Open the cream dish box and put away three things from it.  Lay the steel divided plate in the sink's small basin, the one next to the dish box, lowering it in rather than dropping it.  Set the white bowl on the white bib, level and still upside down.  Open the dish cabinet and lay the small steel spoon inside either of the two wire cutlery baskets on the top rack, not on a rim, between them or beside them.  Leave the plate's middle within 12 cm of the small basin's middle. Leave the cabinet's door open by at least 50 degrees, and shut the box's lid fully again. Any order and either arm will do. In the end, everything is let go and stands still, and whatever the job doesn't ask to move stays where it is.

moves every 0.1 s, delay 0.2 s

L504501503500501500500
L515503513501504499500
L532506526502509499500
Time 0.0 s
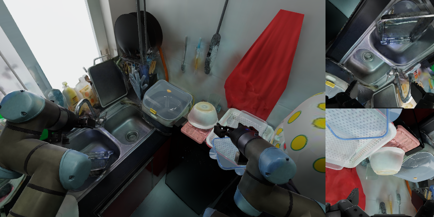C546 R573639364500553585400500500088 L422642358500587549400502496088

L550511539503515498500
L568516546504519498500
L584521549505522497500
L599525547506525497500
L610529541506528496500
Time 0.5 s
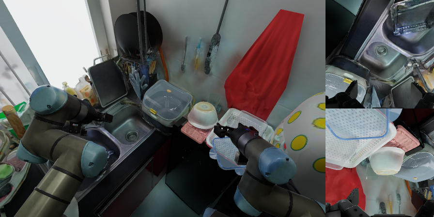C546 R573639364500553585400500500088 L445647375514584552402504519088

L619533531507530496500
L624537519507530495500
L624539505508530495500
L621541492507530495500
L615541480508529495500
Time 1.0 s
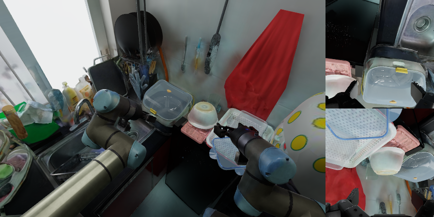C546 R573639364500553585400500500088 L498661390543576548421506561088

L604540471507527495500
L591537465507524495500
L576533463506522496500
L560527465505518496500
L543521471503513497500
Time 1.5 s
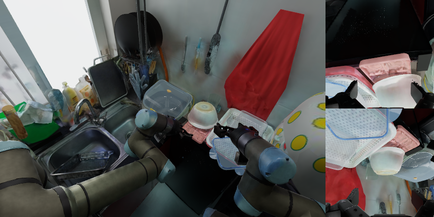C546 R573639364500553585400500500088 L540676380564568536449502586088

L526513481502508498500
L511507492501504499500
L503502498
hold
hold
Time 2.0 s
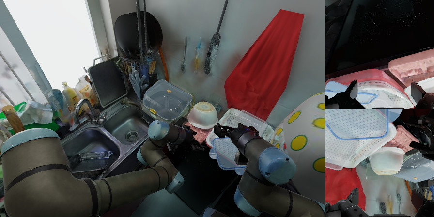C546 R573639364500553585400500500088 L556683371572564528464500593088

hold
L503506501500500500460
L507510502500500500460
L511513503500500500460
L511512502500500500460
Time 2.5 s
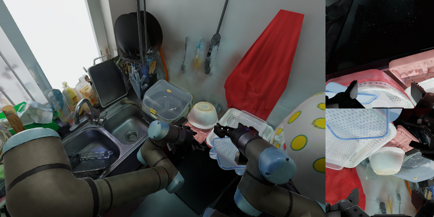C546 R573639364500553585400500500088 L557685371572564528464500593072

L510511502500500500460
L508509502500500500460
L508508502500500500465
L508507501500500500481
L507507501500500500492
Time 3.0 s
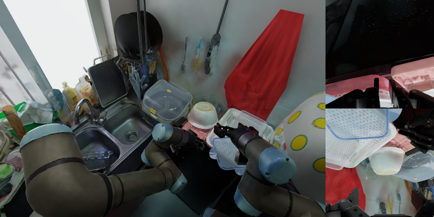C546 R573639364500553585400500500088 L560690372572564528464500593009

L507506501
L506506502
L506506501
L505505501
L505504501
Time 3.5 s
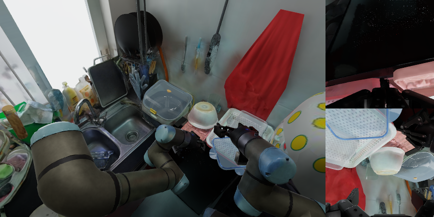C546 R573639364500553585400500500088 L563693373571564528464500593000

L504503501
L504503501
L503503500
L504503500
L503503500
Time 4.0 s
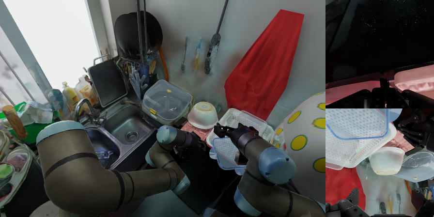C546 R573639364500553585400500500088 L564694373571564528464500593000

L503503501
L502501501
L502501500
L501502500
L501503500
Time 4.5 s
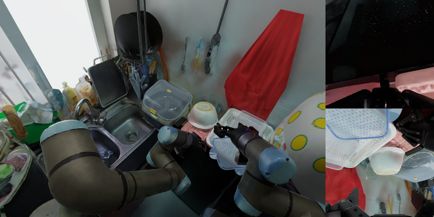C546 R573639364500553585400500500088 L565696374571564528464500593000

L500504500
L500503500
L500503500
L500503500
L500504500
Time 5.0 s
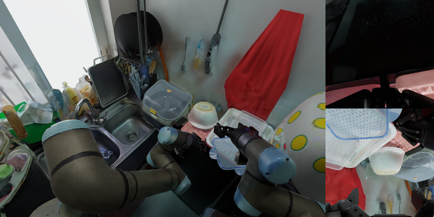C546 R573639364500553585400500500088 L566697374572564528464500593000

L500504500
L500503500
L500503499
L499503499
L499503499
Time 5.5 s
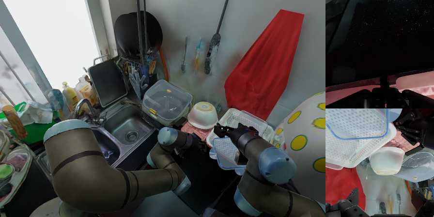C546 R573639364500553585400500500088 L566697374572564528464500593000

L499503499
L499503500
L499503500
L500503500
L500503499
L500503499
L499503499
L499503499
L499503499
L499503500
L499502499
L498502498
L495502495
L492502492
L491502492
L492502492
L492502493
L492502493
L493502494
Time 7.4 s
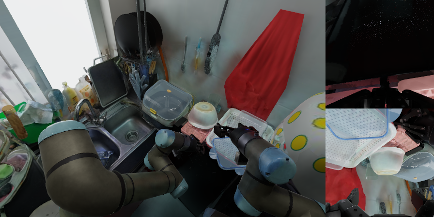C546 R573639364500553585400500500088 L563697371572564528464500593000

L494502495
L495502496
L496502496
L496502497
L496502497
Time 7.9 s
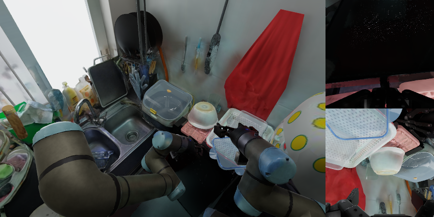C546 R573639364500553585400500500088 L560697369572564528464500593000

L496502497
L496502497
L496502497
L496502497
L496502498
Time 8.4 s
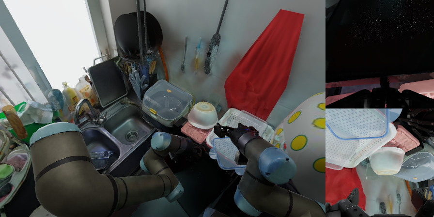C546 R573639364500553585400500500088 L559697367572564528464500593000

L497502498
L497502498
L497502498
L497502498
L497502498
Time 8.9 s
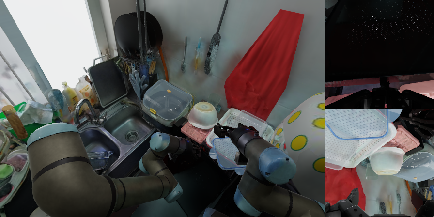C546 R573639364500553585400500500088 L557697367572564528464500593000

L497502498
L497502498
L497502498
L497502498
L498502498
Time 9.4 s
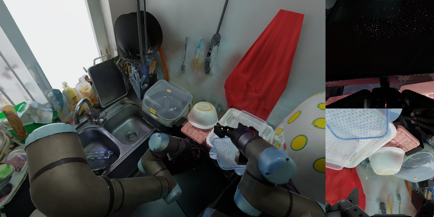C546 R573639364500553585400500500088 L556697366572564528464500593000

L499502499
L499502499
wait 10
L500499500498504505500
L501495500497508510500
L506496503496509512500
L511496506498507509500
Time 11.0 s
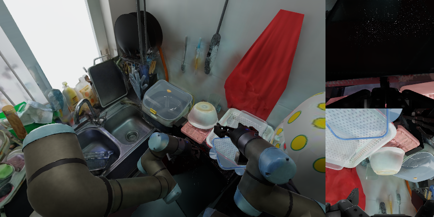C546 R573639364500553585400500500088 L556697366569568523468500595001

L514500508498506508500
L514501508498507508500
L510501506499505505500
L506507504499505505500
L502513501499506506500
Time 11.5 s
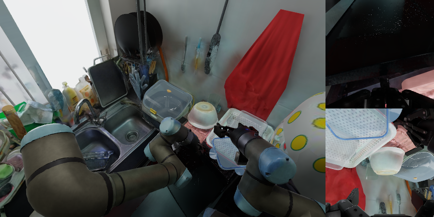C546 R573639364500553585400500500088 L561696368562577514478500597001

L502515501499507507500
L496509497499506504500
L491503494500504502500
L490500493
L489499492500502500500
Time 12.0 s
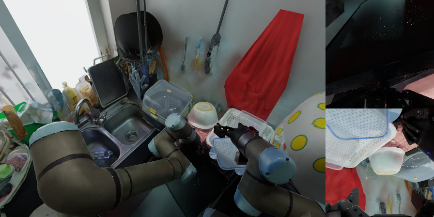C546 R573639364500553585400500500088 L561701368557582507487500599000

L488500492500503500500
L486499490500504500500
L485500491500503500500
L489500494
L488500495500502500500
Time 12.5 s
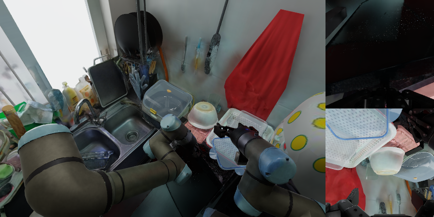C546 R573639364500553585400500500088 L555700364557582505491500600000

L488499495500503500500
L484499493500504500500
L484500494500503500500
L484500494500503500500
L484500494500503500500
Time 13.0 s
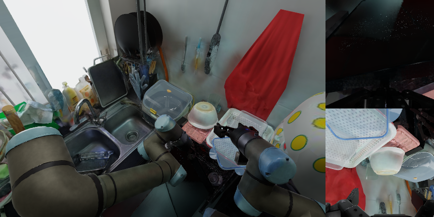C546 R573639364500553585400500500088 L550700361557582503495500600000

L484500493500503500500
L485500494500503500500
L484500495500503500500
L484500497500503500500
L483500497500503500500
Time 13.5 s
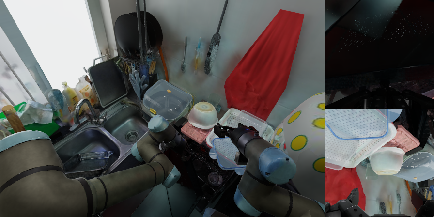C546 R573639364500553585400500500088 L544700358557582500500500600000

L483500497500503500500
L483500497500503500500
L483500497500503500500
L483500498500503500500
L483500498500503500500
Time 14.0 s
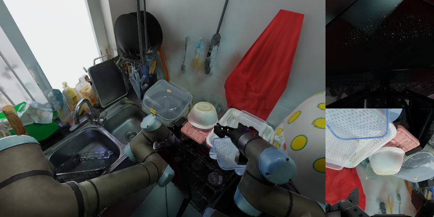C546 R573639364500553585400500500088 L536700357557582497505500600000

L484500499500503500500
L484500500500503500500
L483500501500503500500
L482500501500503500500
L482500501500504500500
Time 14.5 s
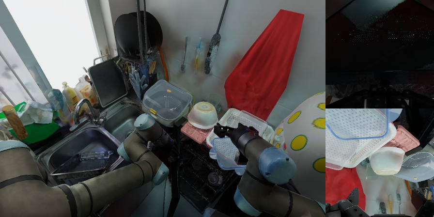C546 R573639364500553585400500500088 L528700356557582495510500599000

L483500501500504500500
L483500501500503500500
L484499501500502500500
L484499502500503500500
L484500503500503500500
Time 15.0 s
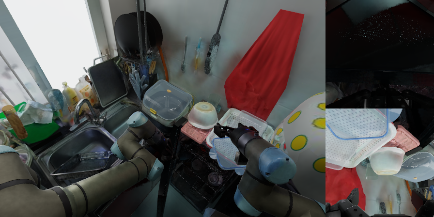C546 R573639364500553585400500500088 L521700357557582492515499599000

L484500505500503500500
L486499505500503500500
L487499504
L489499503500502500500
L489500503
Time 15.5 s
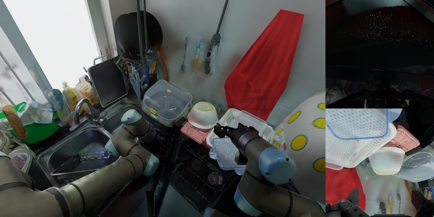C546 R573639364500553585400500500088 L515700358556582489520500598000

L490500503500502500500
L491499503
L495499502
L495500502500501500500
L496499503
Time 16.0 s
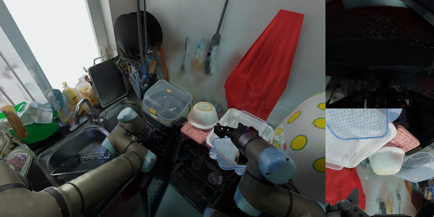C546 R573639364500553585400500500088 L510700359556582487522500597000

L494499503
L495500503500501500500
L495500503
L496500503
L496500502500501500500
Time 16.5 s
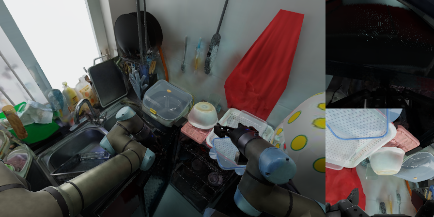C546 R573639364500553585400500500088 L508700360556582486524500597000

L496500502
L496500502
L497500502
L498500502
L498500501
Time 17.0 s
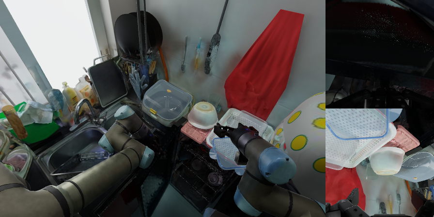C546 R573639364500553585400500500088 L506700360555582486525500597000

L498500502500501500500
L497500501
L497500502
L497500502
L497500502
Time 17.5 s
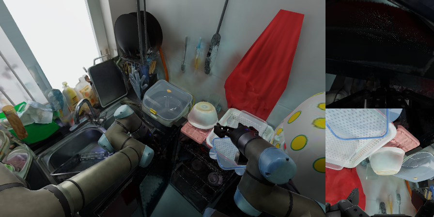C546 R573639364500553585400500500088 L506700361555582485526500597000

L497500502
L497500502500501500500
L498500501
hold
hold
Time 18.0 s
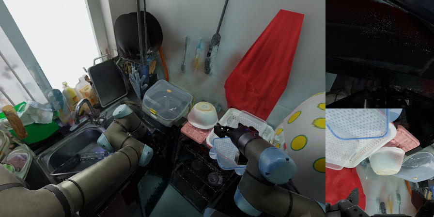C546 R573639364500553585400500500088 L504700361555582485527500596000

hold
hold
L501494500500500500540
L502488499500500500540
L503483498500500500540
L503483497500500500540
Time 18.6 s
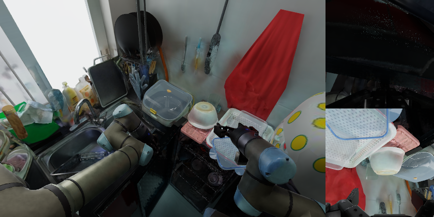C546 R573639364500553585400500500088 L504699361555582485527500596007

L503483498500500500527
L502483498500500500514
L502484498
L501484499500500500535
L500483501500500500535
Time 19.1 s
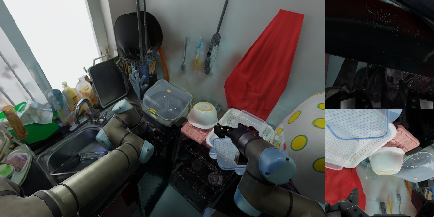C546 R573639364500553585400500500088 L505692360555582485527500596053

L499482502500500500535
L498482502501500500522
L498483502501500500509
L497483503
L497483503
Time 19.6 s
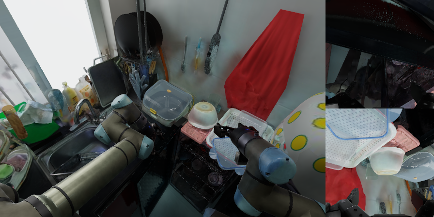C546 R573639364500553585400500500088 L505684361555582485527500596088

L498484502
L499490501
L500496501
hold
hold
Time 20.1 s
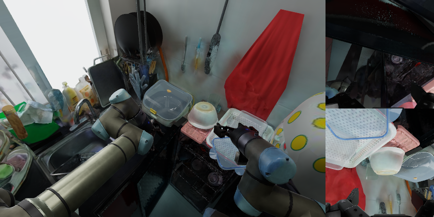C546 R573639364500553585400500500088 L504679361555582485527500596088

hold
L500500504500499499500
L500503514501495500500
L500508528501489500500
L500512542502483501500
L499515554503478500500
L496516562504474499500
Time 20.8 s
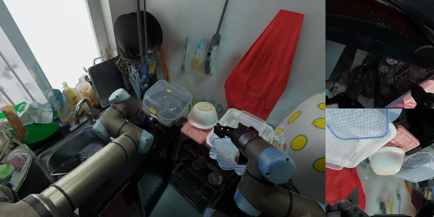C546 R573639364500553585400500500088 L504681368556582491518499598088

L492516569504470497500
L488516570503468495500
L485515570503467493500
L481513567503467491500
L478511562503468490500
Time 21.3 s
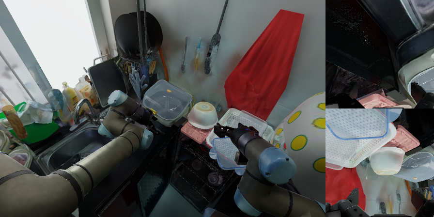C546 R573639364500553585400500500088 L500688400557579524470493595088

L477509555503471489500
L477507546503474489500
L479505537502479490500
L483503527501484492500
L489502516501490495500
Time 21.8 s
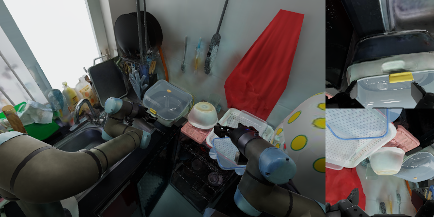C546 R573639364500553585400500500088 L490691424552567553431497572088

L495501507501495497500
L498501502
hold
hold
hold
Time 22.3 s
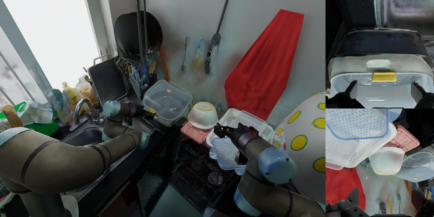C546 R573639364500553585400500500088 L487691428551564558425500566088

hold
L505509506
L513526517
L517532522
L512522515
L505506505
hold
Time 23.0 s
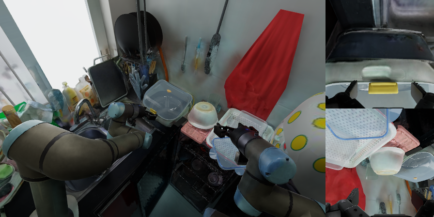C546 R573639364500553585400500500088 L491700434551564558425500566088

hold
hold
L501500500500500500460
L500500500500500500460
L500500500500500500460
L500500500500500500472
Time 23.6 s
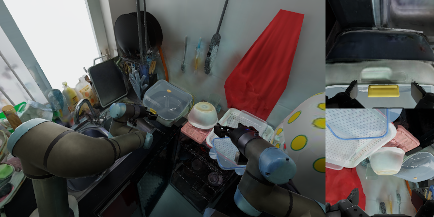C546 R573639364500553585400500500088 L491700434551564558425500566080

L500500499500501500478
L500500499500501500478
L500500499500500500478
hold
hold
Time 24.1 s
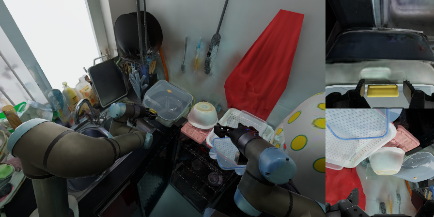C546 R573639364500553585400500500088 L491700434551564557425500566066

hold
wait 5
L499494500
L498488499
L498484498
L499483499
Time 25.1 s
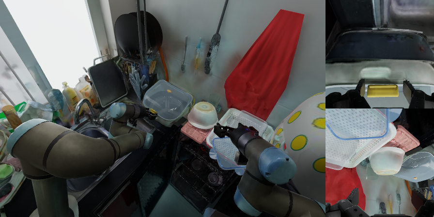C546 R573639364500553585400500500088 L491699434550564558425500566066

L499482499500501500490
L500481500
L500480499
L501482500500500500490
L500481499
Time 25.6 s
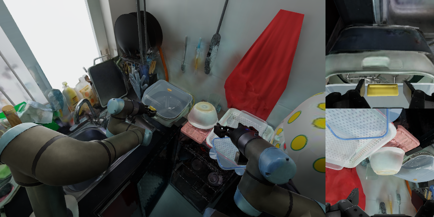C546 R573639364500553585400500500088 L490692433550565557425500566066

L500482500
L500481499
L501486500
L501486500
L502485502500500501490
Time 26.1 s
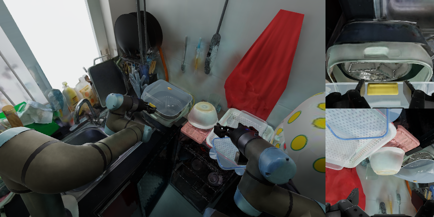C546 R573639364500553585400500500088 L490684432550565557425500566066

L503481502
L503481502
L503481502
L503481502
L504481502
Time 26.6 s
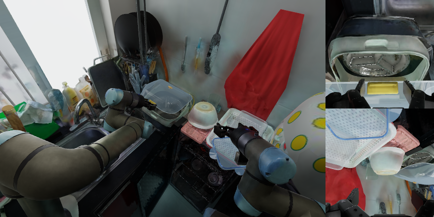C546 R573639364500553585400500500088 L490678433549566557425500566066

L504482502
L503486501
L504486502499501500490
L504485503
L506482504
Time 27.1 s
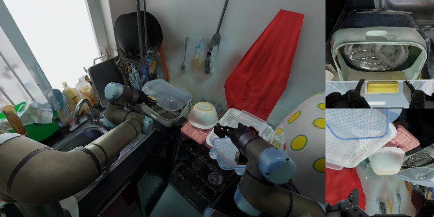C546 R573639364500553585400500500088 L490672434549566557425499566066

L505483503
L506482503
L506482504
L506481504
L506482504
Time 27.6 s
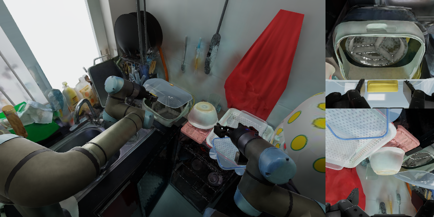C546 R573639364500553585400500500088 L492665435549567556425500566066

L505486502
L506487503
L507486504500500500490
L508483506
L508484506
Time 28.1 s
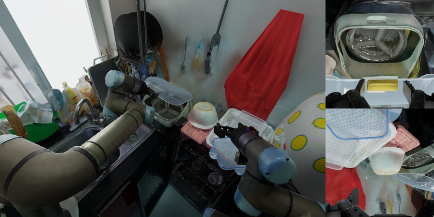C546 R573639364500553585400500500088 L493658437549567556425500566066

L508485506
L509486506
L509486506499500500490
L509486506
L507489505
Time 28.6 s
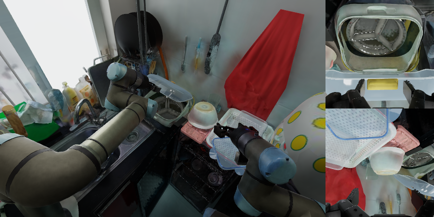C546 R573639364500553585400500500088 L496652440549567556425500566066

L507490505
L508489506
L510487508
L511487508
L511488508499501501490
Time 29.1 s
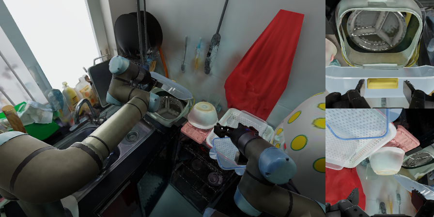C546 R573639364500553585400500500088 L498647442548568556425500566066

L511488508
L510488508
L510488508
L508492506
L509492507
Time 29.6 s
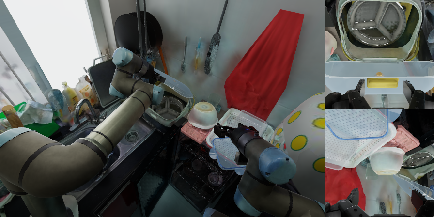C546 R573639364500553585400500500088 L501641446548569555425500566066

L510492508
L512490510
L512491510
L512491510
L512491510
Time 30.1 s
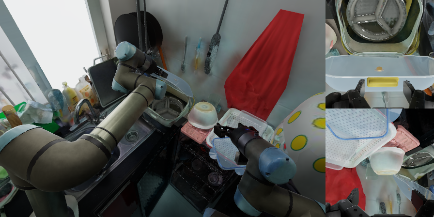C546 R573639364500553585400500500088 L505636450548568555425500566066

L512491509
L512491509499500500490
L509494507
L510495508
L510495509
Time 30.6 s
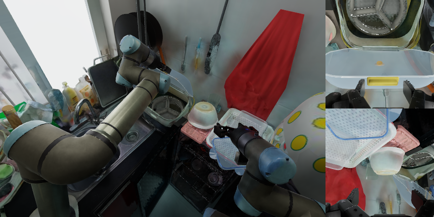C546 R573639364500553585400500500088 L509632454548569554425500566066

L513493511
L513494511
L513494511499500501490
L513494511
L513494511
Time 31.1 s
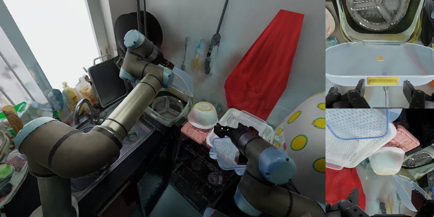C546 R573639364500553585400500500088 L512630458548569554425500566066

L513494511
L510496508
L510497508
L510498508
L512497510
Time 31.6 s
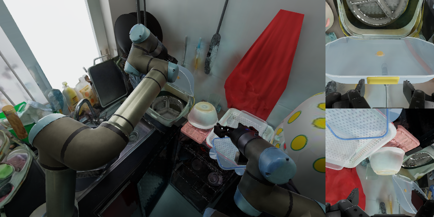C546 R573639364500553585400500500088 L516627463547570554425500566066

L510498509
L509499509
L508499508
L508500507
L508500506
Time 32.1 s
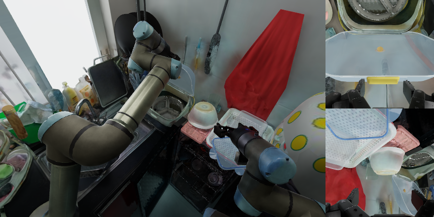C546 R573639364500553585400500500087 L520625467547570554425500566066

L507500506
L507500505
L506501505
L506501504499500501490
L505501503
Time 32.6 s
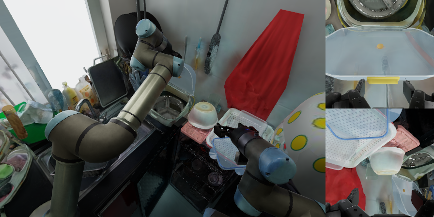C546 R573639364500553585400500500088 L522624469547570554425500566066

L505501503
L504501503
L505501503
L504502503
L504502503
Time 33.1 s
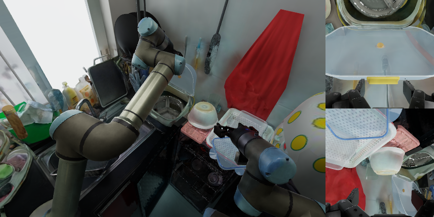C546 R573639364500553585400500500088 L523624471546571554425500566066

L504502503
L504502502
L504502502
L504502502
L505502503
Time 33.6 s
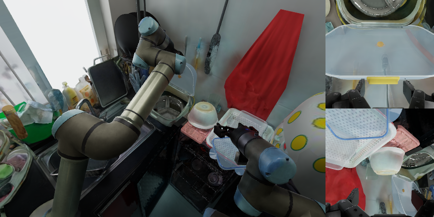C546 R573639364500553585400500500088 L524624472546570554425499566066

L505502503
L504502503
L504502502
L504502502
L504502501
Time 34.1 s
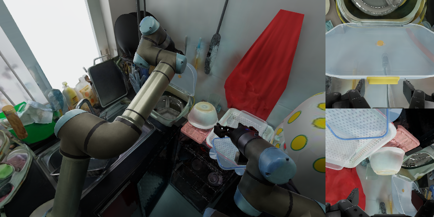C546 R573639364500553585400500500088 L525623473546570554425499566066

L503502501
L502502500
L502502500
L502502500
L502502500
L502502500
L502502500
L501502500
L501502500
L501502500
L501502500
L501502500
L501502500499501500518
L501502500499501500518
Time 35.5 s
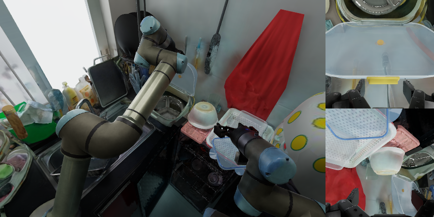C546 R573639364500553585400500500088 L525623473546570554425499566066

L501502500499501500518
L500501501500500500512
hold
hold
hold
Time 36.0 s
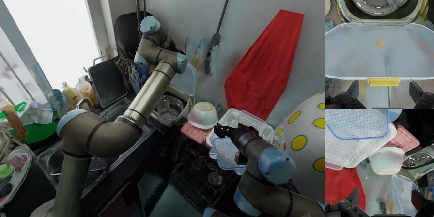C546 R573639364500553585400500500088 L526624473547571553425500566084

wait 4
L497495496
L494491493
L491487491
L491486491
L491487490
L495491493
L497494496
L500497499
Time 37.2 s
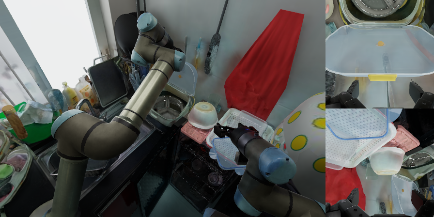C546 R573639364500553585400500500088 L523620470547571553425500566084

hold
hold
L497510498498499502500
L491539492491499509500
L480574483482499517500
L472595470475500523500
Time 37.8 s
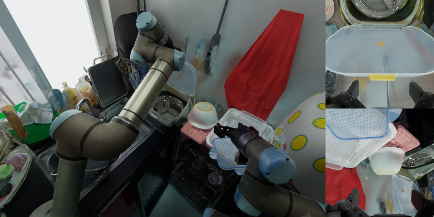C546 R573639364500553585400500500088 L522621469545573552425500566084

L465600463473500525500
L466583460476501523500
L475555470483501516500
L489525485492501507500
L498508496498500502500
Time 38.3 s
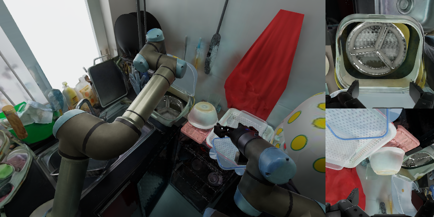C546 R573639364500553585400500500088 L508659455517596520425500566084

hold
hold
hold
hold
L502513501499503501500
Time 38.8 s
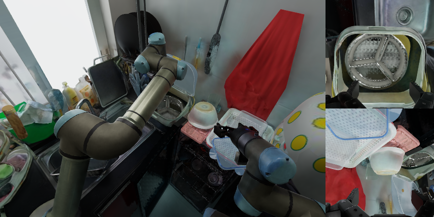C546 R573639364500553585400500500087 L507663452513598516425500566084

L504549504496510505500
L506593505493519510500
L505623501491524513500
L502619496491523512500
L499587494492517508500
L499543496496508504500
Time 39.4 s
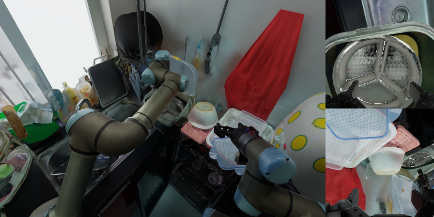C546 R573639364500553585400500500088 L508700453503600504445498583084

L500513498499502501500
L500503499
hold
hold
hold
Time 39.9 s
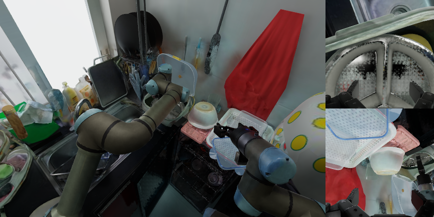C546 R573639364500553585400500500088 L508711452500600500451500587084

L500501500500500500460
L500503500500500500460
L500505500500500500460
L500506500500500500476
L500506500499500500492
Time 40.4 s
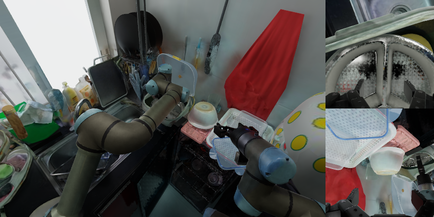C546 R573639364500553585400500500088 L508711452500600500451500587052

L500505500
L500505500
L499505500
L499506501
L499507500
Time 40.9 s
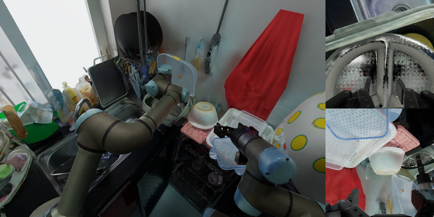C546 R573639364500553585400500500088 L508712452500600500451500587044

L499506500
L499506500
L499505501
L499505501
L499506500
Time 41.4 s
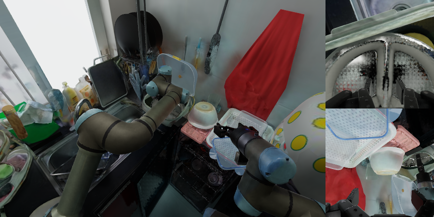C546 R573639364500553585400500500088 L508714452500600500451500587044

L499506500
L499506500
L499504500500500500465
L499504500500500500465
L499503500500500500465
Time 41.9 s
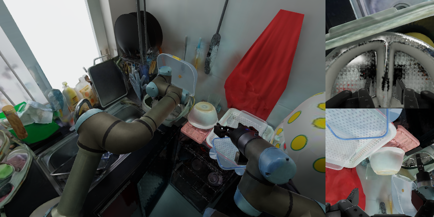C546 R573639364500553585400500500088 L508715452500600500451500587044

L500500501500500500481
L500500500500500500484
L500501500500500500484
L500501500500500500484
hold
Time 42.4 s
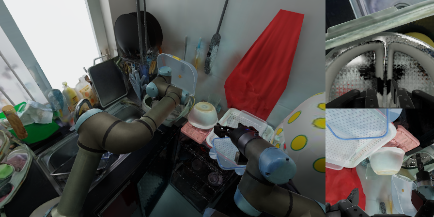C546 R573639364500553585400500500088 L508716452500600500451500587025

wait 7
L497496504504500497490
L494493507507500493490
L494492508513500488490
L500500500500500500490
L500500500500500500490
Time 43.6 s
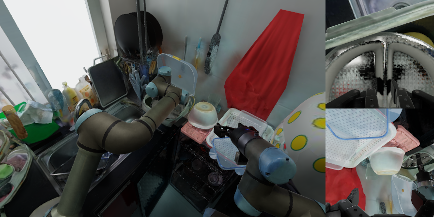C546 R573639364500553585400500500087 L508715453501600501451499587025

L507502498494500506490
L501503499
hold
hold
hold
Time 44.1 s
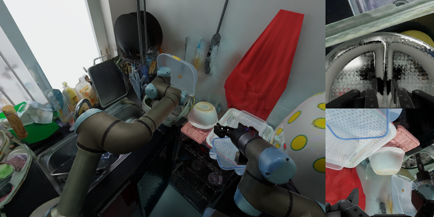C546 R573639364500553585400500500087 L508716453502600502451499587025

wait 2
L499495500
L498490500
L497489501502500498490
L496491503504500497490
L496496504507500494490
L496497505509500492490
L497498505511500490490
L497498505512500489490
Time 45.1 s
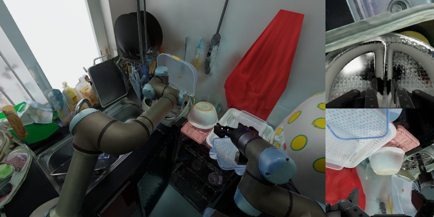C546 R573639364500553585400500500087 L507713453506600508451496587025

L499499505513500488490
L500499504513500487490
L502497503514500487490
L501496502514500487490
L502491503514500488490
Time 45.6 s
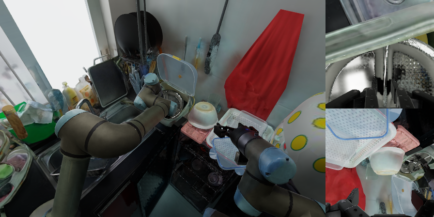C546 R573639364500553585400500500087 L507713455525592529449488585025

L503486504512500488490
L504484505511500490490
L503483504508500493490
L502483503505500496490
L501481502503500497490
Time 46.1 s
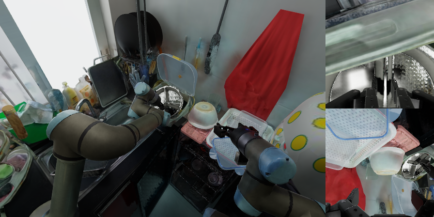C546 R573639364500553585400500500087 L508708457540580545447480582025

L501482502502500497490
L502482503503500498490
L500483501
L498482499
L497482497
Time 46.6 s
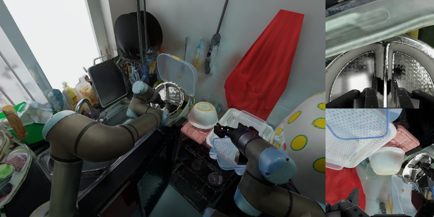C546 R573639364500553585400500500087 L508701457542577548446479582025

L497483496
L496483497
L497482496
L496483497
L497482497
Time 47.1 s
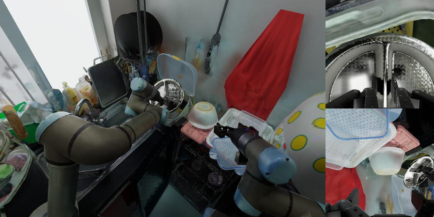C546 R573639364500553585400500500087 L507694456542577548446479581025

L495483498
L494483498
L492483498
L492484498
L492484498
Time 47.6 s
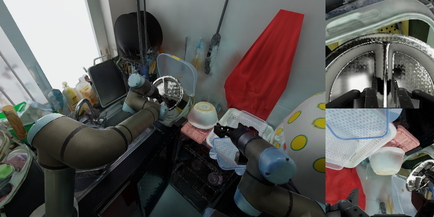C546 R573639364500553585400500500087 L505687454542577548446479581025

L493484498
L493483498
L494485498
L496490499
L499495500
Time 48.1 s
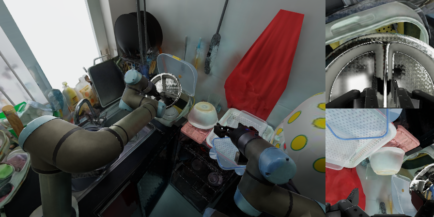C546 R573639364500553585400500500087 L501681453542577548446479581025

L500498501
L500498501
L500498501
L500498501
hold
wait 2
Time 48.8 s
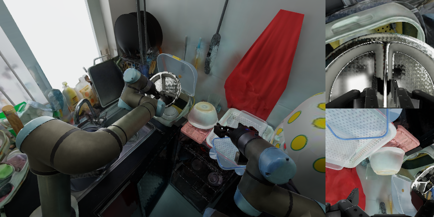C546 R573639364500553585400500500087 L501679453542577548446479581025

L498500500499499499490
L494501499498497498490
L488503498495493496490
L481504496493489494490
L475505495490484491490
L470506493489481490490
L467507492487478488490
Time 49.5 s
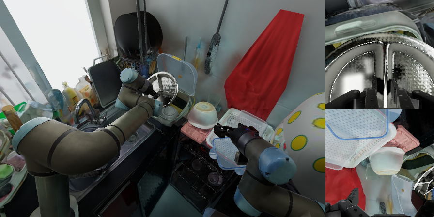C546 R573639364500553585400500500087 L495680452542577547435489575025

L464508490486477487490
L461508488485475486490
L460508486484473486490
L459508485483472485490
L459509484483471484490
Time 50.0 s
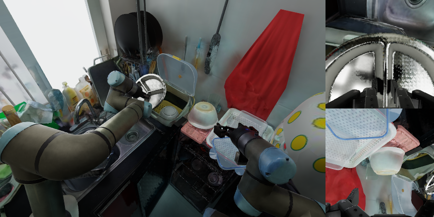C546 R573639364500553585400500500087 L479683447541579546413518546025

L460509483484472485490
L462509482484472485490
L464508482484473486490
L466509482485474486490
L470508483486476488490
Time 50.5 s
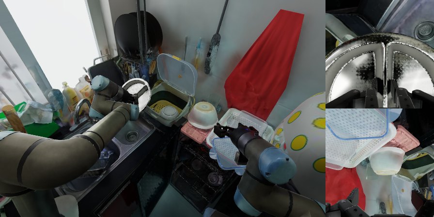C546 R573639364500553585400500500087 L461687439541580544411546497025

L473507484488478489490
L477505486490481490490
L481505488492485492490
L487504491494489494490
L492502494496493496490
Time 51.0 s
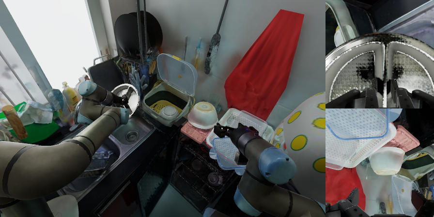C546 R573639364500553585400500500087 L449690432540581543428557461025

L497502497498497498490
hold
hold
hold
hold
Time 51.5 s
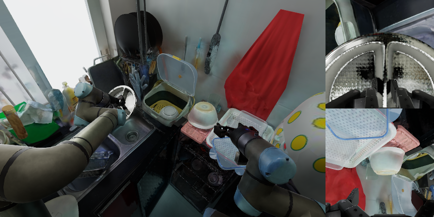C546 R573639364500553585400500500087 L447690431541581542432558455025

L501515504
L504551514499500501490
L507598521497500502490
L509634519496500503490
L508645508496500504490
L505630497497500503490
L503589493498500502490
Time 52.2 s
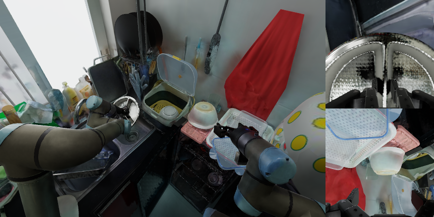C546 R573639364500553585400500500087 L450732438538583540431554453025

L501543494
L501511498
hold
hold
hold
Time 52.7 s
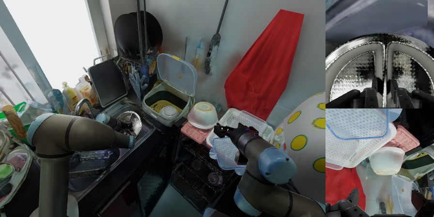C546 R573639364500553585400500500087 L450754436537585538430552452025

L501505500498500502490
L502516503494499505490
L504529506489499509490
L505540508485499513490
L506544506483500516490
L505543503483500518490
L504536499484501517490
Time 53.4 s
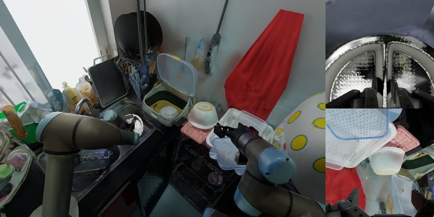C546 R573639364500553585400500500087 L452765438526593526425536445025

L503527498487501515490
L502517498492501510490
L501508499496501504490
L500502499
hold
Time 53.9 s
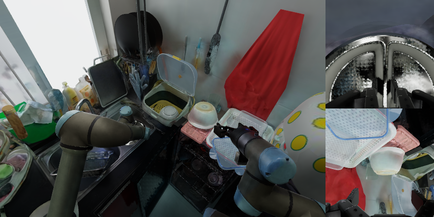C546 R573639364500553585400500500087 L453778438505600506420507441025

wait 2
L499502500500500501490
L499503499499500502490
L499504499
L501503500
L500503500499500501490
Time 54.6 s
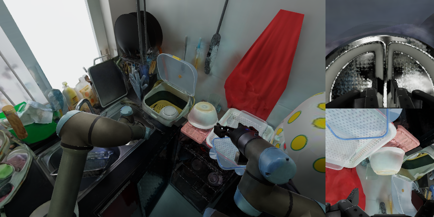C546 R573639364500553585400500500087 L453779437504600504419506441025

L501503501
L500503500498500502490
L501503500
L500503500
L501503500499500501490
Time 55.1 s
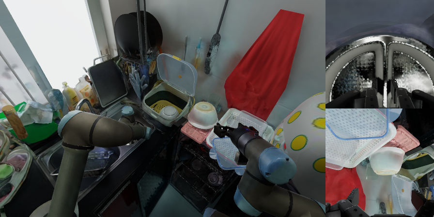C546 R573639364500553585400500500087 L452780437502600502419502441025

L501503500
L501503500
L501503500499500501490
L500503500
hold
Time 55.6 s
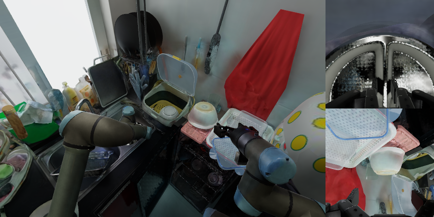C546 R573639364500553585400500500087 L452781437501600501419501441025

hold
hold
hold
L501500500500500500515
L501500500500500500515
L501500500500500500515
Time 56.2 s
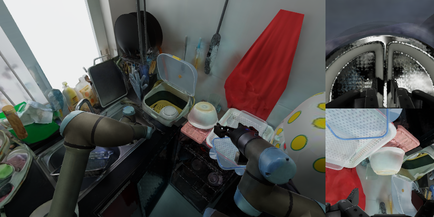C546 R573639364500553585400500500087 L452782437500600500419500441025

L500500500500500500509
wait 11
L500498500
L500491502500504500500
L499481504500508500500
L498469507501513500500
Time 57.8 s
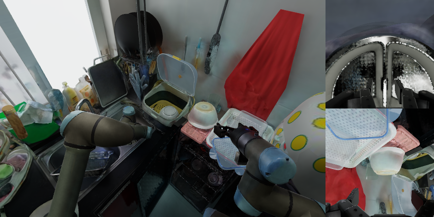C546 R573639364500553585400500500087 L453782437500600500419500441040

L497460507501515499500
L496451507501519499500
L495444507501522499500
L494438506502524499500
L493434504502526499500
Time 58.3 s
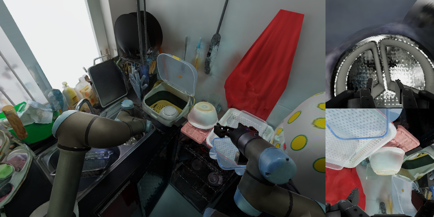C546 R573639364500553585400500500087 L452767439501600500408501461040

L492429501502527499500
L491427498502528499500
L490426495503529499500
L490426492503529499500
L489428489503528500500
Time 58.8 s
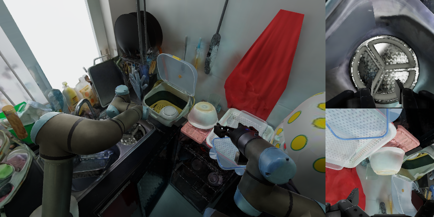C546 R573639364500553585400500500087 L448734440503600502400503507040

L489431487503527500500
L489436485503526500500
L489441484503524500500
L490447484502521500500
L491454485502518500500
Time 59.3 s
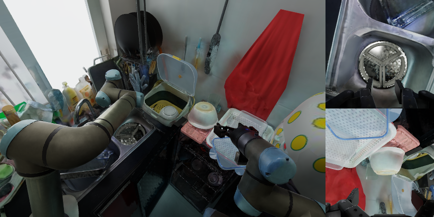C546 R573639364500553585400500500087 L443704434504600505412501548040

L493462487502515500500
L495472489502511500500
L497482493501507500500
L498491497
L499496499
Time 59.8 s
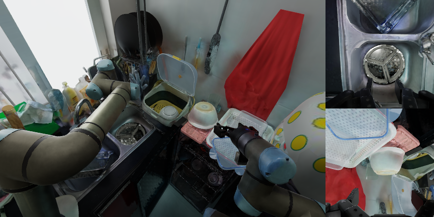C546 R573639364500553585400500500087 L441690428505600506424500565040

L499498500
L499498499
L499498499
L500498499
hold
hold
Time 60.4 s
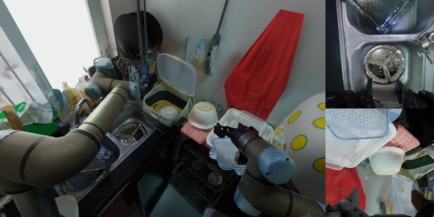C546 R573639364500553585400500500087 L441688428505600507425500566040

L506499505
L525499520
L553500540
L580503554
L599507558
L611511553
L614516544
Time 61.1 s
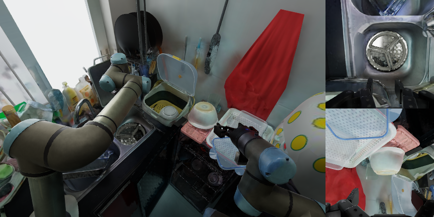C546 R573639364500553585400500500087 L465688445506600507425500566040

L606519532
L586518521
L557513510
L526508504
L507504500
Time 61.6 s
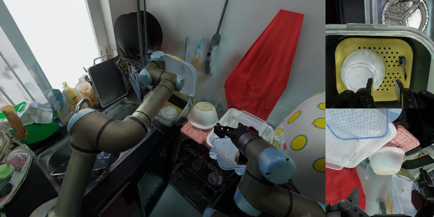C546 R573639364500553585400500500087 L505694460506600507425500566040

L501502500
L501502500
hold
hold
hold
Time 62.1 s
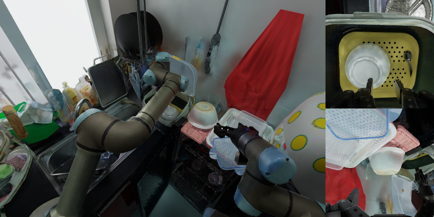C546 R573639364500553585400500500087 L509695460505600507425500566040

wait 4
L503520503498500501500
L508556507494500505500
L510572508493500506500
L506548504495500505500
L501516500
hold
hold
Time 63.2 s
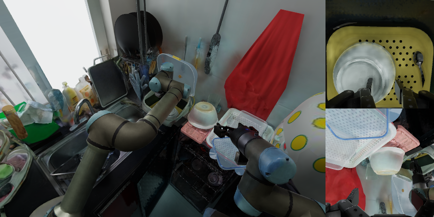C546 R573639364500553585400500500087 L511714463500600500425500566040

hold
L500502500500500500487
L500503500500500500487
L500504500500500500487
L500504500
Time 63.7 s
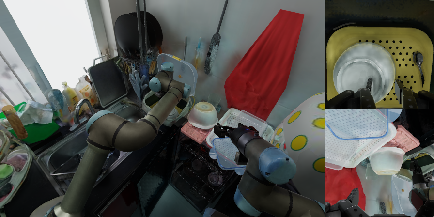C546 R573639364500553585400500500087 L511715463500600500425500566028

L500504500
L500503500
L500503500
L500503500
L500504500
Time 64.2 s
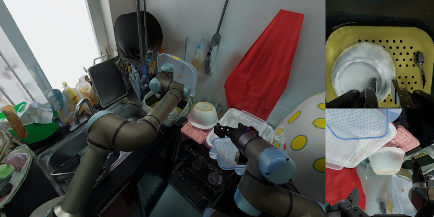C546 R573639364500553585400500500087 L511716462500600500425500566027

L500504500
L500504500
L500503500
L500503500
L500503500
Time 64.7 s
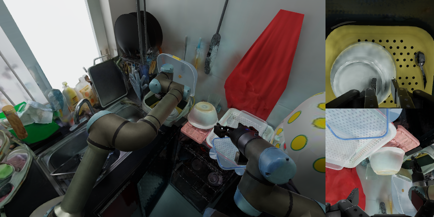C546 R573639364500553585400500500087 L511718463500600500425500566027

L500503500
L500502500
hold
hold
hold
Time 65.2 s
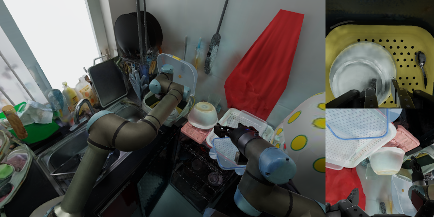C546 R573639364500553585400500500087 L511718463500600500425500566027

L500500499500500500474
L500499499500500500473
L500499499500500500474
L499497500500500500489
L499497500500500500493
L499497500500500500493
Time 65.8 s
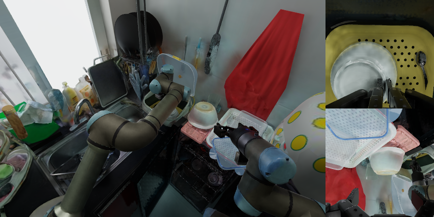C546 R573639364500553585400500500087 L512718462500600500425500566008

L499498500500500500493
L499498500
L499498500
L500498501
L500498501
L500498501
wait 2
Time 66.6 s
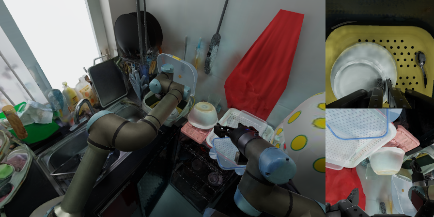C546 R573639364500553585400500500087 L512717462500600500425500566008

L494467500503500497493
L480398494508500492493
L465337483513500487493
L473377484510500491493
L479417485507500494493
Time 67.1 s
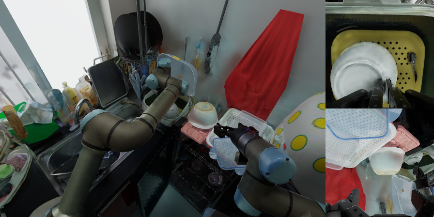C546 R573639364500553585400500500087 L507697461505600505425500566008

L493471493503500498493
L494476494
hold
hold
hold
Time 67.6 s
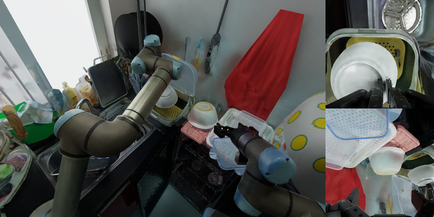C546 R573639364500553585400500500087 L500668456512598514425500566008

L490495498499498500493
L460484493499493500493
L417469482498485501493
L376455464497477501493
L348448442495471501493
L396465455497480501493
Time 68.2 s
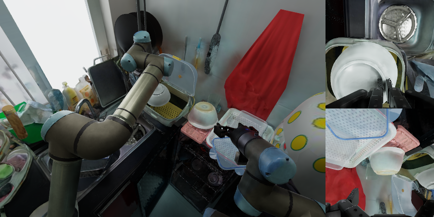C546 R573639364500553585400500500087 L476659450509599514416501554008

L389465438497477501493
L379465412496473501493
L390469420496475500493
L403473406496475500493
L406479386495471500493
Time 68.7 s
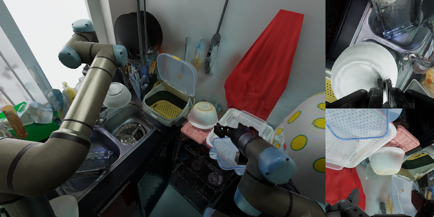C546 R573639364500553585400500500087 L420640415503599510401502515008

L416482395496475501493
L436488395497476501493
L447495386496475500493
L452496397496477500493
L470500410497480500493
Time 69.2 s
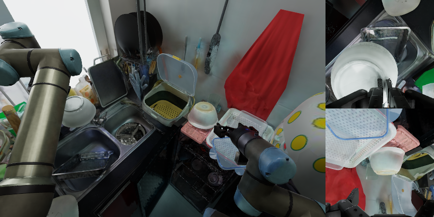C546 R573639364500553585400500500087 L388634367500600505403501476008

L480505417497482500493
L480507402497479500493
L491505441498487500493
L496503474499494500493
L499501494
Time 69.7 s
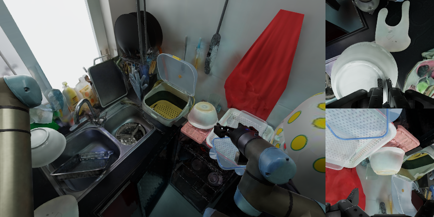C546 R573639364500553585400500500087 L379635329500600501414500450008

hold
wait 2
L498505500
L493517499500499500493
L486534497500497500493
L479551492500495500493
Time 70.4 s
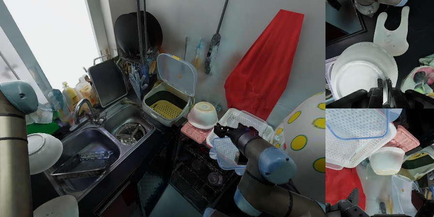C546 R573639364500553585400500500087 L378637327500600500414500448008

L475565487500494500493
L473577479500494500493
L474587471500494500493
L477592462500493500493
L483593454500493500493
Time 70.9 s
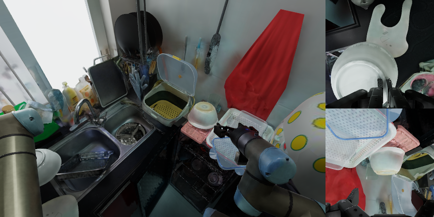C546 R573639364500553585400500500087 L369663322500600500419500442008

L490590449500493500493
L497583448500493500493
L502574450500494500493
L506561455500495500493
L507546464500496500493
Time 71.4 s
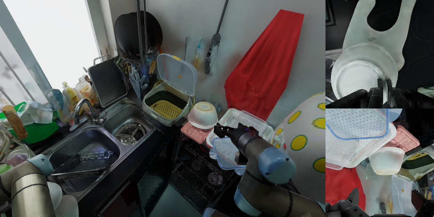C546 R573639364500553585400500500087 L364703301500600500425500433008

L506528478
L503512491
L501502498
hold
hold
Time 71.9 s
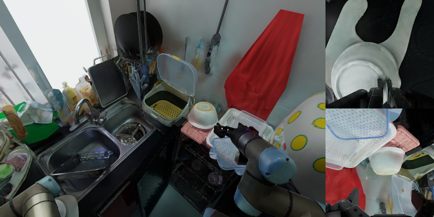C546 R573639364500553585400500500087 L366719289500600500429500430008

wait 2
L500502500
L500503500
L500504500
L500504499
L500504499
L500504500
L500504500
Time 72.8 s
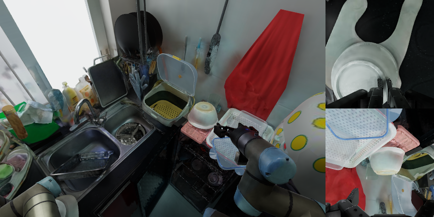C546 R573639364500553585400500500087 L366720289500600500429500430008

L500504500
L500504500
L501504500
L501504500
L501504500
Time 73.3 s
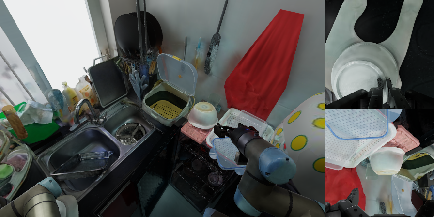C546 R573639364500553585400500500087 L366721289500600500429500430008

L500503500
L500504500
L500503500
L500502500
hold
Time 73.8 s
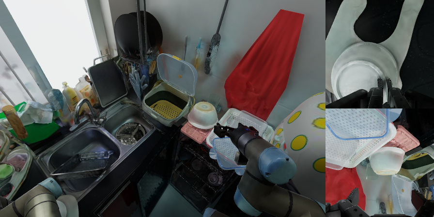C546 R573639364500553585400500500087 L366722289500600500429500430008

hold
hold
L500501500500500500514
L500501500500500500514
L500500500500500500514
L501500500500500500505
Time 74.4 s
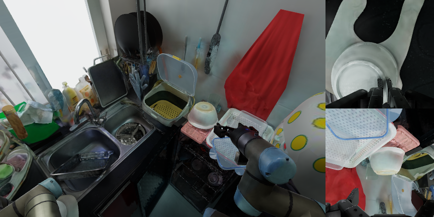C546 R573639364500553585400500500087 L366723289500600500429500430016

hold
hold
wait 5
L500494500
L500488500
L499483500
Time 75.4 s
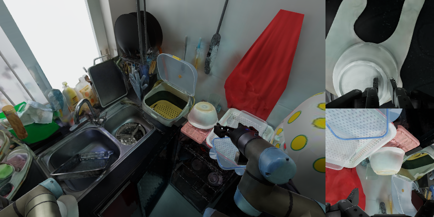C546 R573639364500553585400500500087 L366723289500600500429500430021

L499483500
L499483500
L500489499
L500495500
hold
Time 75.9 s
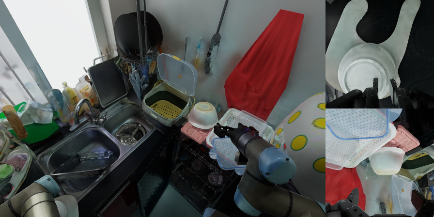C546 R573639364500553585400500500087 L366716289500600500428500430021

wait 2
L500498503500501500500
L501493514500503500500
L503485530500506500500
L507477546500510500500
L514470559500513500500
L523465569500515500500
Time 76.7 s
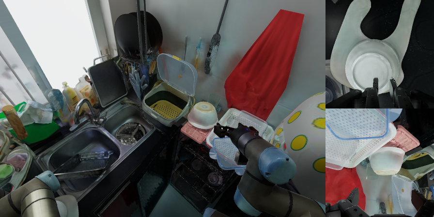C546 R573639364500553585400500500087 L367711298499600500424500435021

L533460576500516500500
L544456578499518500500
L555453577500519500500
L566452572500520500500
L573452564500519500500
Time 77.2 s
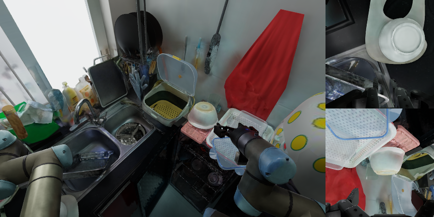C546 R573639364500553585400500500087 L382693331500600500410500457021

L579453555499519500500
L579456543500518500500
L577460532500517500500
L569465522500515500500
L559470515500512500500
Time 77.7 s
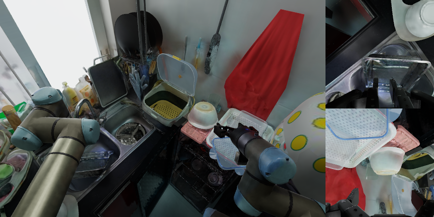C546 R573639364500553585400500500087 L416672356500600500401500485021

L545478509500509500500
L528486504500505500500
L512494502
L502498500
L500500501
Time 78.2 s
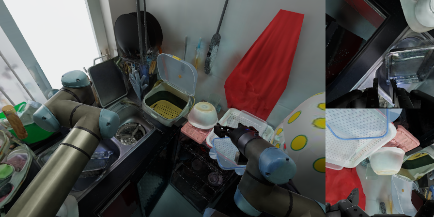C546 R573639364500553585400500500087 L434663360500600500400500498021

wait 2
L501499504
L504496514500501501500
L510492529500503502500
L516489546501505503500
L523489560501506504500
L529491573501507505500
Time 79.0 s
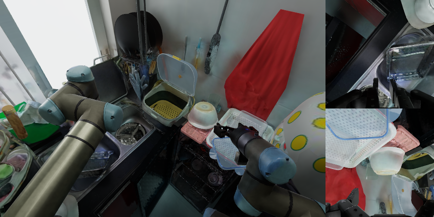C546 R573639364500553585400500500087 L437661367498600500400498500021

L536496584501508506500
L541503591501509506500
L547511596502510506500
L552520598502510506500
L556530598502511507500
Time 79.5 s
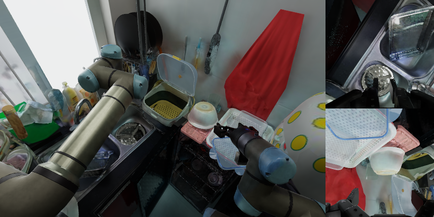C546 R573639364500553585400500500087 L451659403491600503401490512021

L558540594501510507500
L559549588501511507500
L558557580501510507500
L555561570501510507500
L551561560502508506500
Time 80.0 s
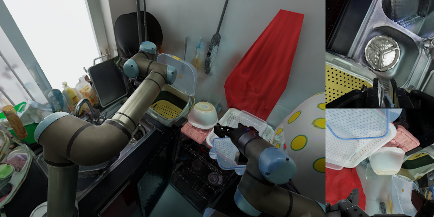C546 R573639364500553585400500500087 L475675446481598507406480527021

L546560549501508506500
L539556539501507505500
L531547529501506504500
L522537520501504503500
L514523512500503502500
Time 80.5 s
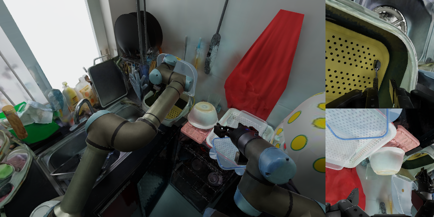C546 R573639364500553585400500500087 L497703472473596512413471539021

L506511505
L502503501
L501502499
hold
hold
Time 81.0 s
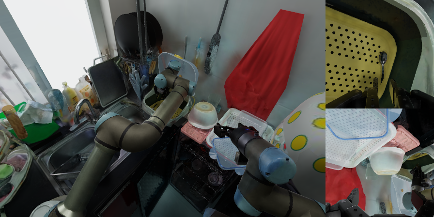C546 R573639364500553585400500500087 L500708475472595513414469541021

hold
hold
L494522506501500501500
L481563515502500503500
L474581517502500503500
L480556510
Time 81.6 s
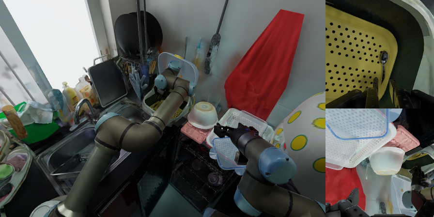C546 R573639364500553585400500500087 L499716477471595515415468541021

L493519503
L498502500
L498502500
L498502500
hold
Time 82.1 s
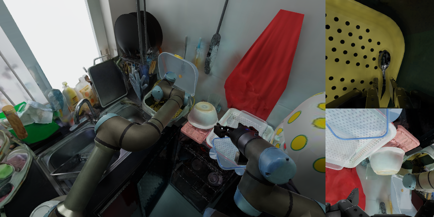C546 R573639364500553585400500500087 L494730479470594515415466541021

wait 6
L500502500
L499503501
L499504501
L498505500
L499504500
L499504500
L499502501
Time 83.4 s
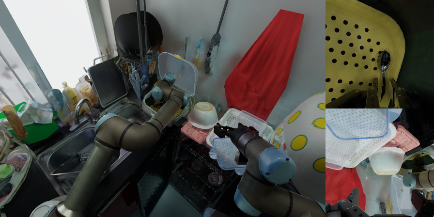C546 R573639364500553585400500500087 L493732479469594515415466541021

L499503501
L499502501
L500503500
L500503500
L499503500
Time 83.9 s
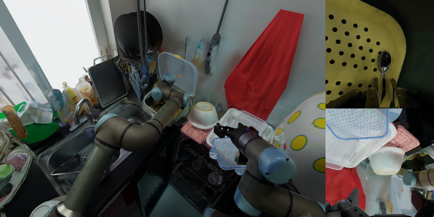C546 R573639364500553585400500500087 L493733480469594515415466541021

L499504500
L499503500
L499504500
L499503500
L499503500
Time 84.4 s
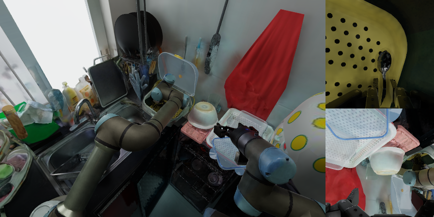C546 R573639364500553585400500500087 L492734480469594515415466541021

L499502500
L500502499
L500502499
L500502499
L500502499
L500502499
L500502499
L500502499
L500502499
L500502499
L500502499
L500502499
L500502499
L500501499499500501492
L500500499499500501492
L503501497498500497492
L507501496497500493500
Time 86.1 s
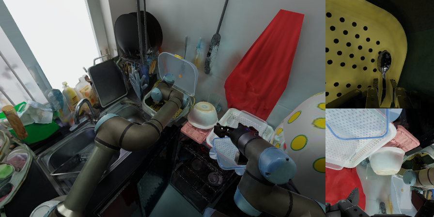C546 R573639364500553585400500500087 L492734480469594515415466541014

L510501495495500490500
L510501495495500492500
L506501497497500495500
L505501497498500496500
L505501497498500495500
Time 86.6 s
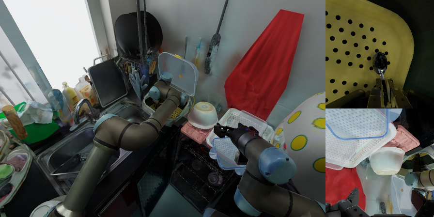C546 R573639364500553585400500500087 L495735479478597510412476542013

L507501496497500494500
L507501495497501494500
L506501496497501495500
L505501497497500496500
L505501497497500496500
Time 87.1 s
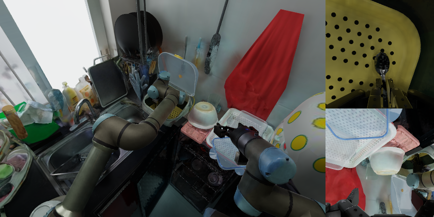C546 R573639364500553585400500500087 L497735478486599507411484543013

L503501498498500497500
L503501498
L503501497499500498500
L504501497498500497500
L505501496498500496500
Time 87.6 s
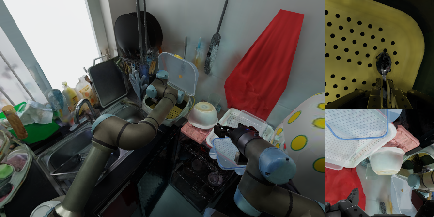C546 R573639364500553585400500500087 L498735477491599505410490543013

L504501497498500497500
L504502498498500497500
L504502497498500498500
L504502498498500498500
L503502497498500498500
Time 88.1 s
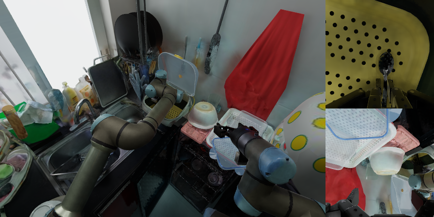C546 R573639364500553585400500500087 L499735477496600502410495543013

L504502497498500497500
L503502497498500497500
L503502498
L502502498
L501502498
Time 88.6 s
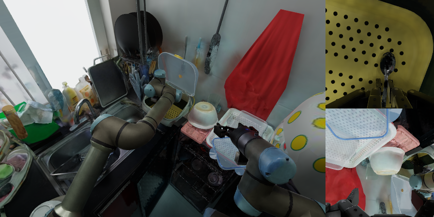C546 R573639364500553585400500500087 L501736476500600500410500543013

L501502498
L501502498
L501502498
L501502498
L501502498
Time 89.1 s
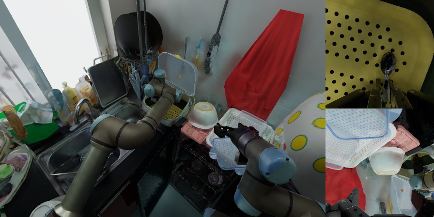C546 R573639364500553585400500500087 L501736476500600500410500543013

L501502498
L501502498
L501502498
L501502498
L501502498
L501501498500500500487
L501500498500500500487
L501500498500500500487
L501500499499500500491
L501500499499500500491
L501500499499500500491
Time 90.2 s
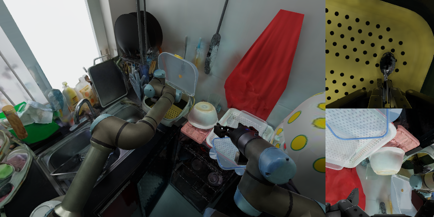C546 R573639364500553585400500500087 L501736476500600501410500543009

L501494499
L501488498
L502482499
L503480499
L504478500
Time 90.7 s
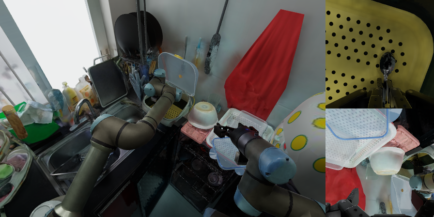C546 R573639364500553585400500500087 L501734475500600499410500543009

L504479499
L504480500
L503486500
L502492500
L502495500
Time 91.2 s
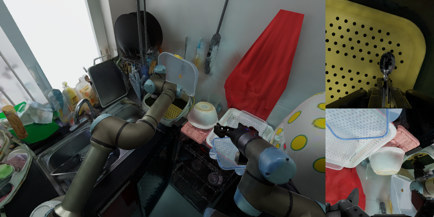C546 R573639364500553585400500500087 L501727475500600499410500543009

L502495500
L502495500
L502496500
L502497500
L501498500
hold
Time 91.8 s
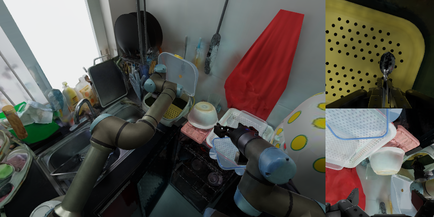C546 R573639364500553585400500500087 L502726475500600500410500543009

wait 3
L500489498501501500492
L501460492504502499492
L501424483508504497492
L499400473511506496492
L495396466512506496492
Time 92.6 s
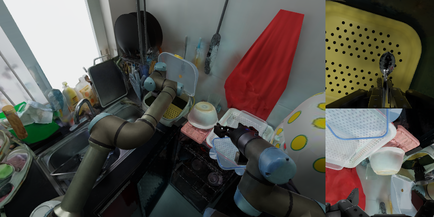C546 R573639364500553585400500500087 L502714473501600504411499545009

L493410465511505497492
L493440473508503498492
L496472487504502499492
L499494497
hold
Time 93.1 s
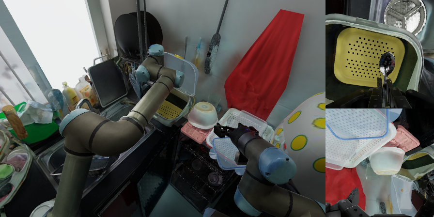C546 R573639364500553585400500500087 L500679460506598518414496551009

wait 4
L501500499500501500492
L505495494501504500492
L511489486503509499492
L517480476506514499492
L521475467508518499492
L523472458509521499492
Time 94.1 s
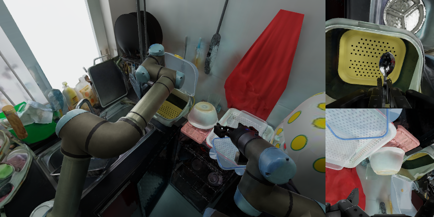C546 R573639364500553585400500500087 L503676456509598520419495559009

L523471451510525499492
L523471443512528499492
L521472436514530499492
L518474429515531499492
L513478424516532500492
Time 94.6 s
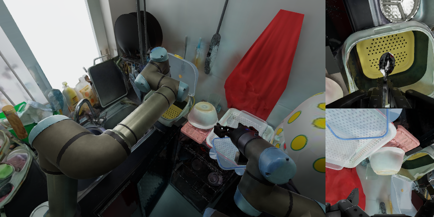C546 R573639364500553585400500500087 L513666436518594530444485581009

L508484421517532501492
L502489419518532501492
L496495420519532500492
L492501421519531500492
L488506424520530500492
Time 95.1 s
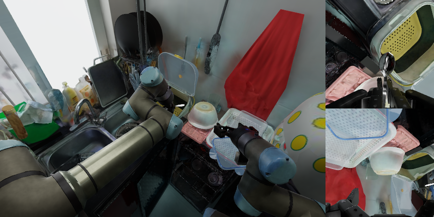C546 R573639364500553585400500500087 L519658402535585540489462592009

L486509429519528500492
L483514436519526500492
L483517443517523500492
L483518450516520500492
L484517458514516500492
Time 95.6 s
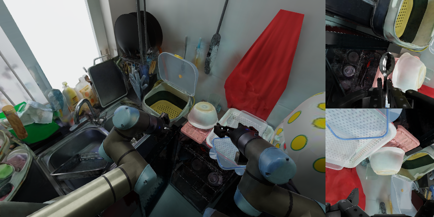C546 R573639364500553585400500500087 L513663367555571544530435569009

L486515466511513500492
L489511476508509500492
L494507486505506500492
L497503494503503500492
hold
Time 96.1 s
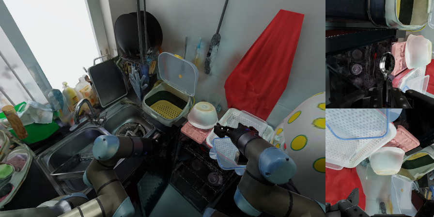C546 R573639364500553585400500500087 L508669352563565543542425551009

hold
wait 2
L502501501
L510505505500499500492
L521511511
L533519516499497500492
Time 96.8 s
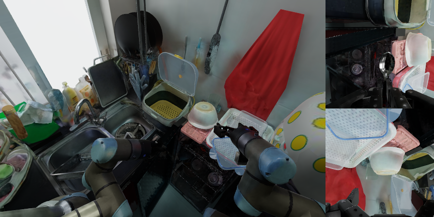C546 R573639364500553585400500500087 L508670352563564543543424550009

L541526520500497500492
L549535520500496500492
L553543520500496500492
L556550517500496500492
L555557514500496500492
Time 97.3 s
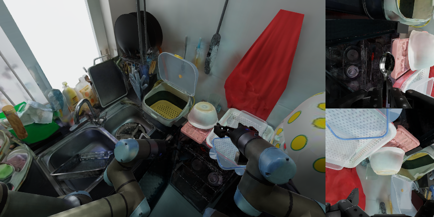C546 R573639364500553585400500500087 L524681360561564546540424552009

L553563509501496500492
L548566504501495500492
L542568500501495499492
L534566496501496499492
L527563494501497499492
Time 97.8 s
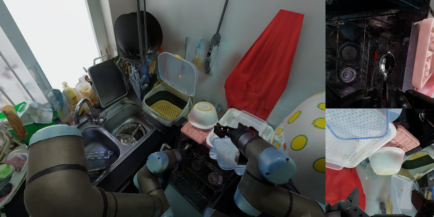C546 R573639364500553585400500500087 L547708366558563551536424554009

L520555492501497499492
L514546492500497499492
L508535493
L505522496
L502510498
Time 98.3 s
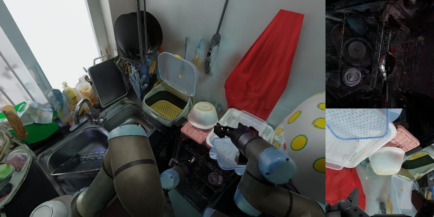C546 R573639364500553585400500500087 L558734363556562554532423555009

L502503499
hold
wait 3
L508502506
L525508522500502500492
L544514544500505500492
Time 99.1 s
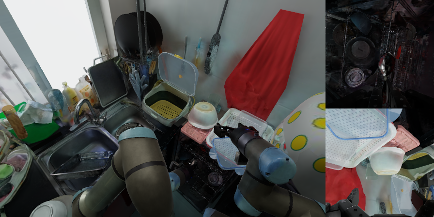C546 R573639364500553585400500500087 L559737363557562554532423555009

L552517561500508500492
L546515564500508500492
L530511549500505500492
L513505524
L503502506
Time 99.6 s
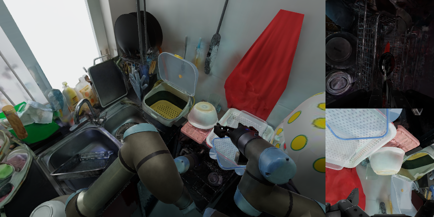C546 R573639364500553585400500500087 L576742384561562549536422552009

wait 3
L500502501
L501503502500500501492
L501505503
L501504503499500502492
L500504503
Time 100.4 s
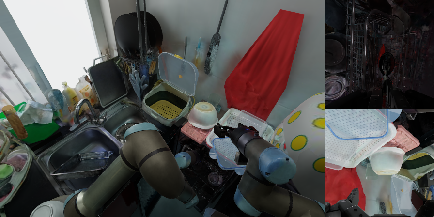C546 R573639364500553585400500500087 L579744388561562549537423551009

L501503502
L501501503
L501502502499500501492
L501502502
L501503501
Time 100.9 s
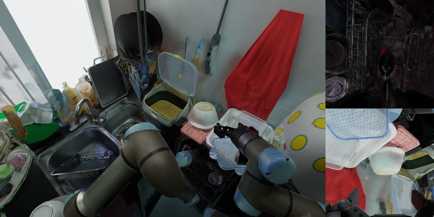C546 R573639364500553585400500500087 L579745389560563548538424552009

L501501502
L500502502
L500502502499500501492
L501502502
L501503502
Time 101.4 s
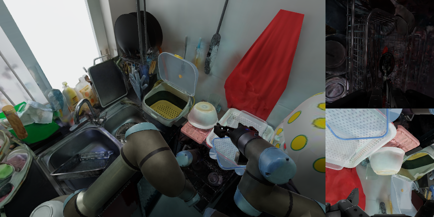C546 R573639364500553585400500500087 L580746389560564548539425553009

L501501502
L500502502
hold
hold
hold
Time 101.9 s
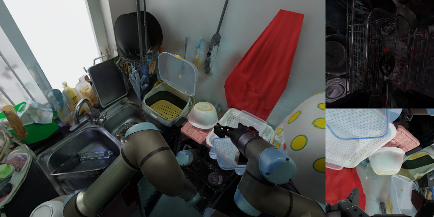C546 R573639364500553585400500500087 L580747390559565547540425553009

hold
L500501500500500501514
L500500500500500500509
L500500500500500500509
hold
hold
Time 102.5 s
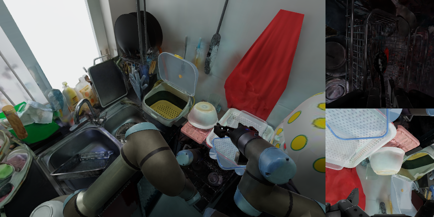C546 R573639364500553585400500500087 L580747390559565547540425553018

hold
hold
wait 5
L498495497501500499500
L496490494502500497500
L495485492503500496500
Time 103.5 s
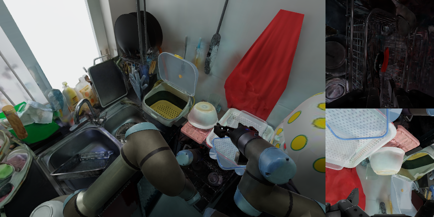C546 R573639364500553585400500500087 L580747390559565547540425553018

L497487494502500496500
L499492497
L501496499
L502496499
L502497499
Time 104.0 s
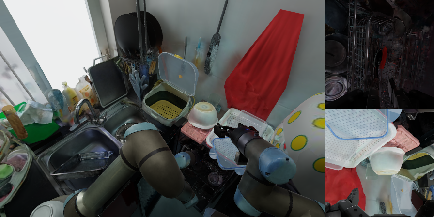C546 R573639364500553585400500500087 L578744388561562549537423552018

L501498499
hold
hold
L497499493
L486496476500498501500
L472491456500496501500
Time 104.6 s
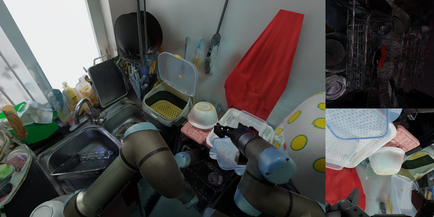C546 R573639364500553585400500500087 L578743388562562549536422552018

L458486442500494500500
L451484442500493500500
L452484451501494499500
L465487469501496500500
L483494487
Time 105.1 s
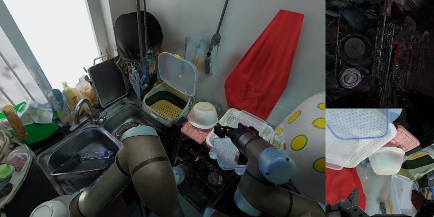C546 R573639364500553585400500500087 L563739367558562553533423554018

L496498497
hold
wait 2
L500498501499499500500
L499491503498498499500
L499480505497497498500
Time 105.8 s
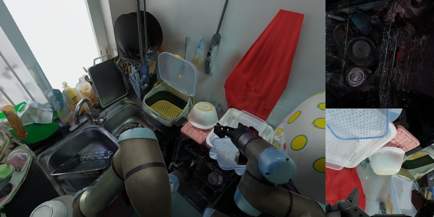C546 R573639364500553585400500500087 L557736361556562555532422555018

L498467508496496497500
L496457510495495496500
L491447512493494495500
L486441511492493494500
L479434510491493494500
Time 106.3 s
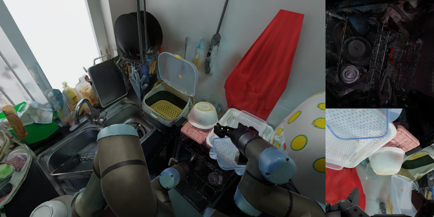C546 R573639364500553585400500500087 L556724364556563554526425561018

L473430508491492493500
L465427505491491493500
L458427501490491493500
L451429497490491493500
L446433493490491493500
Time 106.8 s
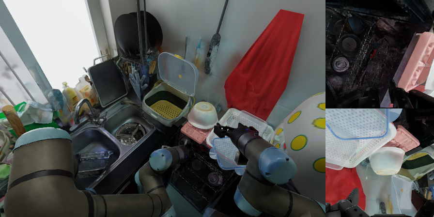C546 R573639364500553585400500500087 L544695367556565552510432573018

L443440488491491493500
L442446484491492493500
L443453481492492494500
L447460480493493495500
L452468480494494495500
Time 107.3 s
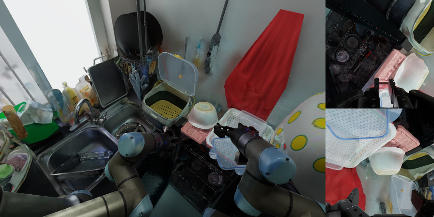C546 R573639364500553585400500500087 L517665360556566550492445583018

L460476483495495496500
L470483486496496497500
L481490491497497498500
L491495496
L497498499
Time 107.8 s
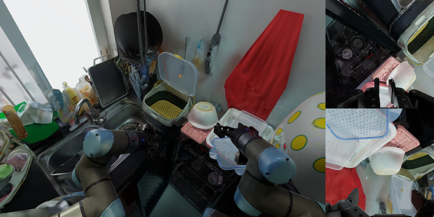C546 R573639364500553585400500500087 L501655352556567549482452586018

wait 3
L501498502
L504492505
L508483510499498499500
L513474516498497499500
L517467522496495498500
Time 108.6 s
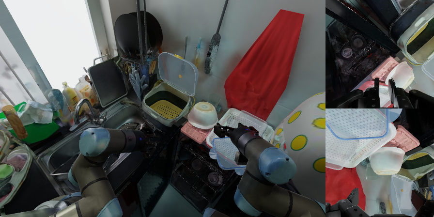C546 R573639364500553585400500500087 L501653353556567549481453586018

L521462529496495498500
L524457534495493497500
L527454541495493497500
L529452547494492497500
L531453554494491496500
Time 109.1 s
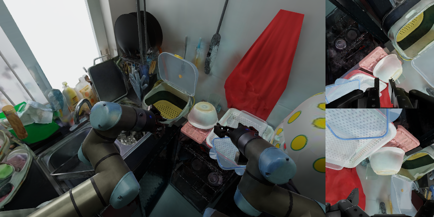C546 R573639364500553585400500500087 L510634367554568550471459587018

L531455559493490496500
L530458564493490495500
L528462569493491496500
L526468573493490495500
L523473576493490495500
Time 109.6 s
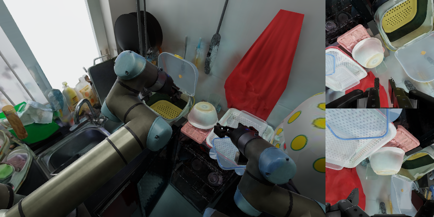C546 R573639364500553585400500500087 L522615391552569551458469585018

L518480578493489495500
L514486578493490495500
L509492576493490495500
L505498574494491495500
L501503570494491495500
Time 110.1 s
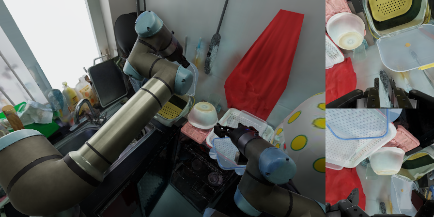C546 R573639364500553585400500500087 L530603429549570552441483579018

L497507565495491495500
L494511560495491496500
L492513553495492496500
L491514546496494497500
L490514538496495497500
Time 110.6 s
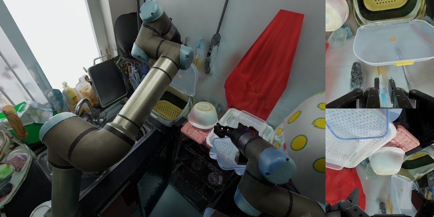C546 R573639364500553585400500500087 L529605455548570553431493572018

L491512530497496498500
L493510522498496498500
L496508514
L498504507
L499502503
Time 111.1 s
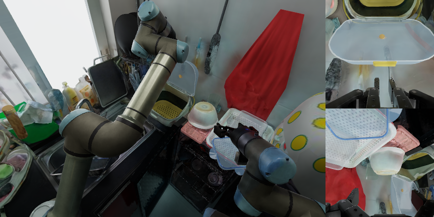C546 R573639364500553585400500500087 L524610470547571553425499566018

hold
L500502501
L500502501
L500502500
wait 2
L500498500
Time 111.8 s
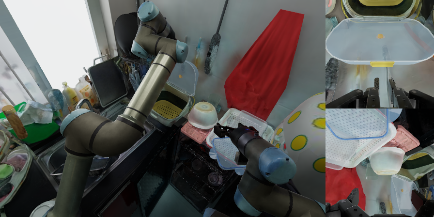C546 R573639364500553585400500500087 L524611471546571553425499566018

L500498500
hold
hold
hold
hold
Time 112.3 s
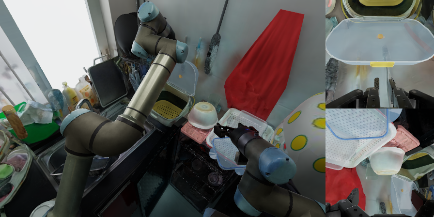C546 R573639364500553585400500500087 L524611471546571553425499566018

L501502500499500500540
L501503501499500500540
L501504501499500500540
L501507502500500500540
L501506502500500500540
L501505501500500500531
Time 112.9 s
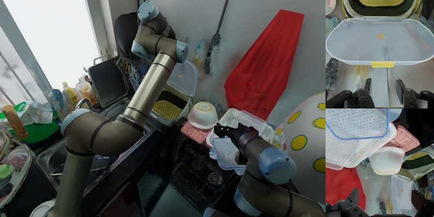C546 R573639364500553585400500500087 L524611471547571553425500566050

L501502501500500500519
L501504501500500500506
L501502501
L501504501
L501503501
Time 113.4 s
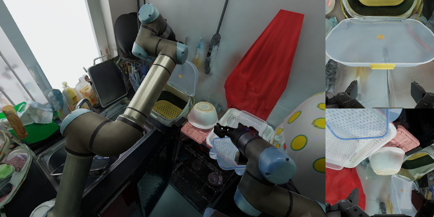C546 R573639364500553585400500500087 L525613472547571553425500566088

L501503501
L501503500
L501504500
L502504500
hold
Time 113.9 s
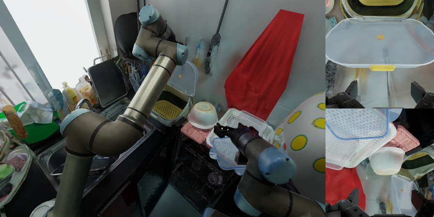C546 R573639364500553585400500500087 L525614472547571553425500566088

hold
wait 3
L503510504
L509528510
L511536512
L508527507
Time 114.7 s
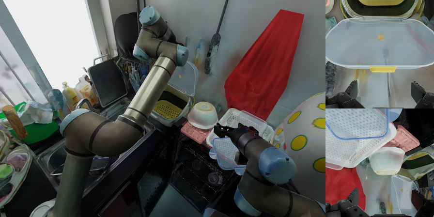C546 R573639364500553585400500500087 L526616473547570553425500566088

L502510502
L500503500
hold
hold
L500499500500500500460
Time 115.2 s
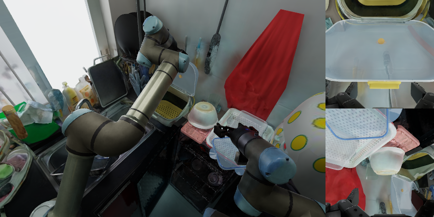C546 R573639364500553585400500500087 L528624475547571553425500566088

L500499500500500500460
L500499500500500500460
L500501500499500500472
L500501500499500500478
L500501500500500500478
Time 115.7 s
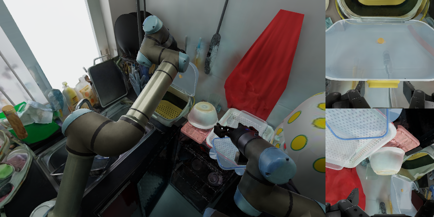C546 R573639364500553585400500500087 L528624475547571553425500566066

L500501501500500500478
hold
hold
hold
hold
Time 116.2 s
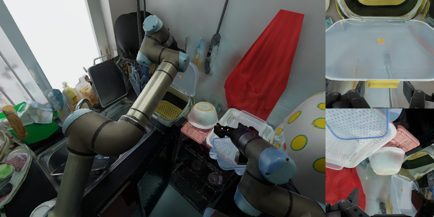C546 R573639364500553585400500500087 L528624475547571553425500566067

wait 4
L496501496
L492502491
L488503487
L490502489
L491503490
L491503490501500499490
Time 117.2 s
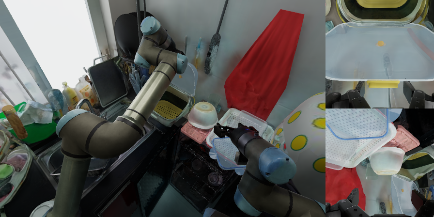C546 R573639364500553585400500500087 L525624472547571553425500566067

L489504488
L489504488
L489504488
L489504488
L490504488
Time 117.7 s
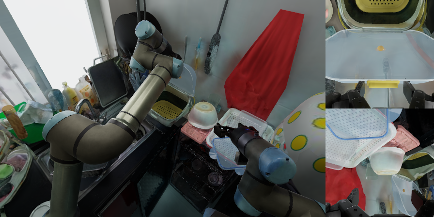C546 R573639364500553585400500500087 L521626467547570554425500566067

L490504489
L490505489
L489506489
L490506489
L490506489
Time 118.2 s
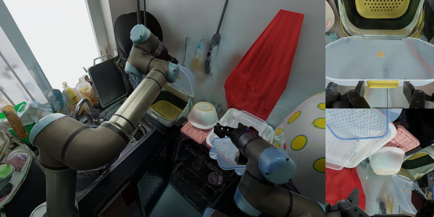C546 R573639364500553585400500500087 L516628462547570553425500566067

L490506489501500499490
L490505489
L491506489
L491506489
L491507489
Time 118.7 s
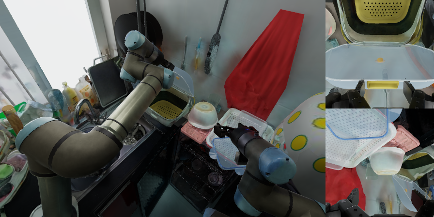C546 R573639364500553585400500500087 L512631457548569554425500566067

L491507490
L491507490
L491507489
L492507490
L492507490501500499490
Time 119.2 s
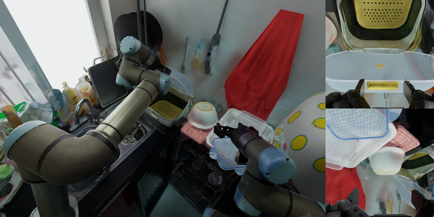C546 R573639364500553585400500500087 L508635452548569554425500566067

L492507491
L492508490
L493508491
L492508491
L492508491
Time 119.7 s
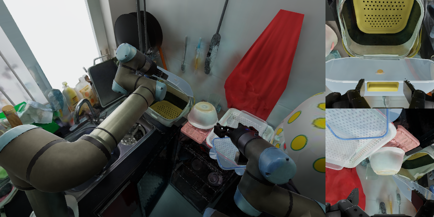C546 R573639364500553585400500500087 L504640448548569554425501566067

L492508491502500500490
L493508492
L493508493
L493509493
L493510492
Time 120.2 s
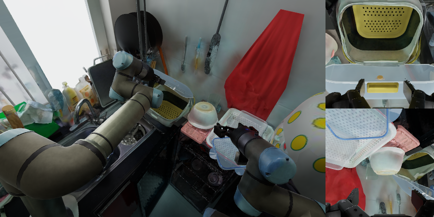C546 R573639364500553585400500500087 L500645444548568555425500566067

L493510492
L493509493501500499490
L494508493
L494509494
L495510494
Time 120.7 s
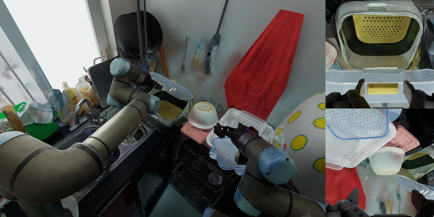C546 R573639364500553585400500500087 L497651440548568555425500566067

L495511494
L495511494
L495511494501501499490
L495511494
L495511494
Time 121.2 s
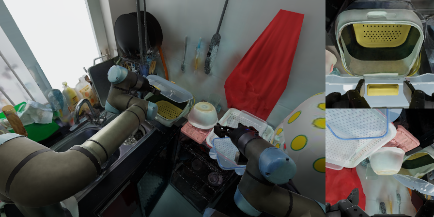C546 R573639364500553585400500500087 L495658438548568555425500566067

L496511495
L496511496
L497512496
L497513496501500499490
L497514497
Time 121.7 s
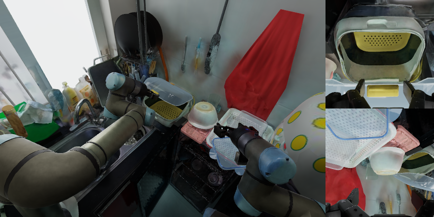C546 R573639364500553585400500500087 L493663436549567555425500566067

L497515497
L497514497
L497514497
L498514498
L498515499501500499490
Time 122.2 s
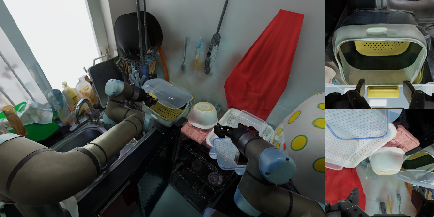C546 R573639364500553585400500500087 L491670434550567556425500566067

L499515499
L499515499
L499515498
L499515498
L499515499
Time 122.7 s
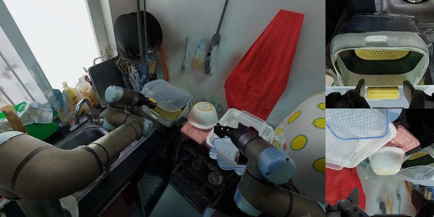C546 R573639364500553585400500500087 L490678433550566556425500566067

L500515500
L501515501
L501515501501500499490
L501515501
L501515500
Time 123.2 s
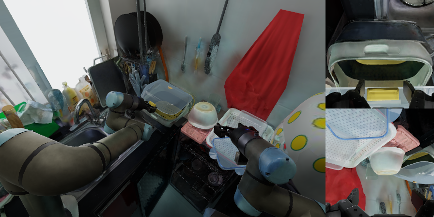C546 R573639364500553585400500500087 L490685433550566556425500566067

L501513500
L501510500
L501508501
L501508501
L502508502
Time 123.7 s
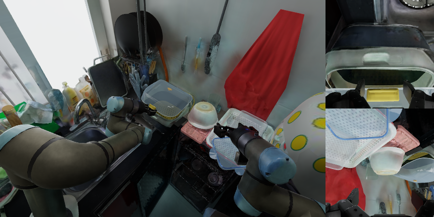C546 R573639364500553585400500500087 L490691433550565557425500566067

L502508502
L502507501
L501506501
L502505501
L502505501
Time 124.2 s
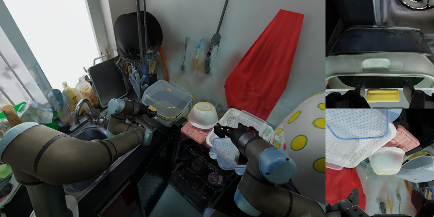C546 R573639364500553585400500500087 L490695433550565557425500566066

L502504501501500500490
L502504501
L502503501
L501502501
L501501501
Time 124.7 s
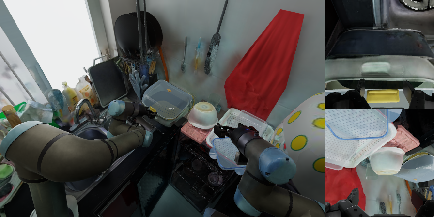C546 R573639364500553585400500500087 L491697433550565557425500566066

L501502501
L502502501
L502502501
L502502501
L502501501
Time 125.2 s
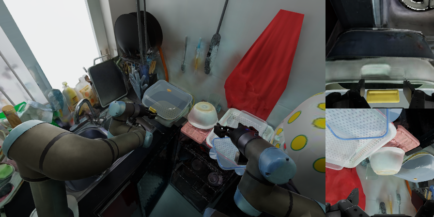C546 R573639364500553585400500500087 L491698434550565557425500566066

L502501501
L502501500
L502502501
L502502501
L502502501
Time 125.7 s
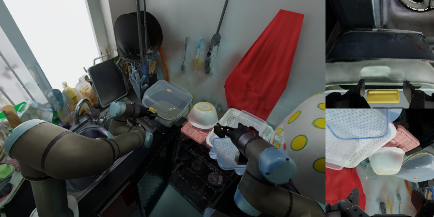C546 R573639364500553585400500500087 L491699434550565557425500566066

hold
hold
hold
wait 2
L501499500501500499517
L501499500501500499517
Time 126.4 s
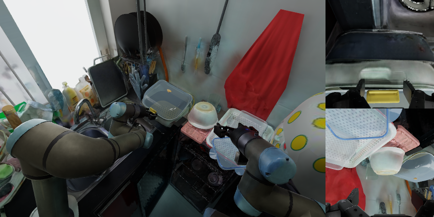C546 R573639364500553585400500500087 L491700434550565557425500566066

L500500500501500499517
L500501500500500500512
hold
hold
hold
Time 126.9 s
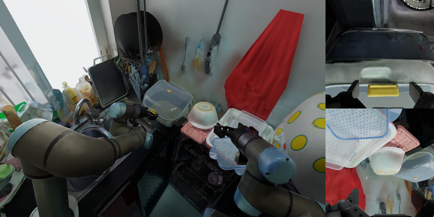C546 R573639364500553585400500500087 L491700434551564558425500566083

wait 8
L494489494
L481466482
L470446468
L471449469
L485472482
L495492495
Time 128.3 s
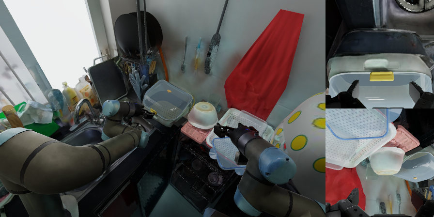C546 R573639364500553585400500500087 L485688427551564558425500566084

hold
hold
hold
hold
hold
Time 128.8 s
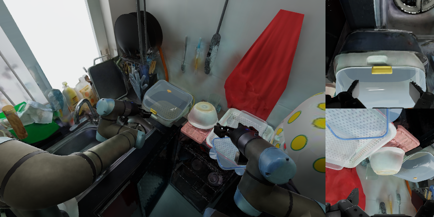C546 R573639364500553585400500500087 L483684424551564558425500566084

hold
hold
hold
hold
hold
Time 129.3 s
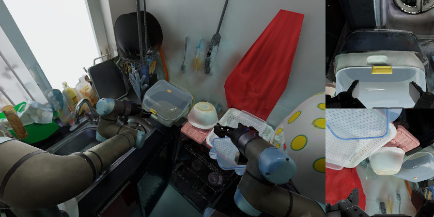C546 R573639364500553585400500500087 L483684424551564558425500566084

hold
hold
hold
hold
hold
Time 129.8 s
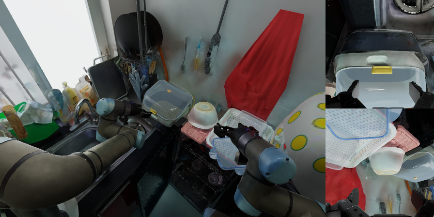C546 R573639364500553585400500500087 L483684424551564558425500566084

done
